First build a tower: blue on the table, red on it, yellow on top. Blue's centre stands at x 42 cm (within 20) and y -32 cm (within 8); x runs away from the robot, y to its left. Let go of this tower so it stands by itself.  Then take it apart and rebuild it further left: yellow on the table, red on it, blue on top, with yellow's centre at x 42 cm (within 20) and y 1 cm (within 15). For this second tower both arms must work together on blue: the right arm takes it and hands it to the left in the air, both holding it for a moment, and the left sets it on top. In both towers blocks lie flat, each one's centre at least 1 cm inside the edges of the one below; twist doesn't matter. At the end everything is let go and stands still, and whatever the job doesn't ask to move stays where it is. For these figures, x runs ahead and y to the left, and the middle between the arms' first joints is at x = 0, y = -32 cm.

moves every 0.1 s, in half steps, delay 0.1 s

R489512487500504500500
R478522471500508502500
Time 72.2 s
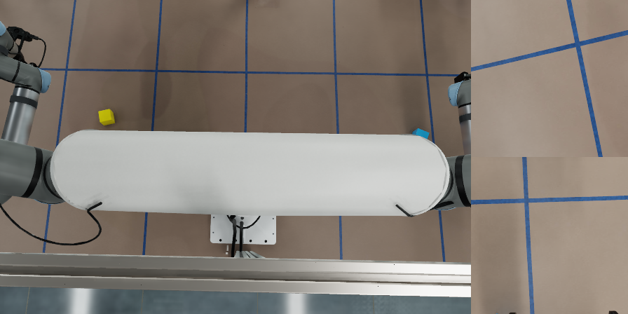C578 R718848390509600497599491494087 L295849404483598493596515477088

R454546443502516504500
R432564418504522506500
R412584394504530506500
R399598377505534508500
R390604365505538508500
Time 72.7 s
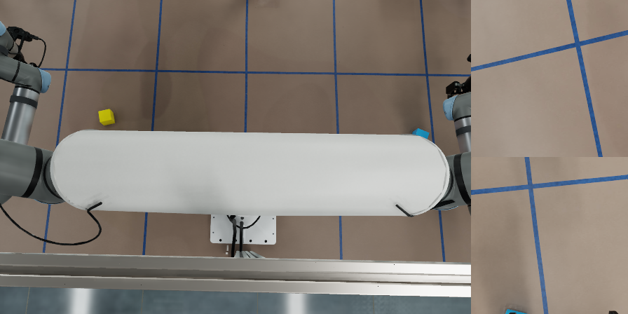C578 R711856381507600497599493485087 L295849404483598493596515477088

R386608358505540510500
R392602365505538510500
R399594373505536508500
R417576396505530508500
R432560415502524506500
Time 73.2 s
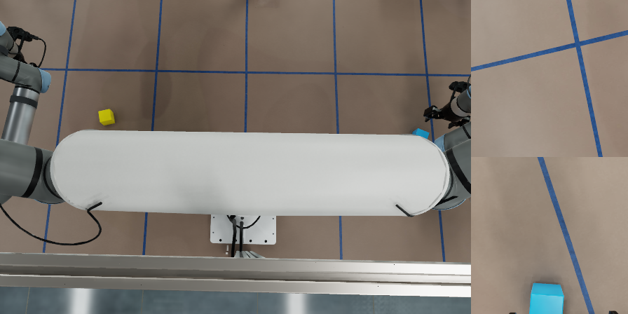C578 R695872361502600499594497466087 L295849404483598493596515477088

R454540443502516504500
R473524464502510502500
R487512479
R495506488
R498502494
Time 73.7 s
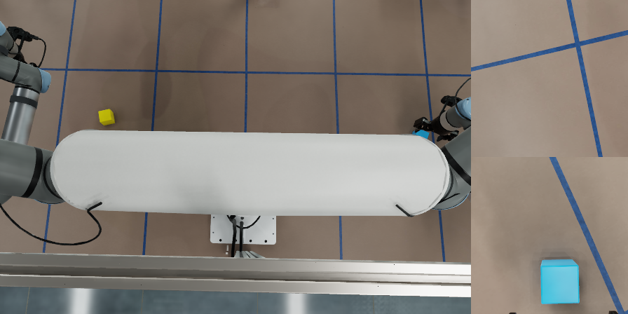C578 R688878353500600500591500458087 L295849404483598493596515477088

hold
hold
hold
hold
hold
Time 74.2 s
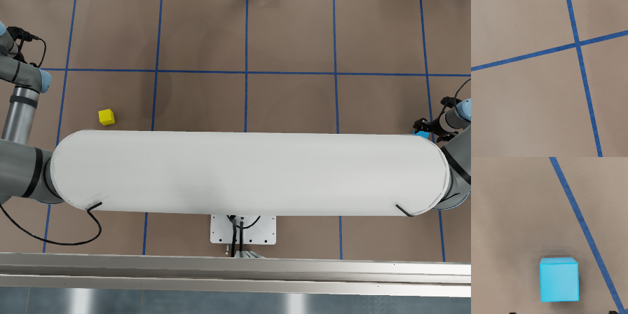C578 R688878352500600500591500457087 L295849404483598493596515477088

R505518510
R509534517498498500500
R514568525498496500500
R514594531
R512606527500496500500
R510608521
R505594514500498500482
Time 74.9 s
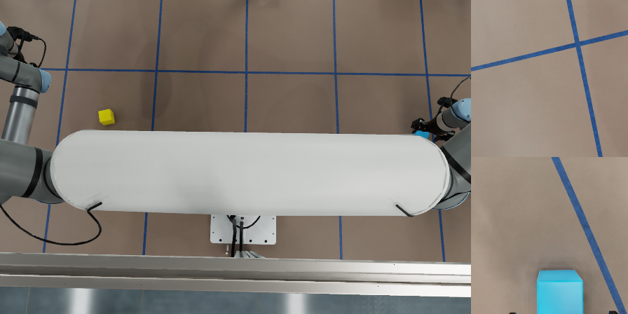C578 R690888355501600500591499459087 L295849404483598493596515477088

R503580508500498502482
R500554506500498502460
R498532504500498502460
R498514502500500500460
R498502502500500500460
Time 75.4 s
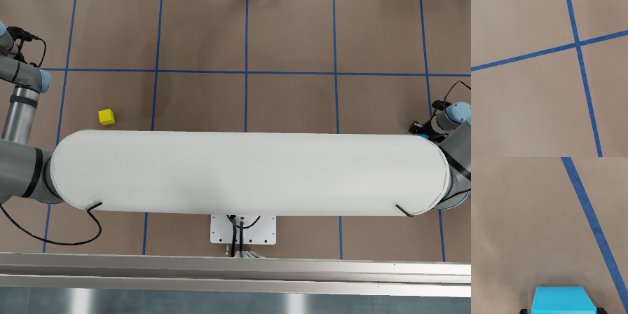C578 R690899356500600500592500460066 L295849404483598493596515477088

R498498502500500500460
R498498502500500500460
R498498502500500500460
R500500502500500500460
hold
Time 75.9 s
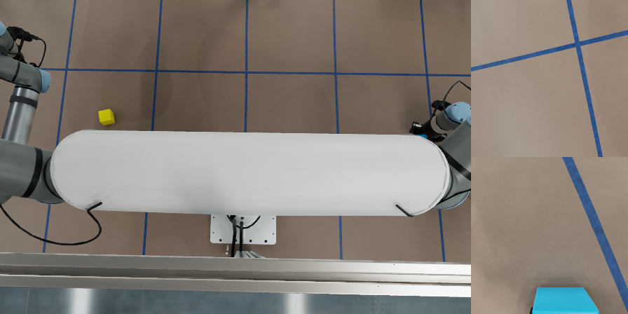C578 R690899356500600500592500460050 L295849404483598493596515477088

R500478500 L511506481500496500500
R500456500 L523514462502490498500
R486414501500508500490 L547526425504480496500
R476378502500516500490 L567538391506472494500
R430370507500524500490 L587548360507466491500
R386374510500530500490 L599554337507460491500
R343408515500534500490 L608558324507456489500
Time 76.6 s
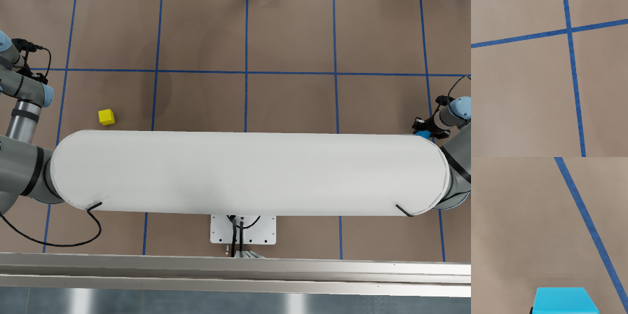C578 R686886357500600500589500455050 L302854392486599493598513488088

R313440517500538500490 L614560316509454489500
R295470518500538500490 L615560312509452489500
R283488521500538500490 L617560309509452489500
R277500521500538500490 L615560310509452489500
R273506522500538500490 L615562310509452489500
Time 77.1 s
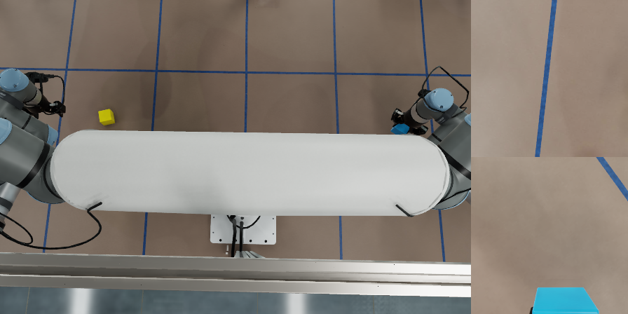C578 R659877360500600500579500439050 L319864365492600496599508512088

R273508522500538500490 L606564324507456489500
R271510522500538500490 L597566341507458489500
R271510522500538500490 L574566379505466490500
R271510522500536500490 L552564414505472492500
R271510522500536500490 L530548448504480494500
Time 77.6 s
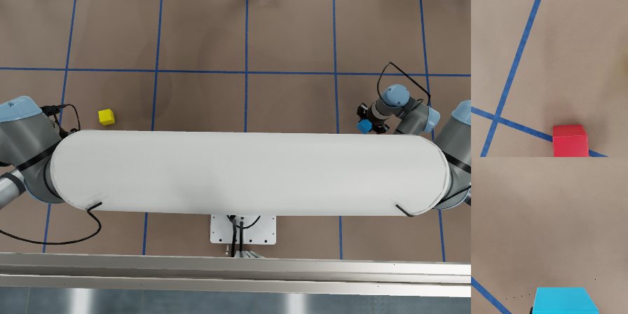C578 R626878364501600500565499424050 L334875340497600499594503533088

R271508520500536500490 L516532471502488496500
R271508520500538500490 L507518483500494498500
R273510520500538500490 L501510492
R273510522500538500490 L500504496
R273510522500538500490
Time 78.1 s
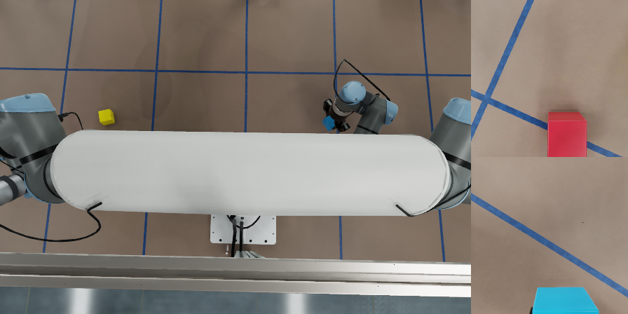C578 R591880367500600500550499413050 L337879335500600500592500539088

R273510522500538500490
R273510522500538500490
R273510522500538500490
R273510522500538500490
R273510522500538500490
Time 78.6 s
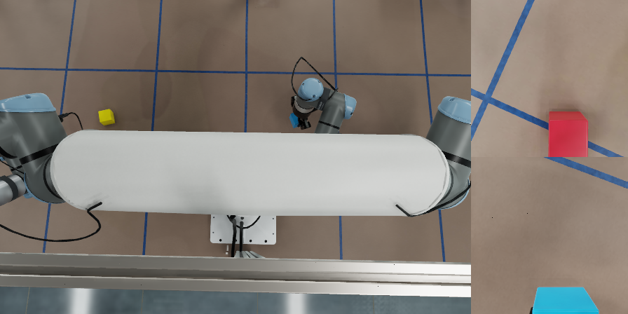C578 R558881371500600499531499405050 L337880335500600500592500540088

R271510522500538500490
R273512520500538500490
R273512520500536500490
R289520519500534500490
R307526517500532500490
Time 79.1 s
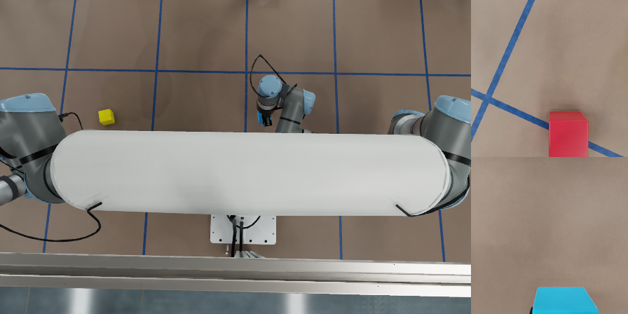C578 R524883375500600499512499401050 L337880335500600499592501539088

R352538512500526500490
R392546507500522500490
R432540503500514500490
R460528501500508500490
R478516500
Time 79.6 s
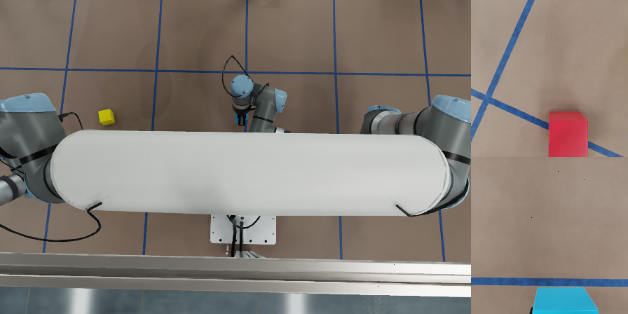C578 R503889377501600499499499400050 L337880335500600500592501539088

R488508499
R492504499
R494502498
R496502498
hold
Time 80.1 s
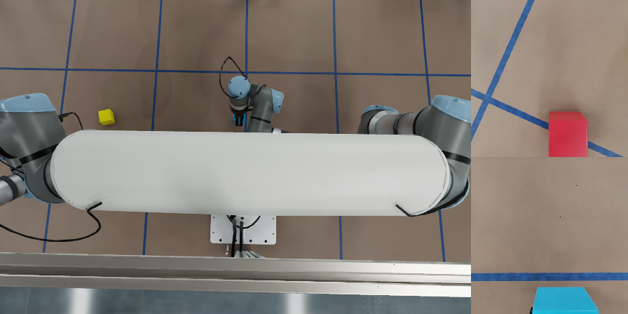C578 R502890377501600499498499400050 L337880335500600500592501540088

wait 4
R500514500 L504518506
R500528500 L511534511
R500540500 L515564515
R502548500 L517586517500502500500
R502544500 L515596513
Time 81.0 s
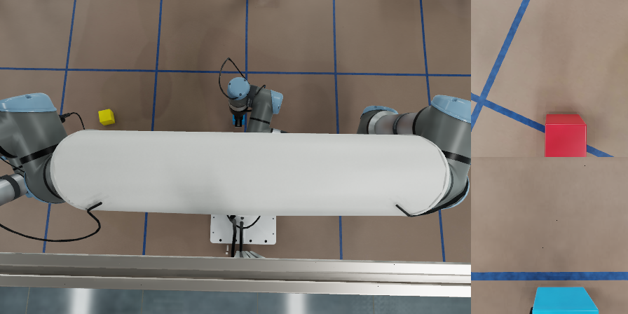C578 R501893377500600499498499400050 L338883336500600500592500539088

R504538500 L511600511
R504526500 L506586506500502500483
R504518500 L504572504500500500483
R504512500 L502548502500500500460
R504508500 L500528500500500500460
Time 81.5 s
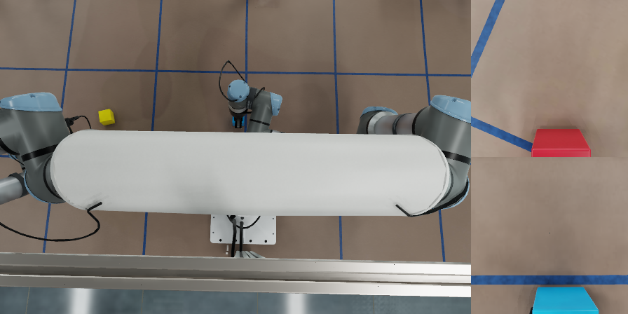C578 R501897377500600499498499400050 L340897338500600500592500539084

R504506500 L500512500500500500460
R504504500 L500502500500500500460
R504504500 L500498500500500500460
R504502500 L500498500500500500460
L500498500500500500460
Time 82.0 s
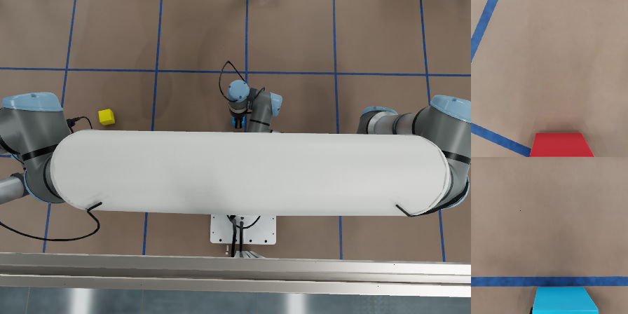C578 R501898377500600499498499400050 L340899338500600500592500539051

L498498500500500500460
hold
hold
R502500500500500500528 L498476500
R502500500500500500528 L498454498
R502478500500500500537 L510412501500490500490
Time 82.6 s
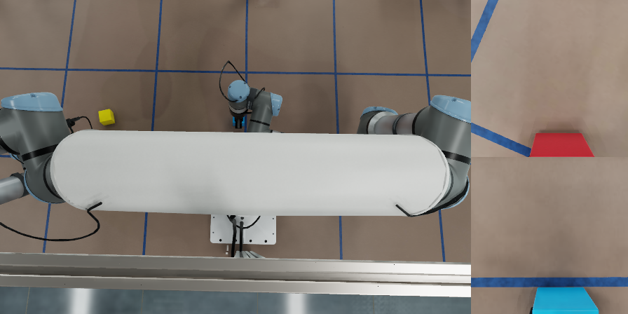C578 R501898377500600499498499400050 L340898338500600500592500539051

R502456500500500500537 L524376504500482500490
R520416501500500506537 L569366517500472500490
R536380502501500514524 L612368526500466500490
R582372500502500526510 L655398537500462500490
R620372500502500536500 L685428543500458500490
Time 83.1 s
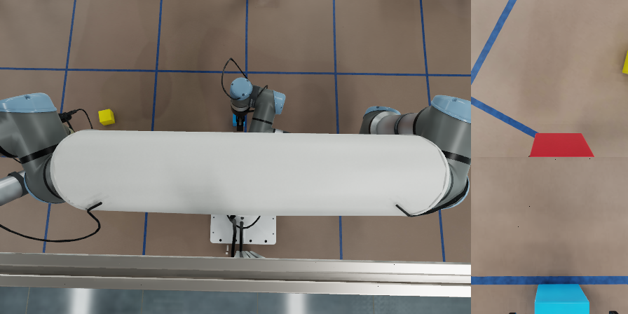C578 R503890377498600500498499400087 L347882340500600500588500548051

R658392497501500542500 L704454548500458500490
R682410495501500548500 L716472551500458500490
R682428493501500546500 L722484553500458500490
R676440494501500544500 L724488553500458500490
R646452494500500536500 L726492552502458500490
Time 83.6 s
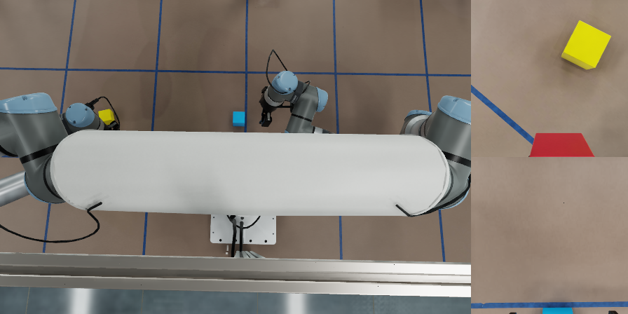C578 R526876376477597500498500400087 L377874347500600499575501566051

R620462496502500530500 L726492552502458500490
R580472496501500520500 L726492552502458500490
R548482499501500512500 L728492552500458500490
R526488498500500506500 L728492550500458498490
R512492499 L728492550500458498490
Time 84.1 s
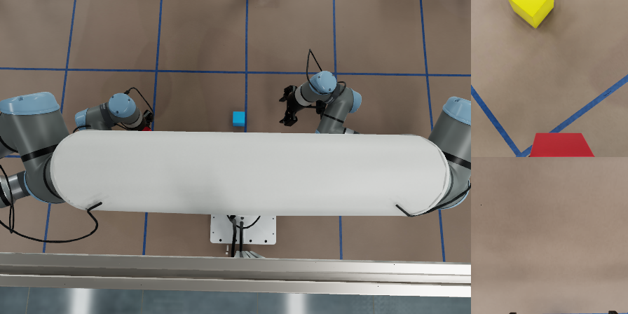C578 R543871376464593501497500400087 L410874355500600500559500581051

R504494500 L726494550500458500490
R500494502 L726494552500458500490
R498494502 L726494552500458500490
R498496502 L728494552500458500490
L728492552500458500490
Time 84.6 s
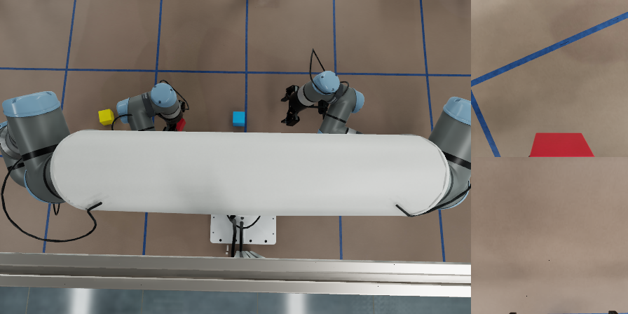C578 R544871376463593501497500400087 L444873363500600500540500592051

L728492552500458500490
L728494550500458500490
L728496550500458500490
L712504547500460500490
L695512543500464500490
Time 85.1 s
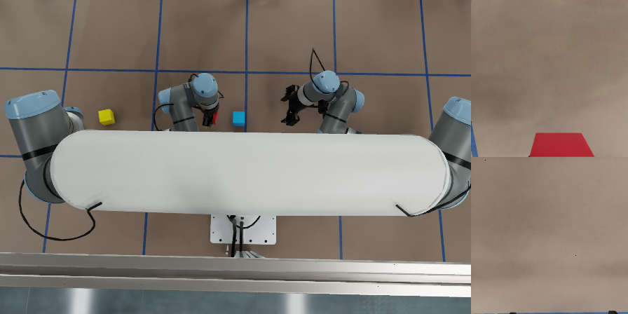C578 R544870376463593501497500400087 L477873371500600500519500598051

L651526534500470500490
L610538522500476500490
L571534513500484500490
L543526507500490500490
L524514502
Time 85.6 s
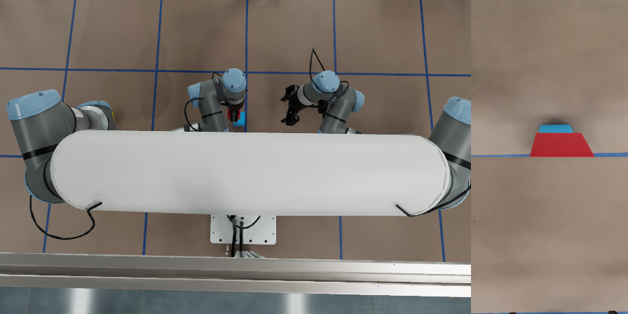C578 R544870376463593501497500400087 L498876376500600500504500600051

L514508499
L510502499
L508500497
L506500498
hold
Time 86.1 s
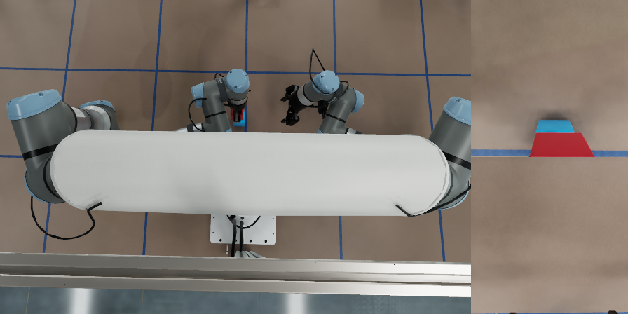C578 R544871376463593501497500400087 L500878377499600500502500600051

hold
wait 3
L504514500
L508528497
L510540495
L510548495
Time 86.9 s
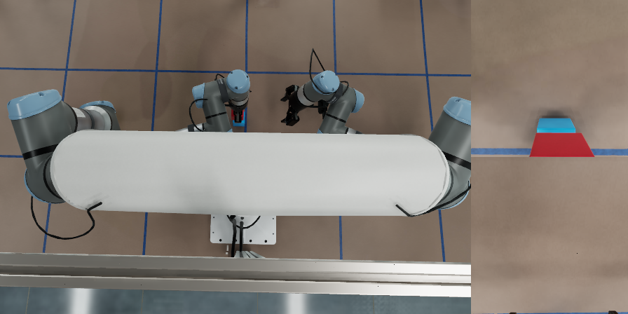C578 R544871376463593501497500400087 L501879376500600500502500600051

L508542495
L506536498
L504526500
L502516500
L500510500
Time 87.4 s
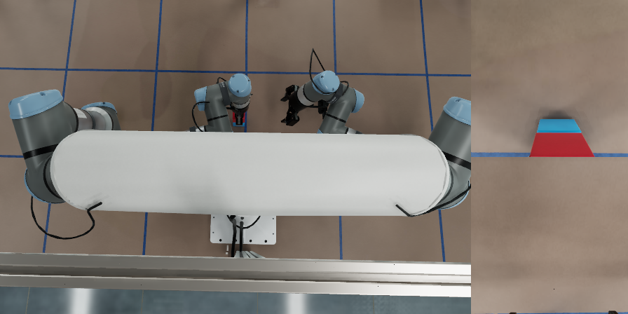C578 R544871376463593501497500400087 L502885376500600500502500600051

L500504500
hold
hold
hold
L500500500500500500529
L500500500500500500529
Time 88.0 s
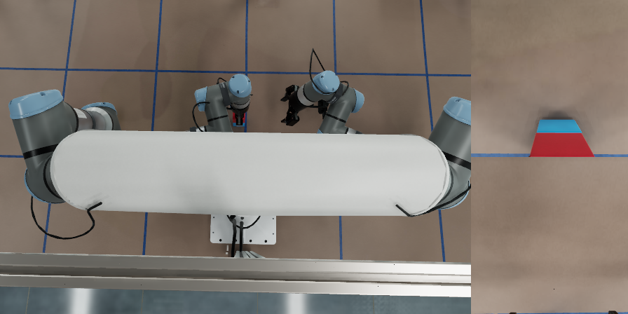C578 R544871376463593501497500400087 L502886376500600500502500600051

L500478500500500500538
L500456500500500500538
L478418502500498500536
L456386503500498498521
L404392505500494500507
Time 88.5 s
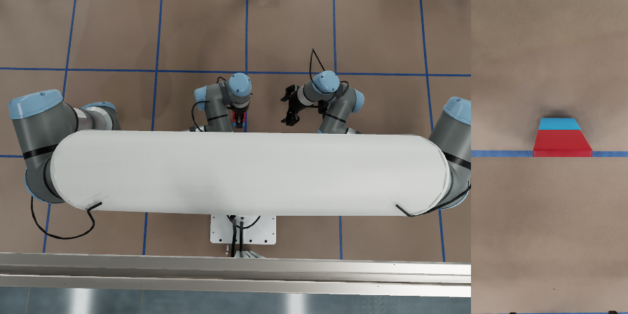C578 R544871376463593501497500400087 L502881376500600500502500600085

L356408504500492500500
L318440505500490500500
L296466506500488500500
L284484505500488500500
L278496505500488500500
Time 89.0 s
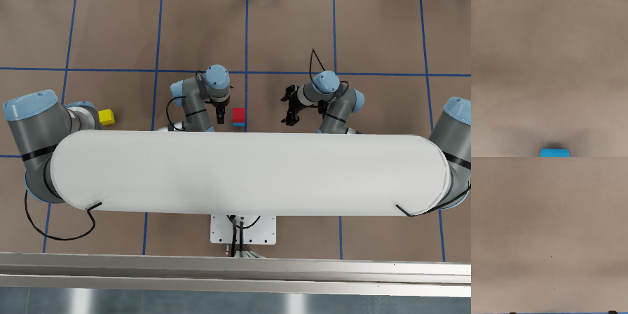C578 R544871376463593501497500400087 L481869376500600500498500600088

L276502506500488500500
L276504504500488500500
L276506504500488500500
L276506504500488500500
L274506504500488500500
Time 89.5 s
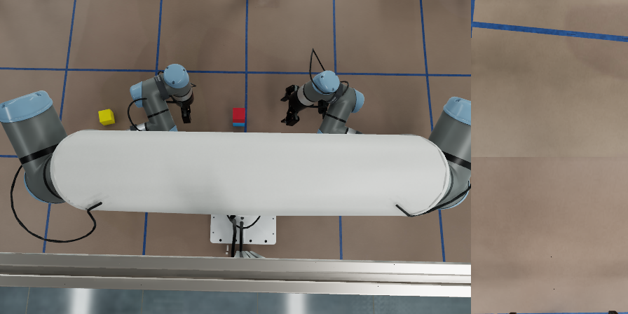C578 R544871376463593501497500400087 L447870377500600500491500600088

L274506504500488500500
L274506504500488500500
L274506504500488500500
L274506504500488500500
L274506504500488500500
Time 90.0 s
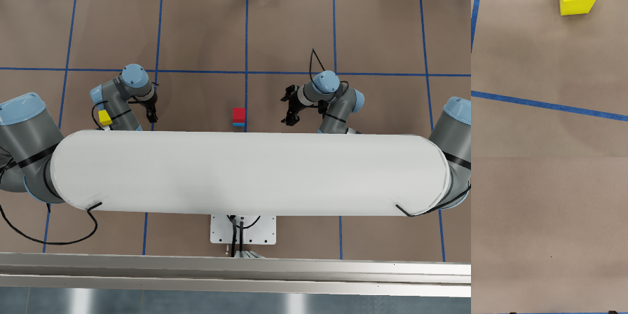C578 R544871376463593501497500400087 L414872378500600500485500599088

L276508504500488500500
L276512504500488500500
L292520502500488500500
L308526501500490500500
L354538500500492500500
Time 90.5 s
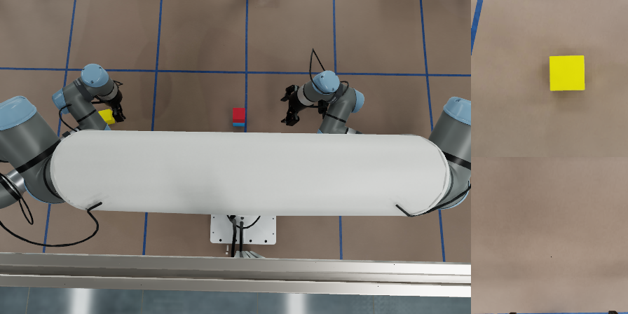C578 R544871376463593501497500400087 L381873379500600500479500598088

L394546499500494500500
L434538499
L462528499
L480516497
L488508499
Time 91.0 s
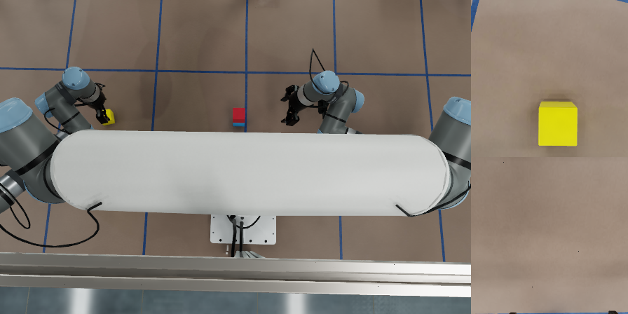C578 R544871376463593501497500400087 L366879379500600500477500597088

L494502498
hold
hold
L504496500
L504496500
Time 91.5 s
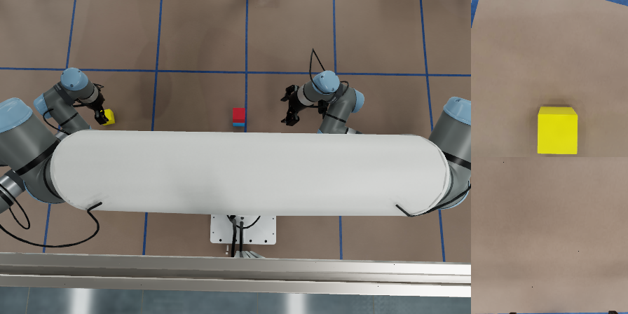C578 R544871376463593501497500400087 L364880379500600500476500597088

L504496500
hold
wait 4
L492518499
L484534497
L478566496500502500500
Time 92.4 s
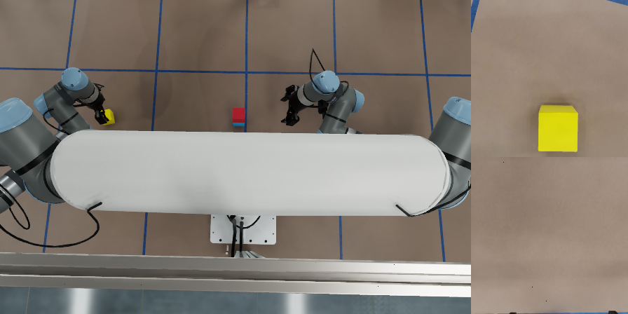C578 R544871376463593501497500400087 L364880379500600500476500597088

L474590494
L477600494
L486602497
L492588499500502500483
L496574498500502500483
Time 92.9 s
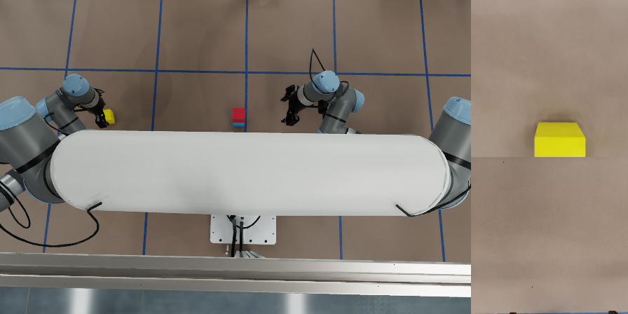C578 R544871376463593501497500400087 L361892378500600500477500597088

L498548500500502500460
L500528500500500500460
L500512500500500500460
L502502500500500500460
L502498500500500500460
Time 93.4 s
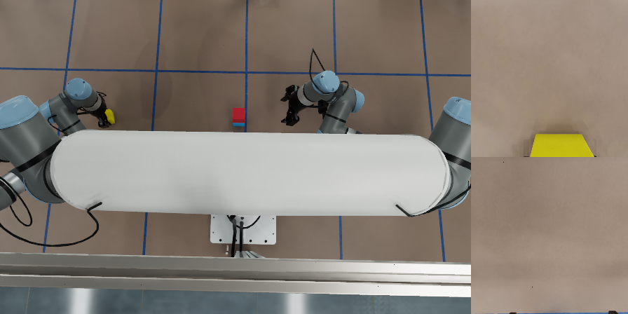C578 R544871376463593501497500400087 L361899378500600500477500597056

L502498500500500500460
L502498500500500500460
L500500500500500500460
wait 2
L500476500
L500452500
L514408499500502500490
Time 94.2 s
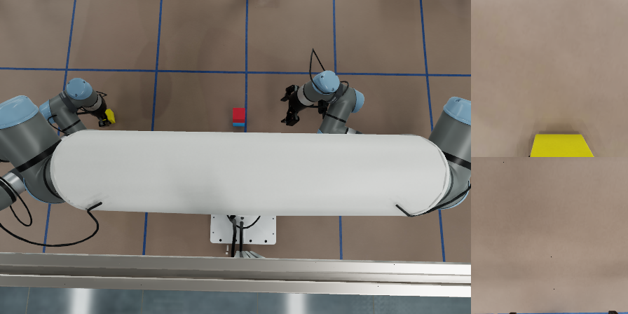C578 R544871376463593501497500400087 L361898378500600500478500597051

L526370498500504500490
L574358497500508500490
L614358496500510500490
L660384495500510500490
L692412497500510500490
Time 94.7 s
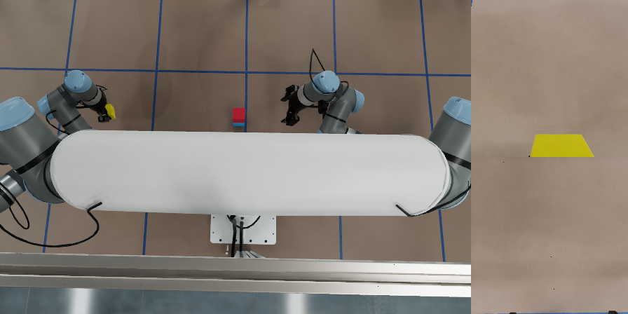C578 R544871376463593501497500400087 L368881378500600500480500598051

L714436495500510500490
L724454494500510500490
L730464494500510500490
L734468494500510500490
L736470494500512500490
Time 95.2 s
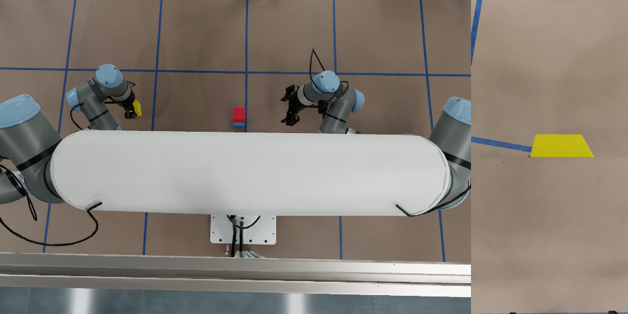C578 R544871376463593501497500400087 L400871378500600500485500599051

L736470494500512500490
L736470494500512498490
L736470492500510498490
L736472492500510500490
L736474492500510500490
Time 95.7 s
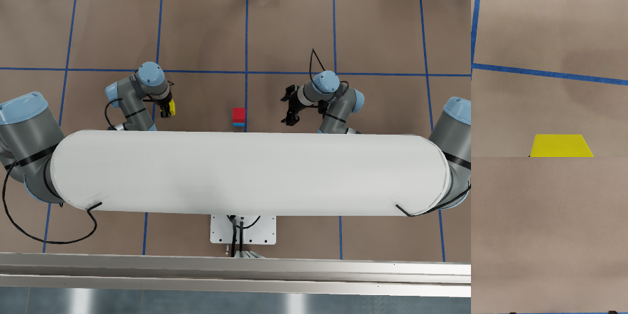C578 R544871376463593501497500400087 L435866377500600500491500600051

L736472494500510500490
L736472494500510500490
L736472494500510500490
L736474494500510500490
L722484493500510500490
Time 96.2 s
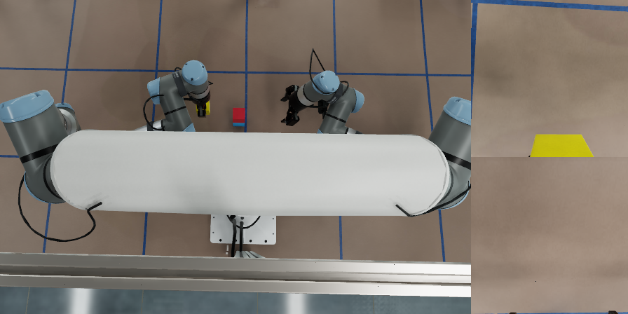C578 R544871376463593501497500400087 L470863377500600500496500600051

L708492494500510500490
L660512495500508500490
L618530496500506500490
L574528497
L544522497
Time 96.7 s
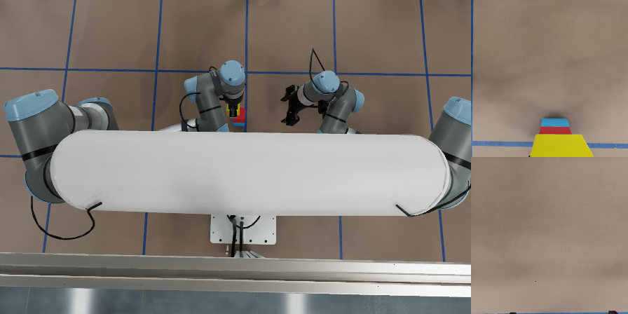C578 R544871376463593501497500400087 L497863376500600500501500600051

L524514498
L514508497
L508504497
L504502498
L502500500
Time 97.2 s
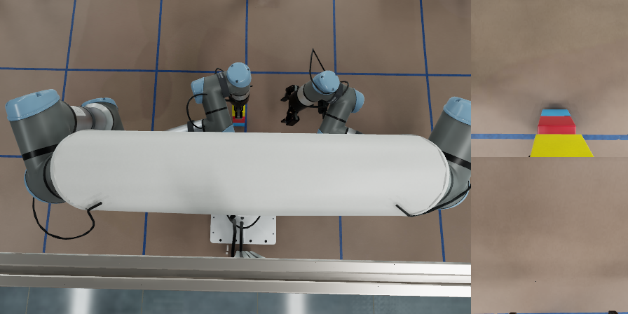C578 R544871376463593501497500400087 L502865376500600500502500600051

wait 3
L498514500
L498528500
L498540500
L496548498
L496546498
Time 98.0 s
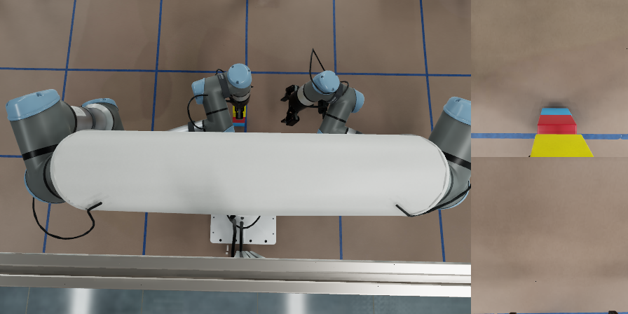C578 R544871376463593501497500400087 L502868376500600500502500600051

L496540498
L496528498
L496518498
L496512498
L496508500
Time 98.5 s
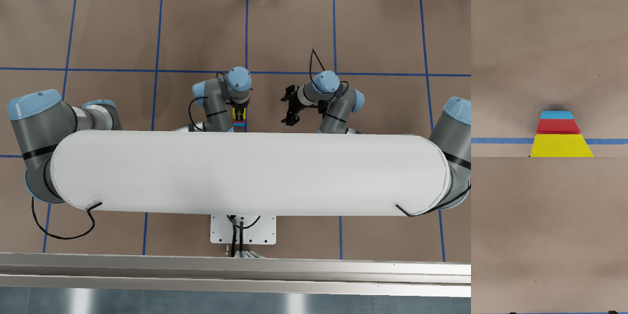C578 R544871376463593501497500400087 L502872376500600500502500600051

L496506500
L496504500
hold
hold
hold
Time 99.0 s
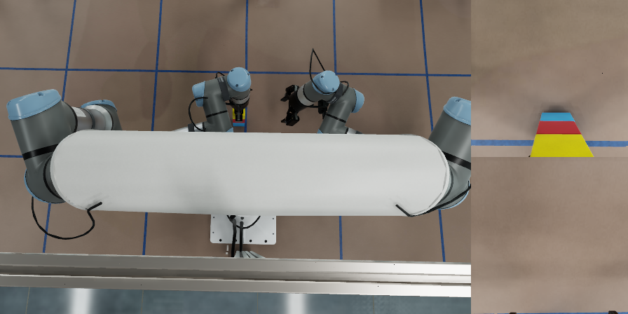C578 R544871376463593501497500400087 L502873376500600500502500600051

hold
L502498500500500500529
L502498500500500500529
L502474500500500500538
L502452500500500500538
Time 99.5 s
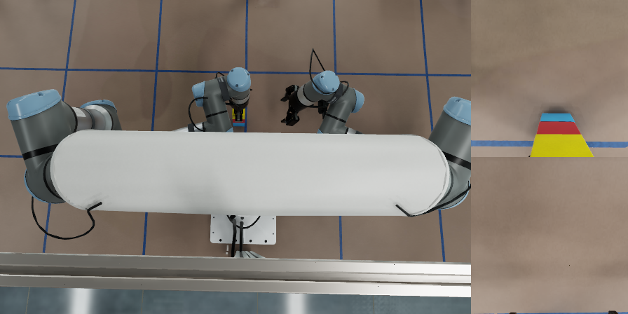C578 R544871376463593501497500400087 L501873376500600500502500600051

L504414500500500500536
L504382502500500498521
L504380502500500498507
L504386502
L504418502
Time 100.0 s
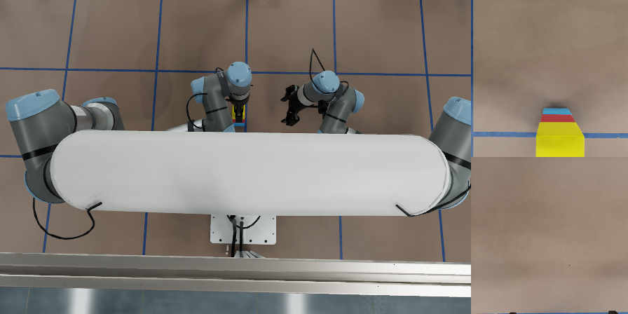C578 R544871376463593501497500400087 L502861375500600499502501600088

L502446502
L502470502
L502484502
L502490502
L502492502
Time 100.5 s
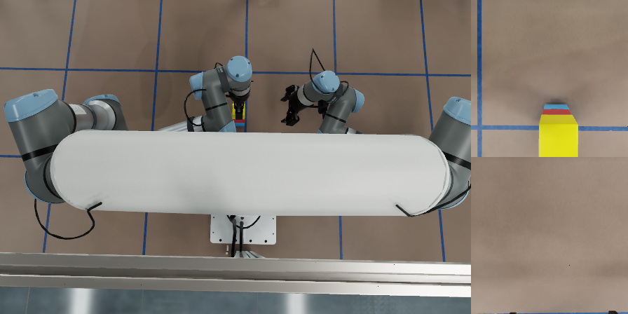C578 R544871376463593501497500400087 L502854375500600499502501600088

L502494502
L502496502
hold
hold
hold
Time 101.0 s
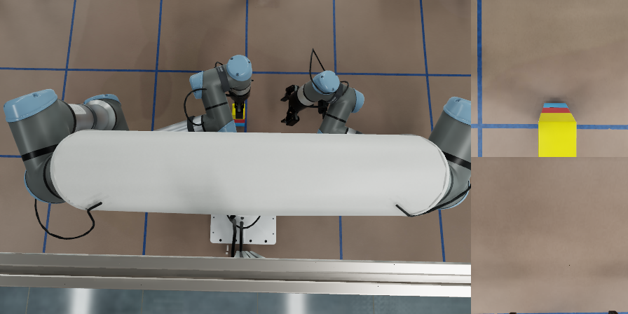C578 R544871376463593501497500400087 L502853376500600499502501600088

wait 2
L498522500
L498540500
L496574498
L496602496
L496610496
L496612496
L496596496500500502483
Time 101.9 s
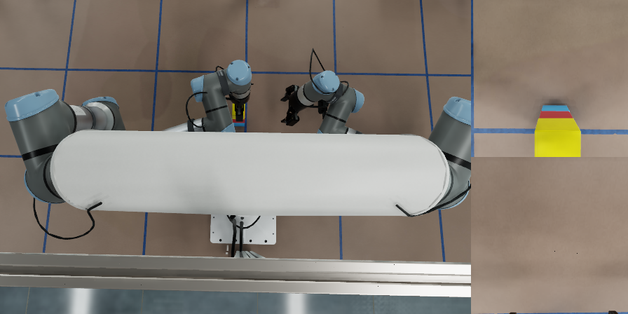C578 R544871376463593501497500400087 L502863376501600500502500600088

L496582496500500502483
L496556498500500502460
L496534498500500502460
L496516498500500500460
L498506498500500500460
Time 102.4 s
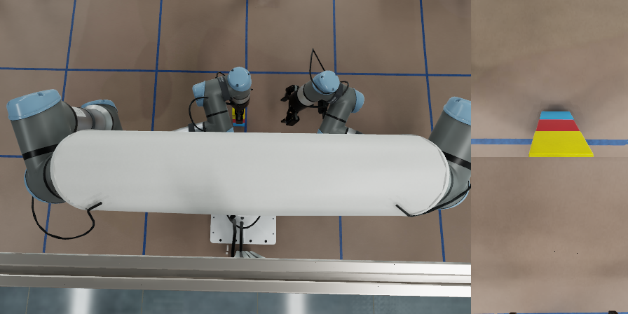C578 R544871376463593501497500400087 L502873376500600500502500600066

L498502498500500500460
L498502496500500500460
L498502496500500500460
L498502496500500500460
hold
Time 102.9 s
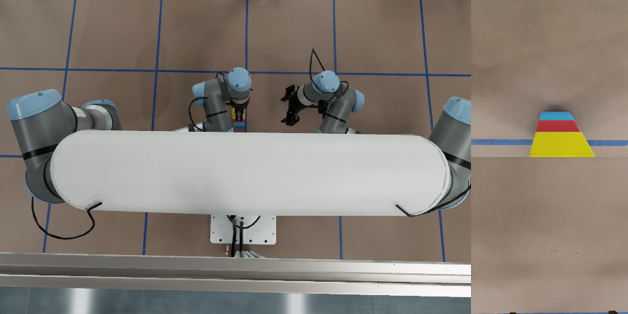C578 R544871376463593501497500400087 L502874376500600500502500600051

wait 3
L498480500
L496460500
L460448503
L426442507
L380468508
L342498511
L320528510
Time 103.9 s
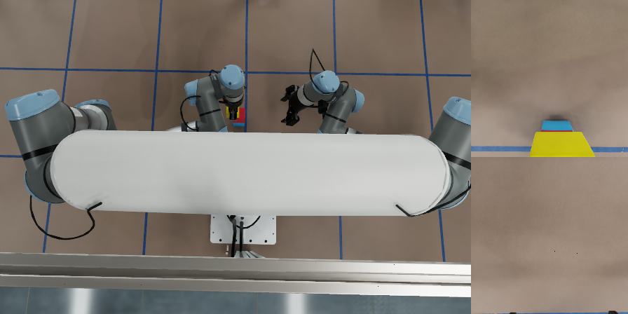C578 R544871376463593501497500400087 L494868376500600500502500600051

L310548511
L308566511
L310576511
L334586509
L356594508
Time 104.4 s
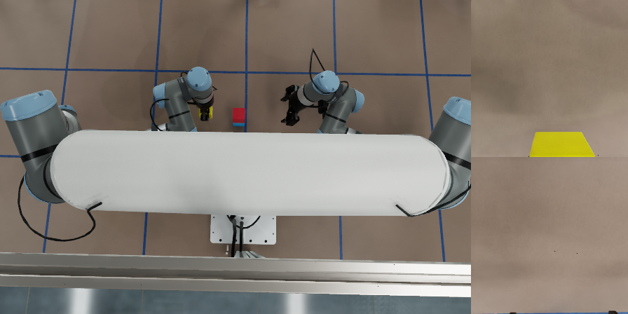C578 R544871376463593501497500400087 L466876377500600500502500600051

L400590507
L434586507
L462562505
L480540503
L492522503
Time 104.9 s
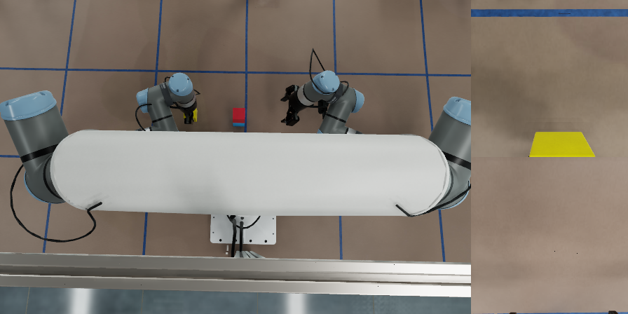C578 R544871376463593501497500400087 L452888378500600500502500600051

L496512502
L498506502
hold
hold
hold
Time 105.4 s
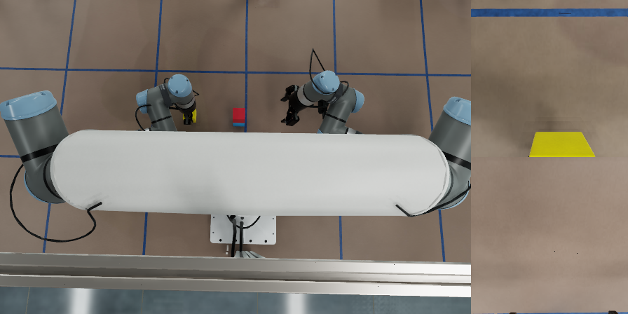C578 R544871376463593501497500400087 L451890378500600500502500600051

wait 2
L502512500
L502526500
L502538500
L502546500
L502542500
L502536500
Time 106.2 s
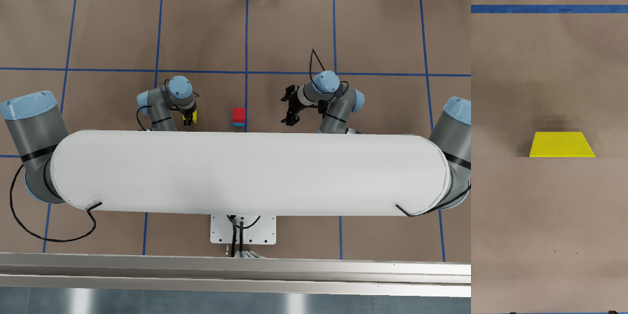C578 R544871376463593501497500400087 L451894378500600500502500600051

L502524500
L502516500
L502508500
L504504500
hold
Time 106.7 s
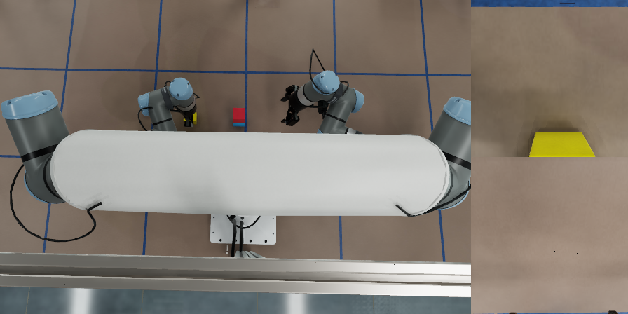C578 R544871376463593501497500400087 L451898378500600500502500600051

hold
hold
hold
L500500498500502500529
L500498498500502500529
L500478500500502500538
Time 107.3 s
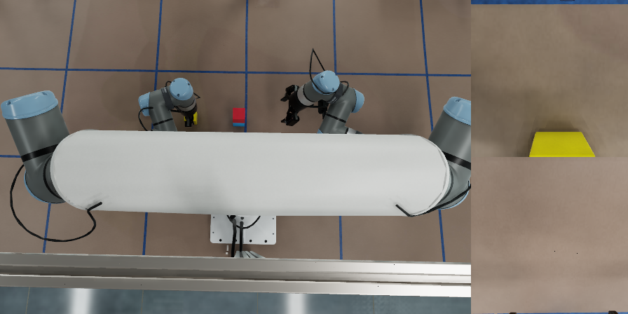C578 R544871376463593501497500400087 L451898378500600500502500600051

L498456500500502500538
L514416499500500500537
L528384500500500502521
L570368497500498502507
L610362496
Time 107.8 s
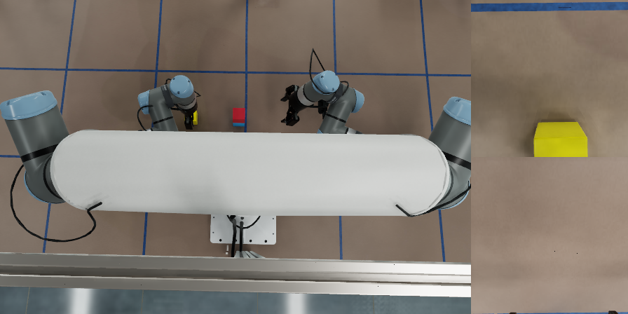C578 R544871376463593501497500400087 L453890378500600500503500600088

L648378494
L672394494
L690410491
L700422490
L690440491
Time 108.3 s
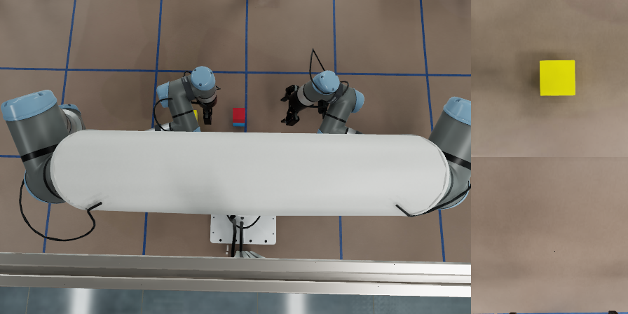C578 R544871376463593501497500400087 L475873377500600500502500600088

L680454492
L638484492
L602510495
L562516496
L534516498
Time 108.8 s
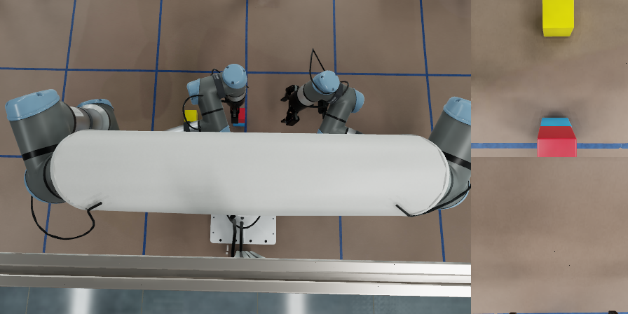C578 R544871376463593501497500400087 L499867376500600500502500600088

L518510499
L508506499
L504502500
hold
hold
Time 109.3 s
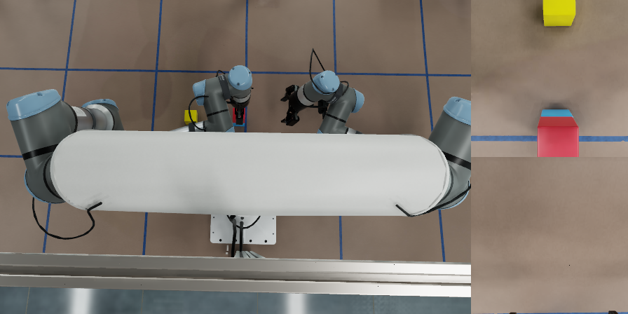C578 R544871376463593501497500400087 L502869376500600500502500600088

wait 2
L498524500
L498550500
L498582500
L496606500
L496604500500500500483
L496594500500500500483
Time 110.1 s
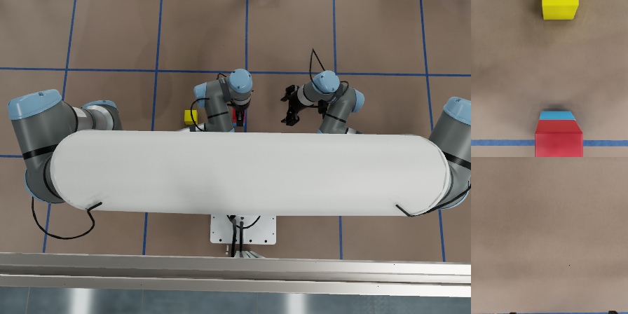C578 R544871376463593501497500400087 L503877376500600500502500600088

L496566498500500500460
L496542498500500500460
L496520498500500500460
L496508500500500500460
L496502500500500500460
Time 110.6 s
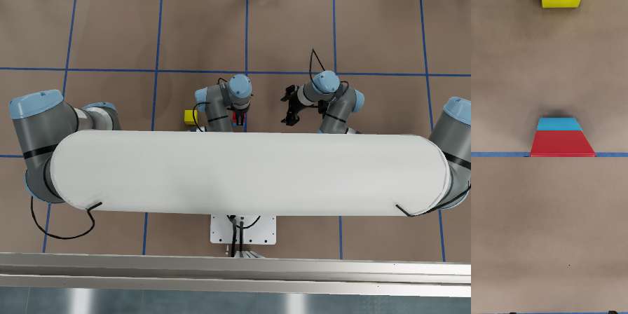C578 R544871376463593501497500400087 L503886376500600500502500600056

L496502500500500500460
L496502500500500500460
L496502500500500500460
L496502500
L496500500
L496500500
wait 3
R480508499500500506500 L496478500
R460516499501500510500 L494454500
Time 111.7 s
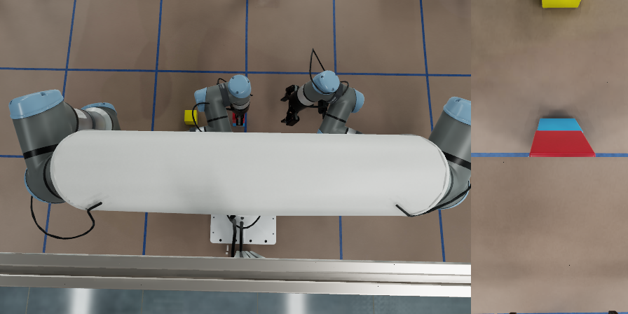C578 R544871376463593501497500400087 L502886376500600500502500600051

R420532500501500520500 L456428503
R384546498500500526500 L420408506
R364556499500500532500 L366418507
R354560498500500534500 L326434510
R372552499500500530500 L298456510
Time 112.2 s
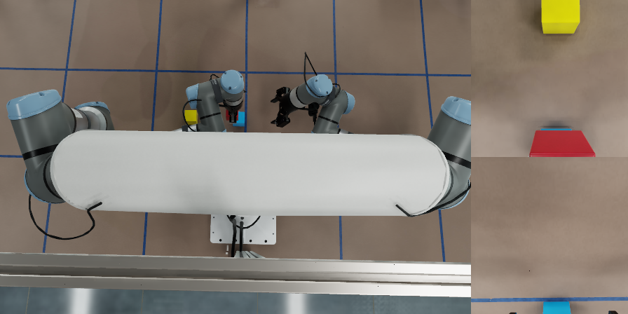C578 R532876376454589501497500400087 L494877376500600500502500600051

R390544498500498526500 L280472511
R424530497501498518500 L288490509
R452518497501500510500 L300504510
R474510498 L346522507
R486506497 L388538506
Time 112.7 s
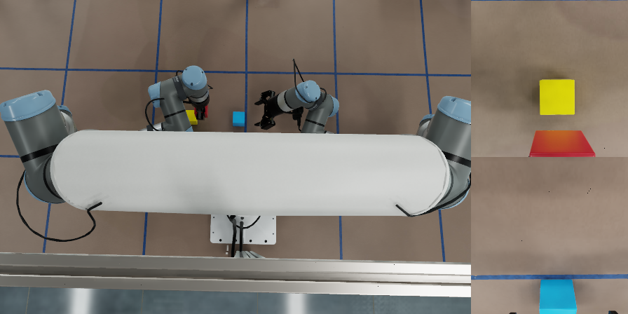C578 R517882376444583501498500400087 L462873378500600500502500600051

R492502499 L432532503
R496502498 L462524503
L480514501
L492508503
L496504502
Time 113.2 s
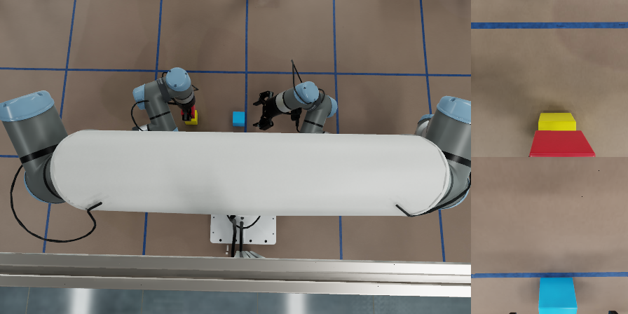C578 R516882376443582501497500400087 L451877378500600500502500600051

hold
hold
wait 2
R480516501 L504514498
R460534505500498500500 L506528498
R438558506 L508540497
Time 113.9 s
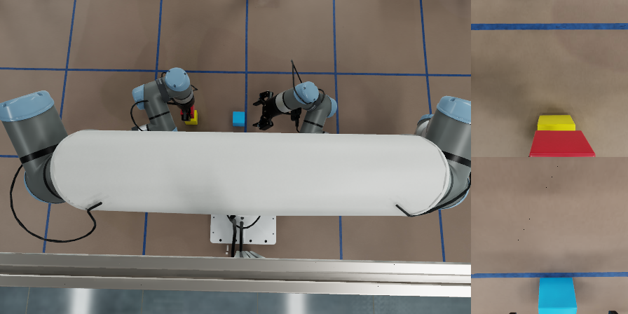C578 R515883376443582501497500400087 L451878378500600500502500600051

R424578507 L508546495
R428578505500496500482 L508542495
R438574502500498500482 L506536496
R458552501500498500460 L504524498
R474532500500498500460 L504514498
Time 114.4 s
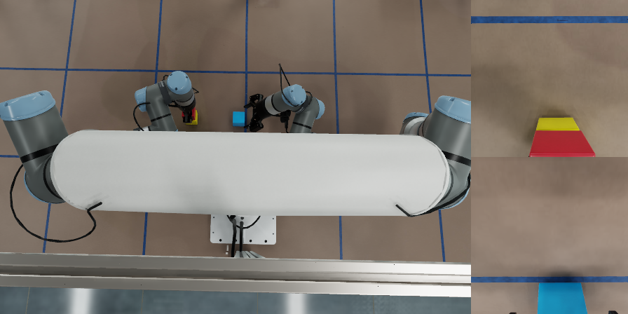C578 R506893377443582501499500400084 L451884378500600500502500600051

R488514501500500500460 L502508498
R496504500500500500460 L502504498
R500498500500500500460 L502502498
R500498500500500500460
R500498500500500500460
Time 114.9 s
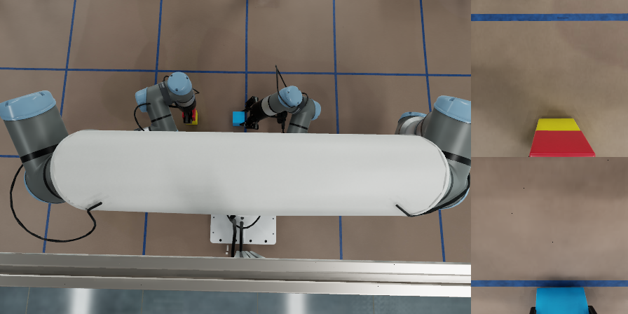C578 R504895377443582500499500400050 L451886378500600500502500600051

R500498500500500500460
R500478500 L502500500500498500529
R500458500 L502498500500498500529
R490418501 L502478500500498500538
R480386501 L500460500500500500538
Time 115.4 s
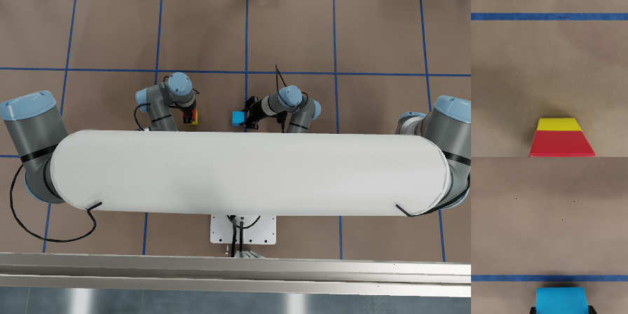C578 R503893376443582500499500400050 L452886378500600500502500600051

R448362504 L504422500499500482536
R422346503500502500490 L508392501500500464521
R400354503 L520368501498502438507
R388366504 L530354502498502418500
R400394503 L548354501498502408500
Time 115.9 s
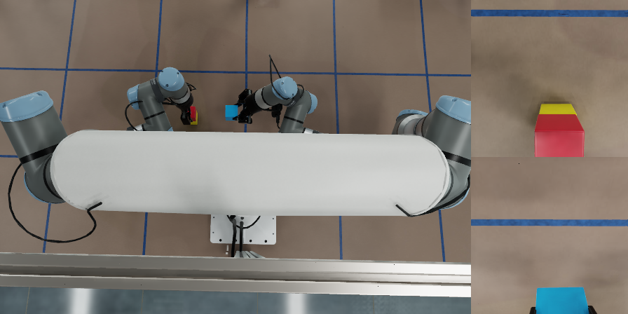C578 R495874377443582500499500400050 L453874378513599500501500600088

R414416504 L560360500499502404500
R440444502 L560382498498502414500
R462466503 L556406496499502428500
R478480502 L538438495499502450500
R488490501 L522462496500502470500
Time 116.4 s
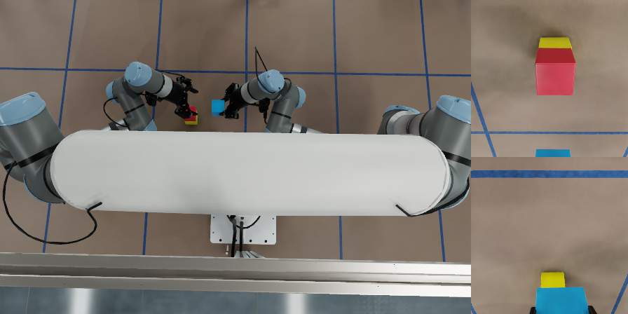C578 R483862377443582501498500400050 L463855378556583499502500600088

R492494501 L510480499499502484500
R496496500 L502490500499500492500
L500496502
L498498502
hold
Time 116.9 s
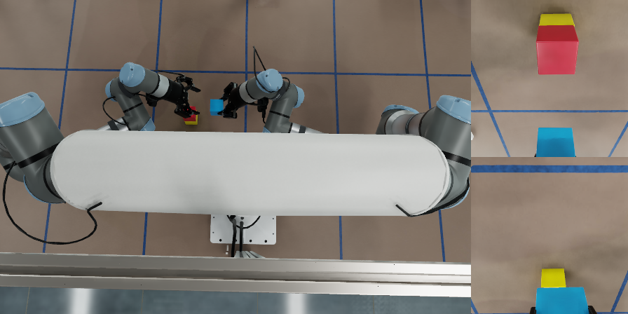C578 R482861377443582501498500400050 L465852378564577498503500600088

hold
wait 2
L518518497
L538534493
L562558492
L578574491
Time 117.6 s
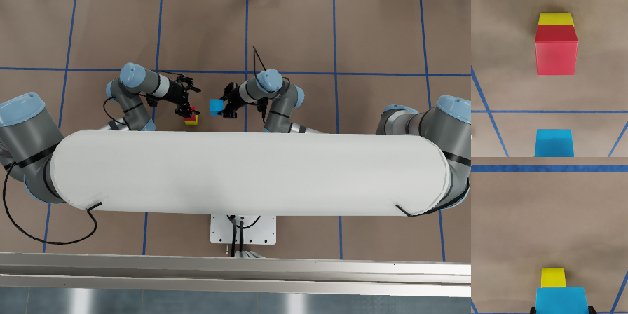C578 R482861377443582501498500400050 L466854378564577498502500600088

L576574491500502500483
L568568493500502500483
L548548495500502500460
L530528496500500500460
L516512497500500500460
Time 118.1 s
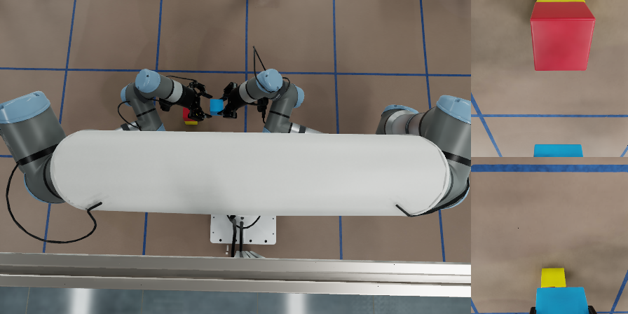C578 R482861377443582501498500400050 L475864377564577498503500600075

L508502497500500500460
L504498498500500500460
L504498498500500500460
L504498498500500500460
L504498498500500500460
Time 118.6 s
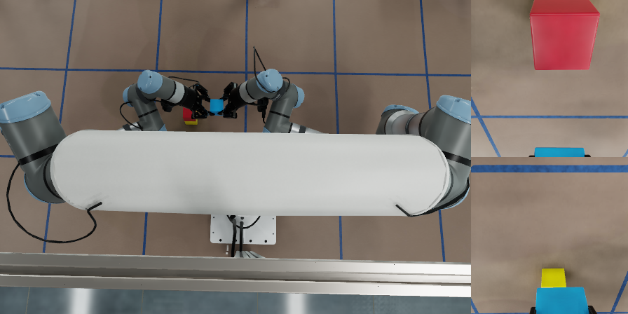C578 R482861377443582501498500400050 L476865377564577498502500600050

L504498498
L504498498
L504498500
L502498500
R500500500500502500528
R500500500500502500528
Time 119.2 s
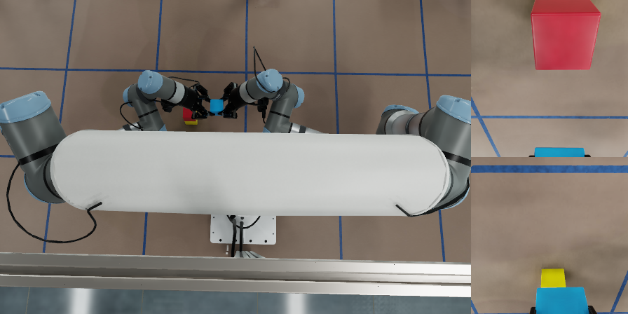C578 R482861377443582501498500400050 L476865377564577498502500600050

R516482499500502500537 L502496500
R534464500500502500537
R576436499500500496537 L480498501
R614414500501500490524 L456498501
R642410500501500484510 L412496504
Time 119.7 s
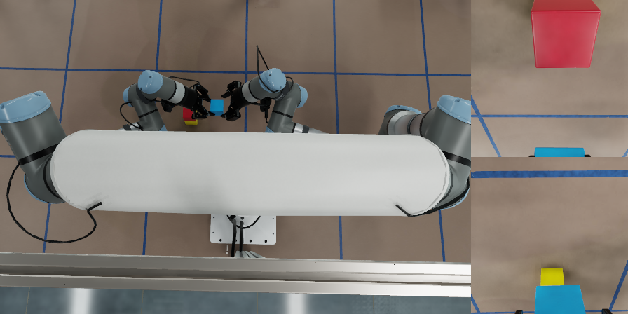C578 R486858377443582501498499400082 L476864377564577498502500600050

R658412499501500480500 L372496507
R646430498501500480500 L350498506
R628446499499500482500 L338498507
R590464500499500488500 L358506506
R556478500499500492500 L382512504
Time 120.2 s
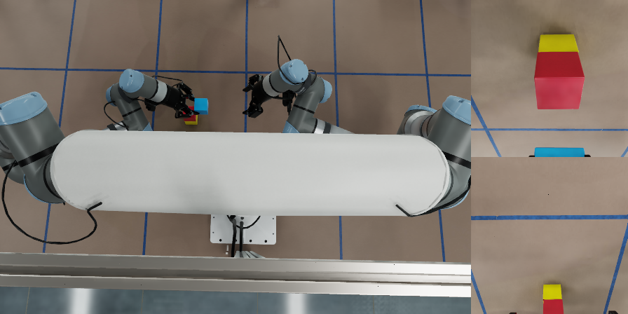C578 R507846376451587501498500400087 L459864378564577498502500600050

R532488502 L420514504
R516494501 L448512502
R508498501 L470508502
R504498502 L482506501
L490504501
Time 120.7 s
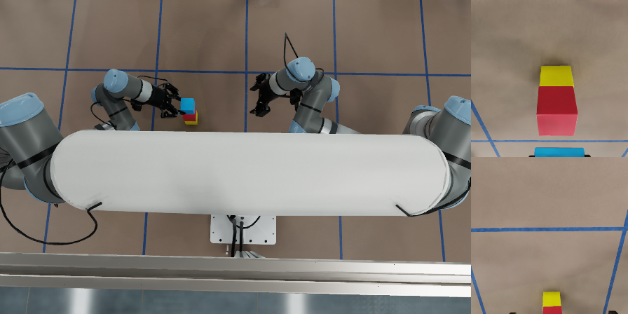C578 R512844376453588501498499400087 L448865378564577498503500600050

L492504501
L494502500
hold
hold
hold
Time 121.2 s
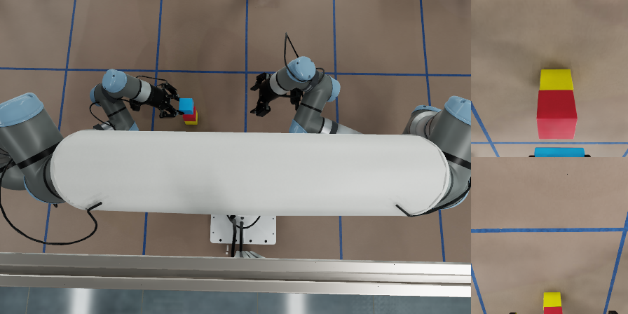C578 R513844376453588501498500400087 L446865378564577498502500600050

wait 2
L504516500
L506530498
L508542497
L510548497
L508542497
L506536498
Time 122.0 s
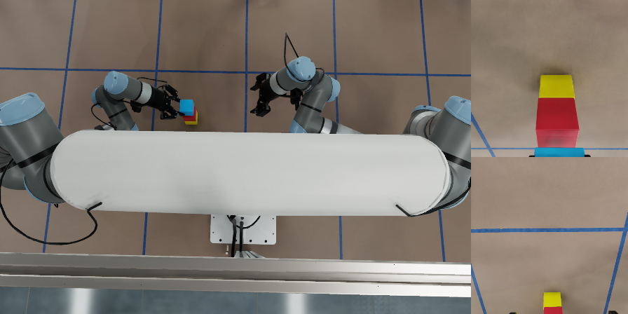C578 R513844376453588501498500400087 L447870378564577498502500600050

L506524498
L504516498
L504508498
L504504500
L504502500
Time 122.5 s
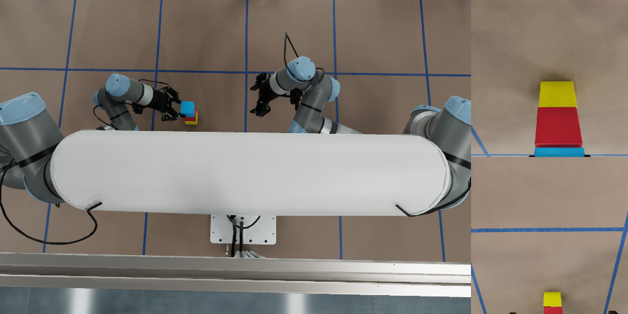C578 R513844376453588501498500400087 L447873378564577498502500600050

L504500500
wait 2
L502500498500498498529
L500498500500498500529
L486482499500498500538
L470466500500500500538
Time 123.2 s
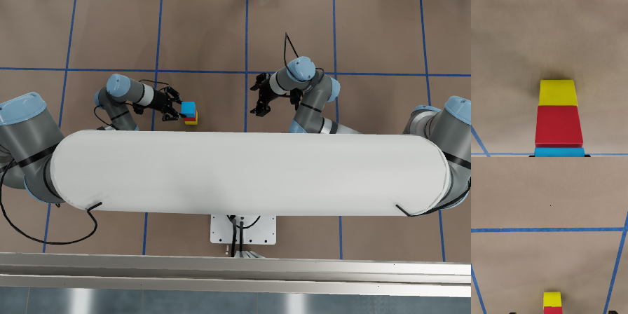C578 R513844376453588501498500400087 L447873378564577498502500600051

L442432500501500508537
L420402504501500516521
L410384502502500524507
L406372503500500528500
L418386502500500528500
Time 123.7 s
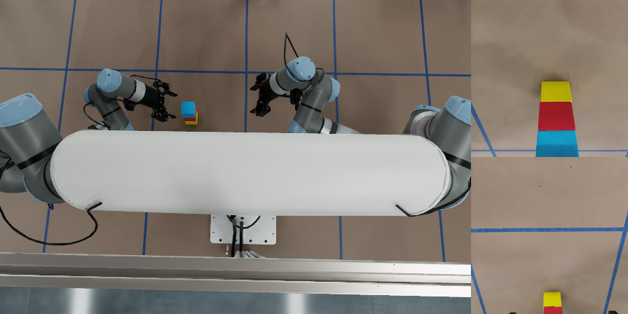C578 R513844376453588501498500400087 L439863378560580499502500600088

L432400501500500524500
L454430499499500516500
L470456498501500510500
L482476499
L490488499
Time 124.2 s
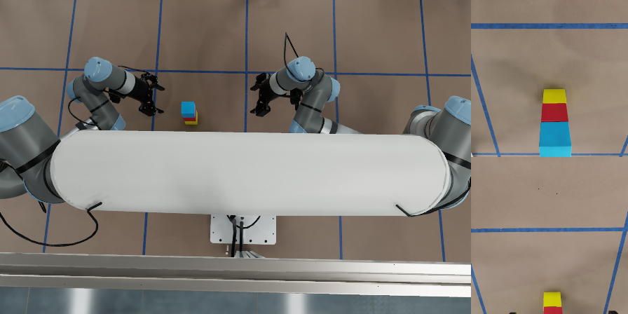C578 R513844376453588501498500400087 L430850378551586499502500600088

L494494500
L496496500
hold
hold
hold
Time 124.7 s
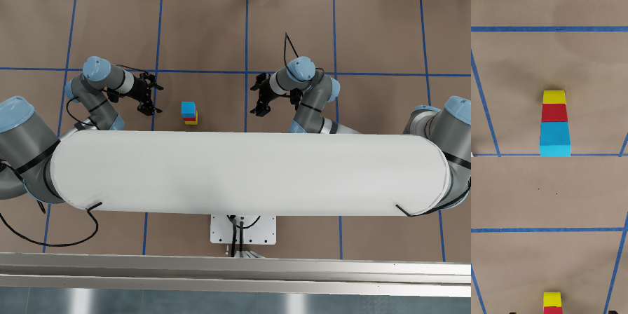C578 R513844376453588501498500400087 L429848378550586499502500600088

hold
hold
hold
hold
hold
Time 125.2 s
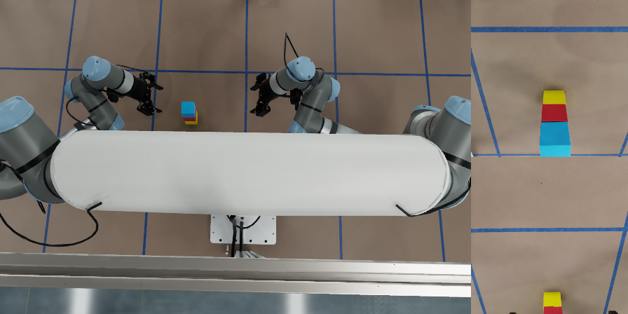C578 R513844376453588501498500400087 L429848378550586499502500600088

hold
hold
hold
hold
hold
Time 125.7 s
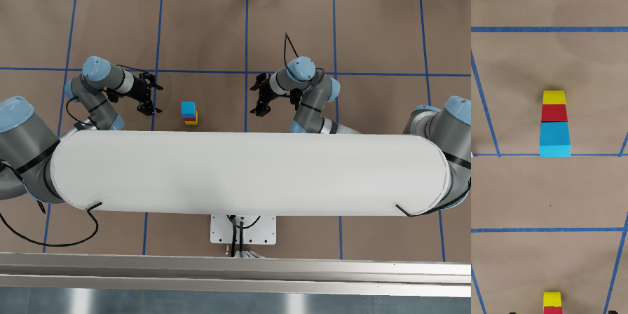C578 R513844376453588501498500400087 L429848378550586499502500600088

hold
hold
hold
hold
hold
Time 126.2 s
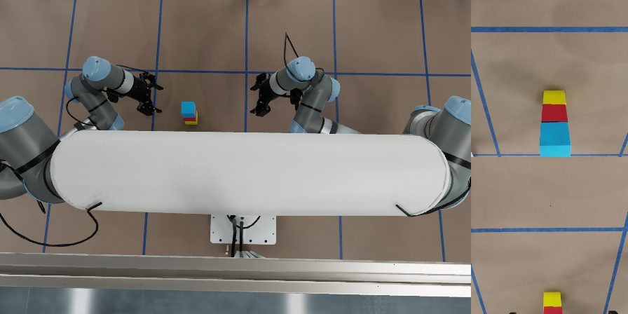C578 R513844376453588501498500400087 L429849378550586499502500600088

done
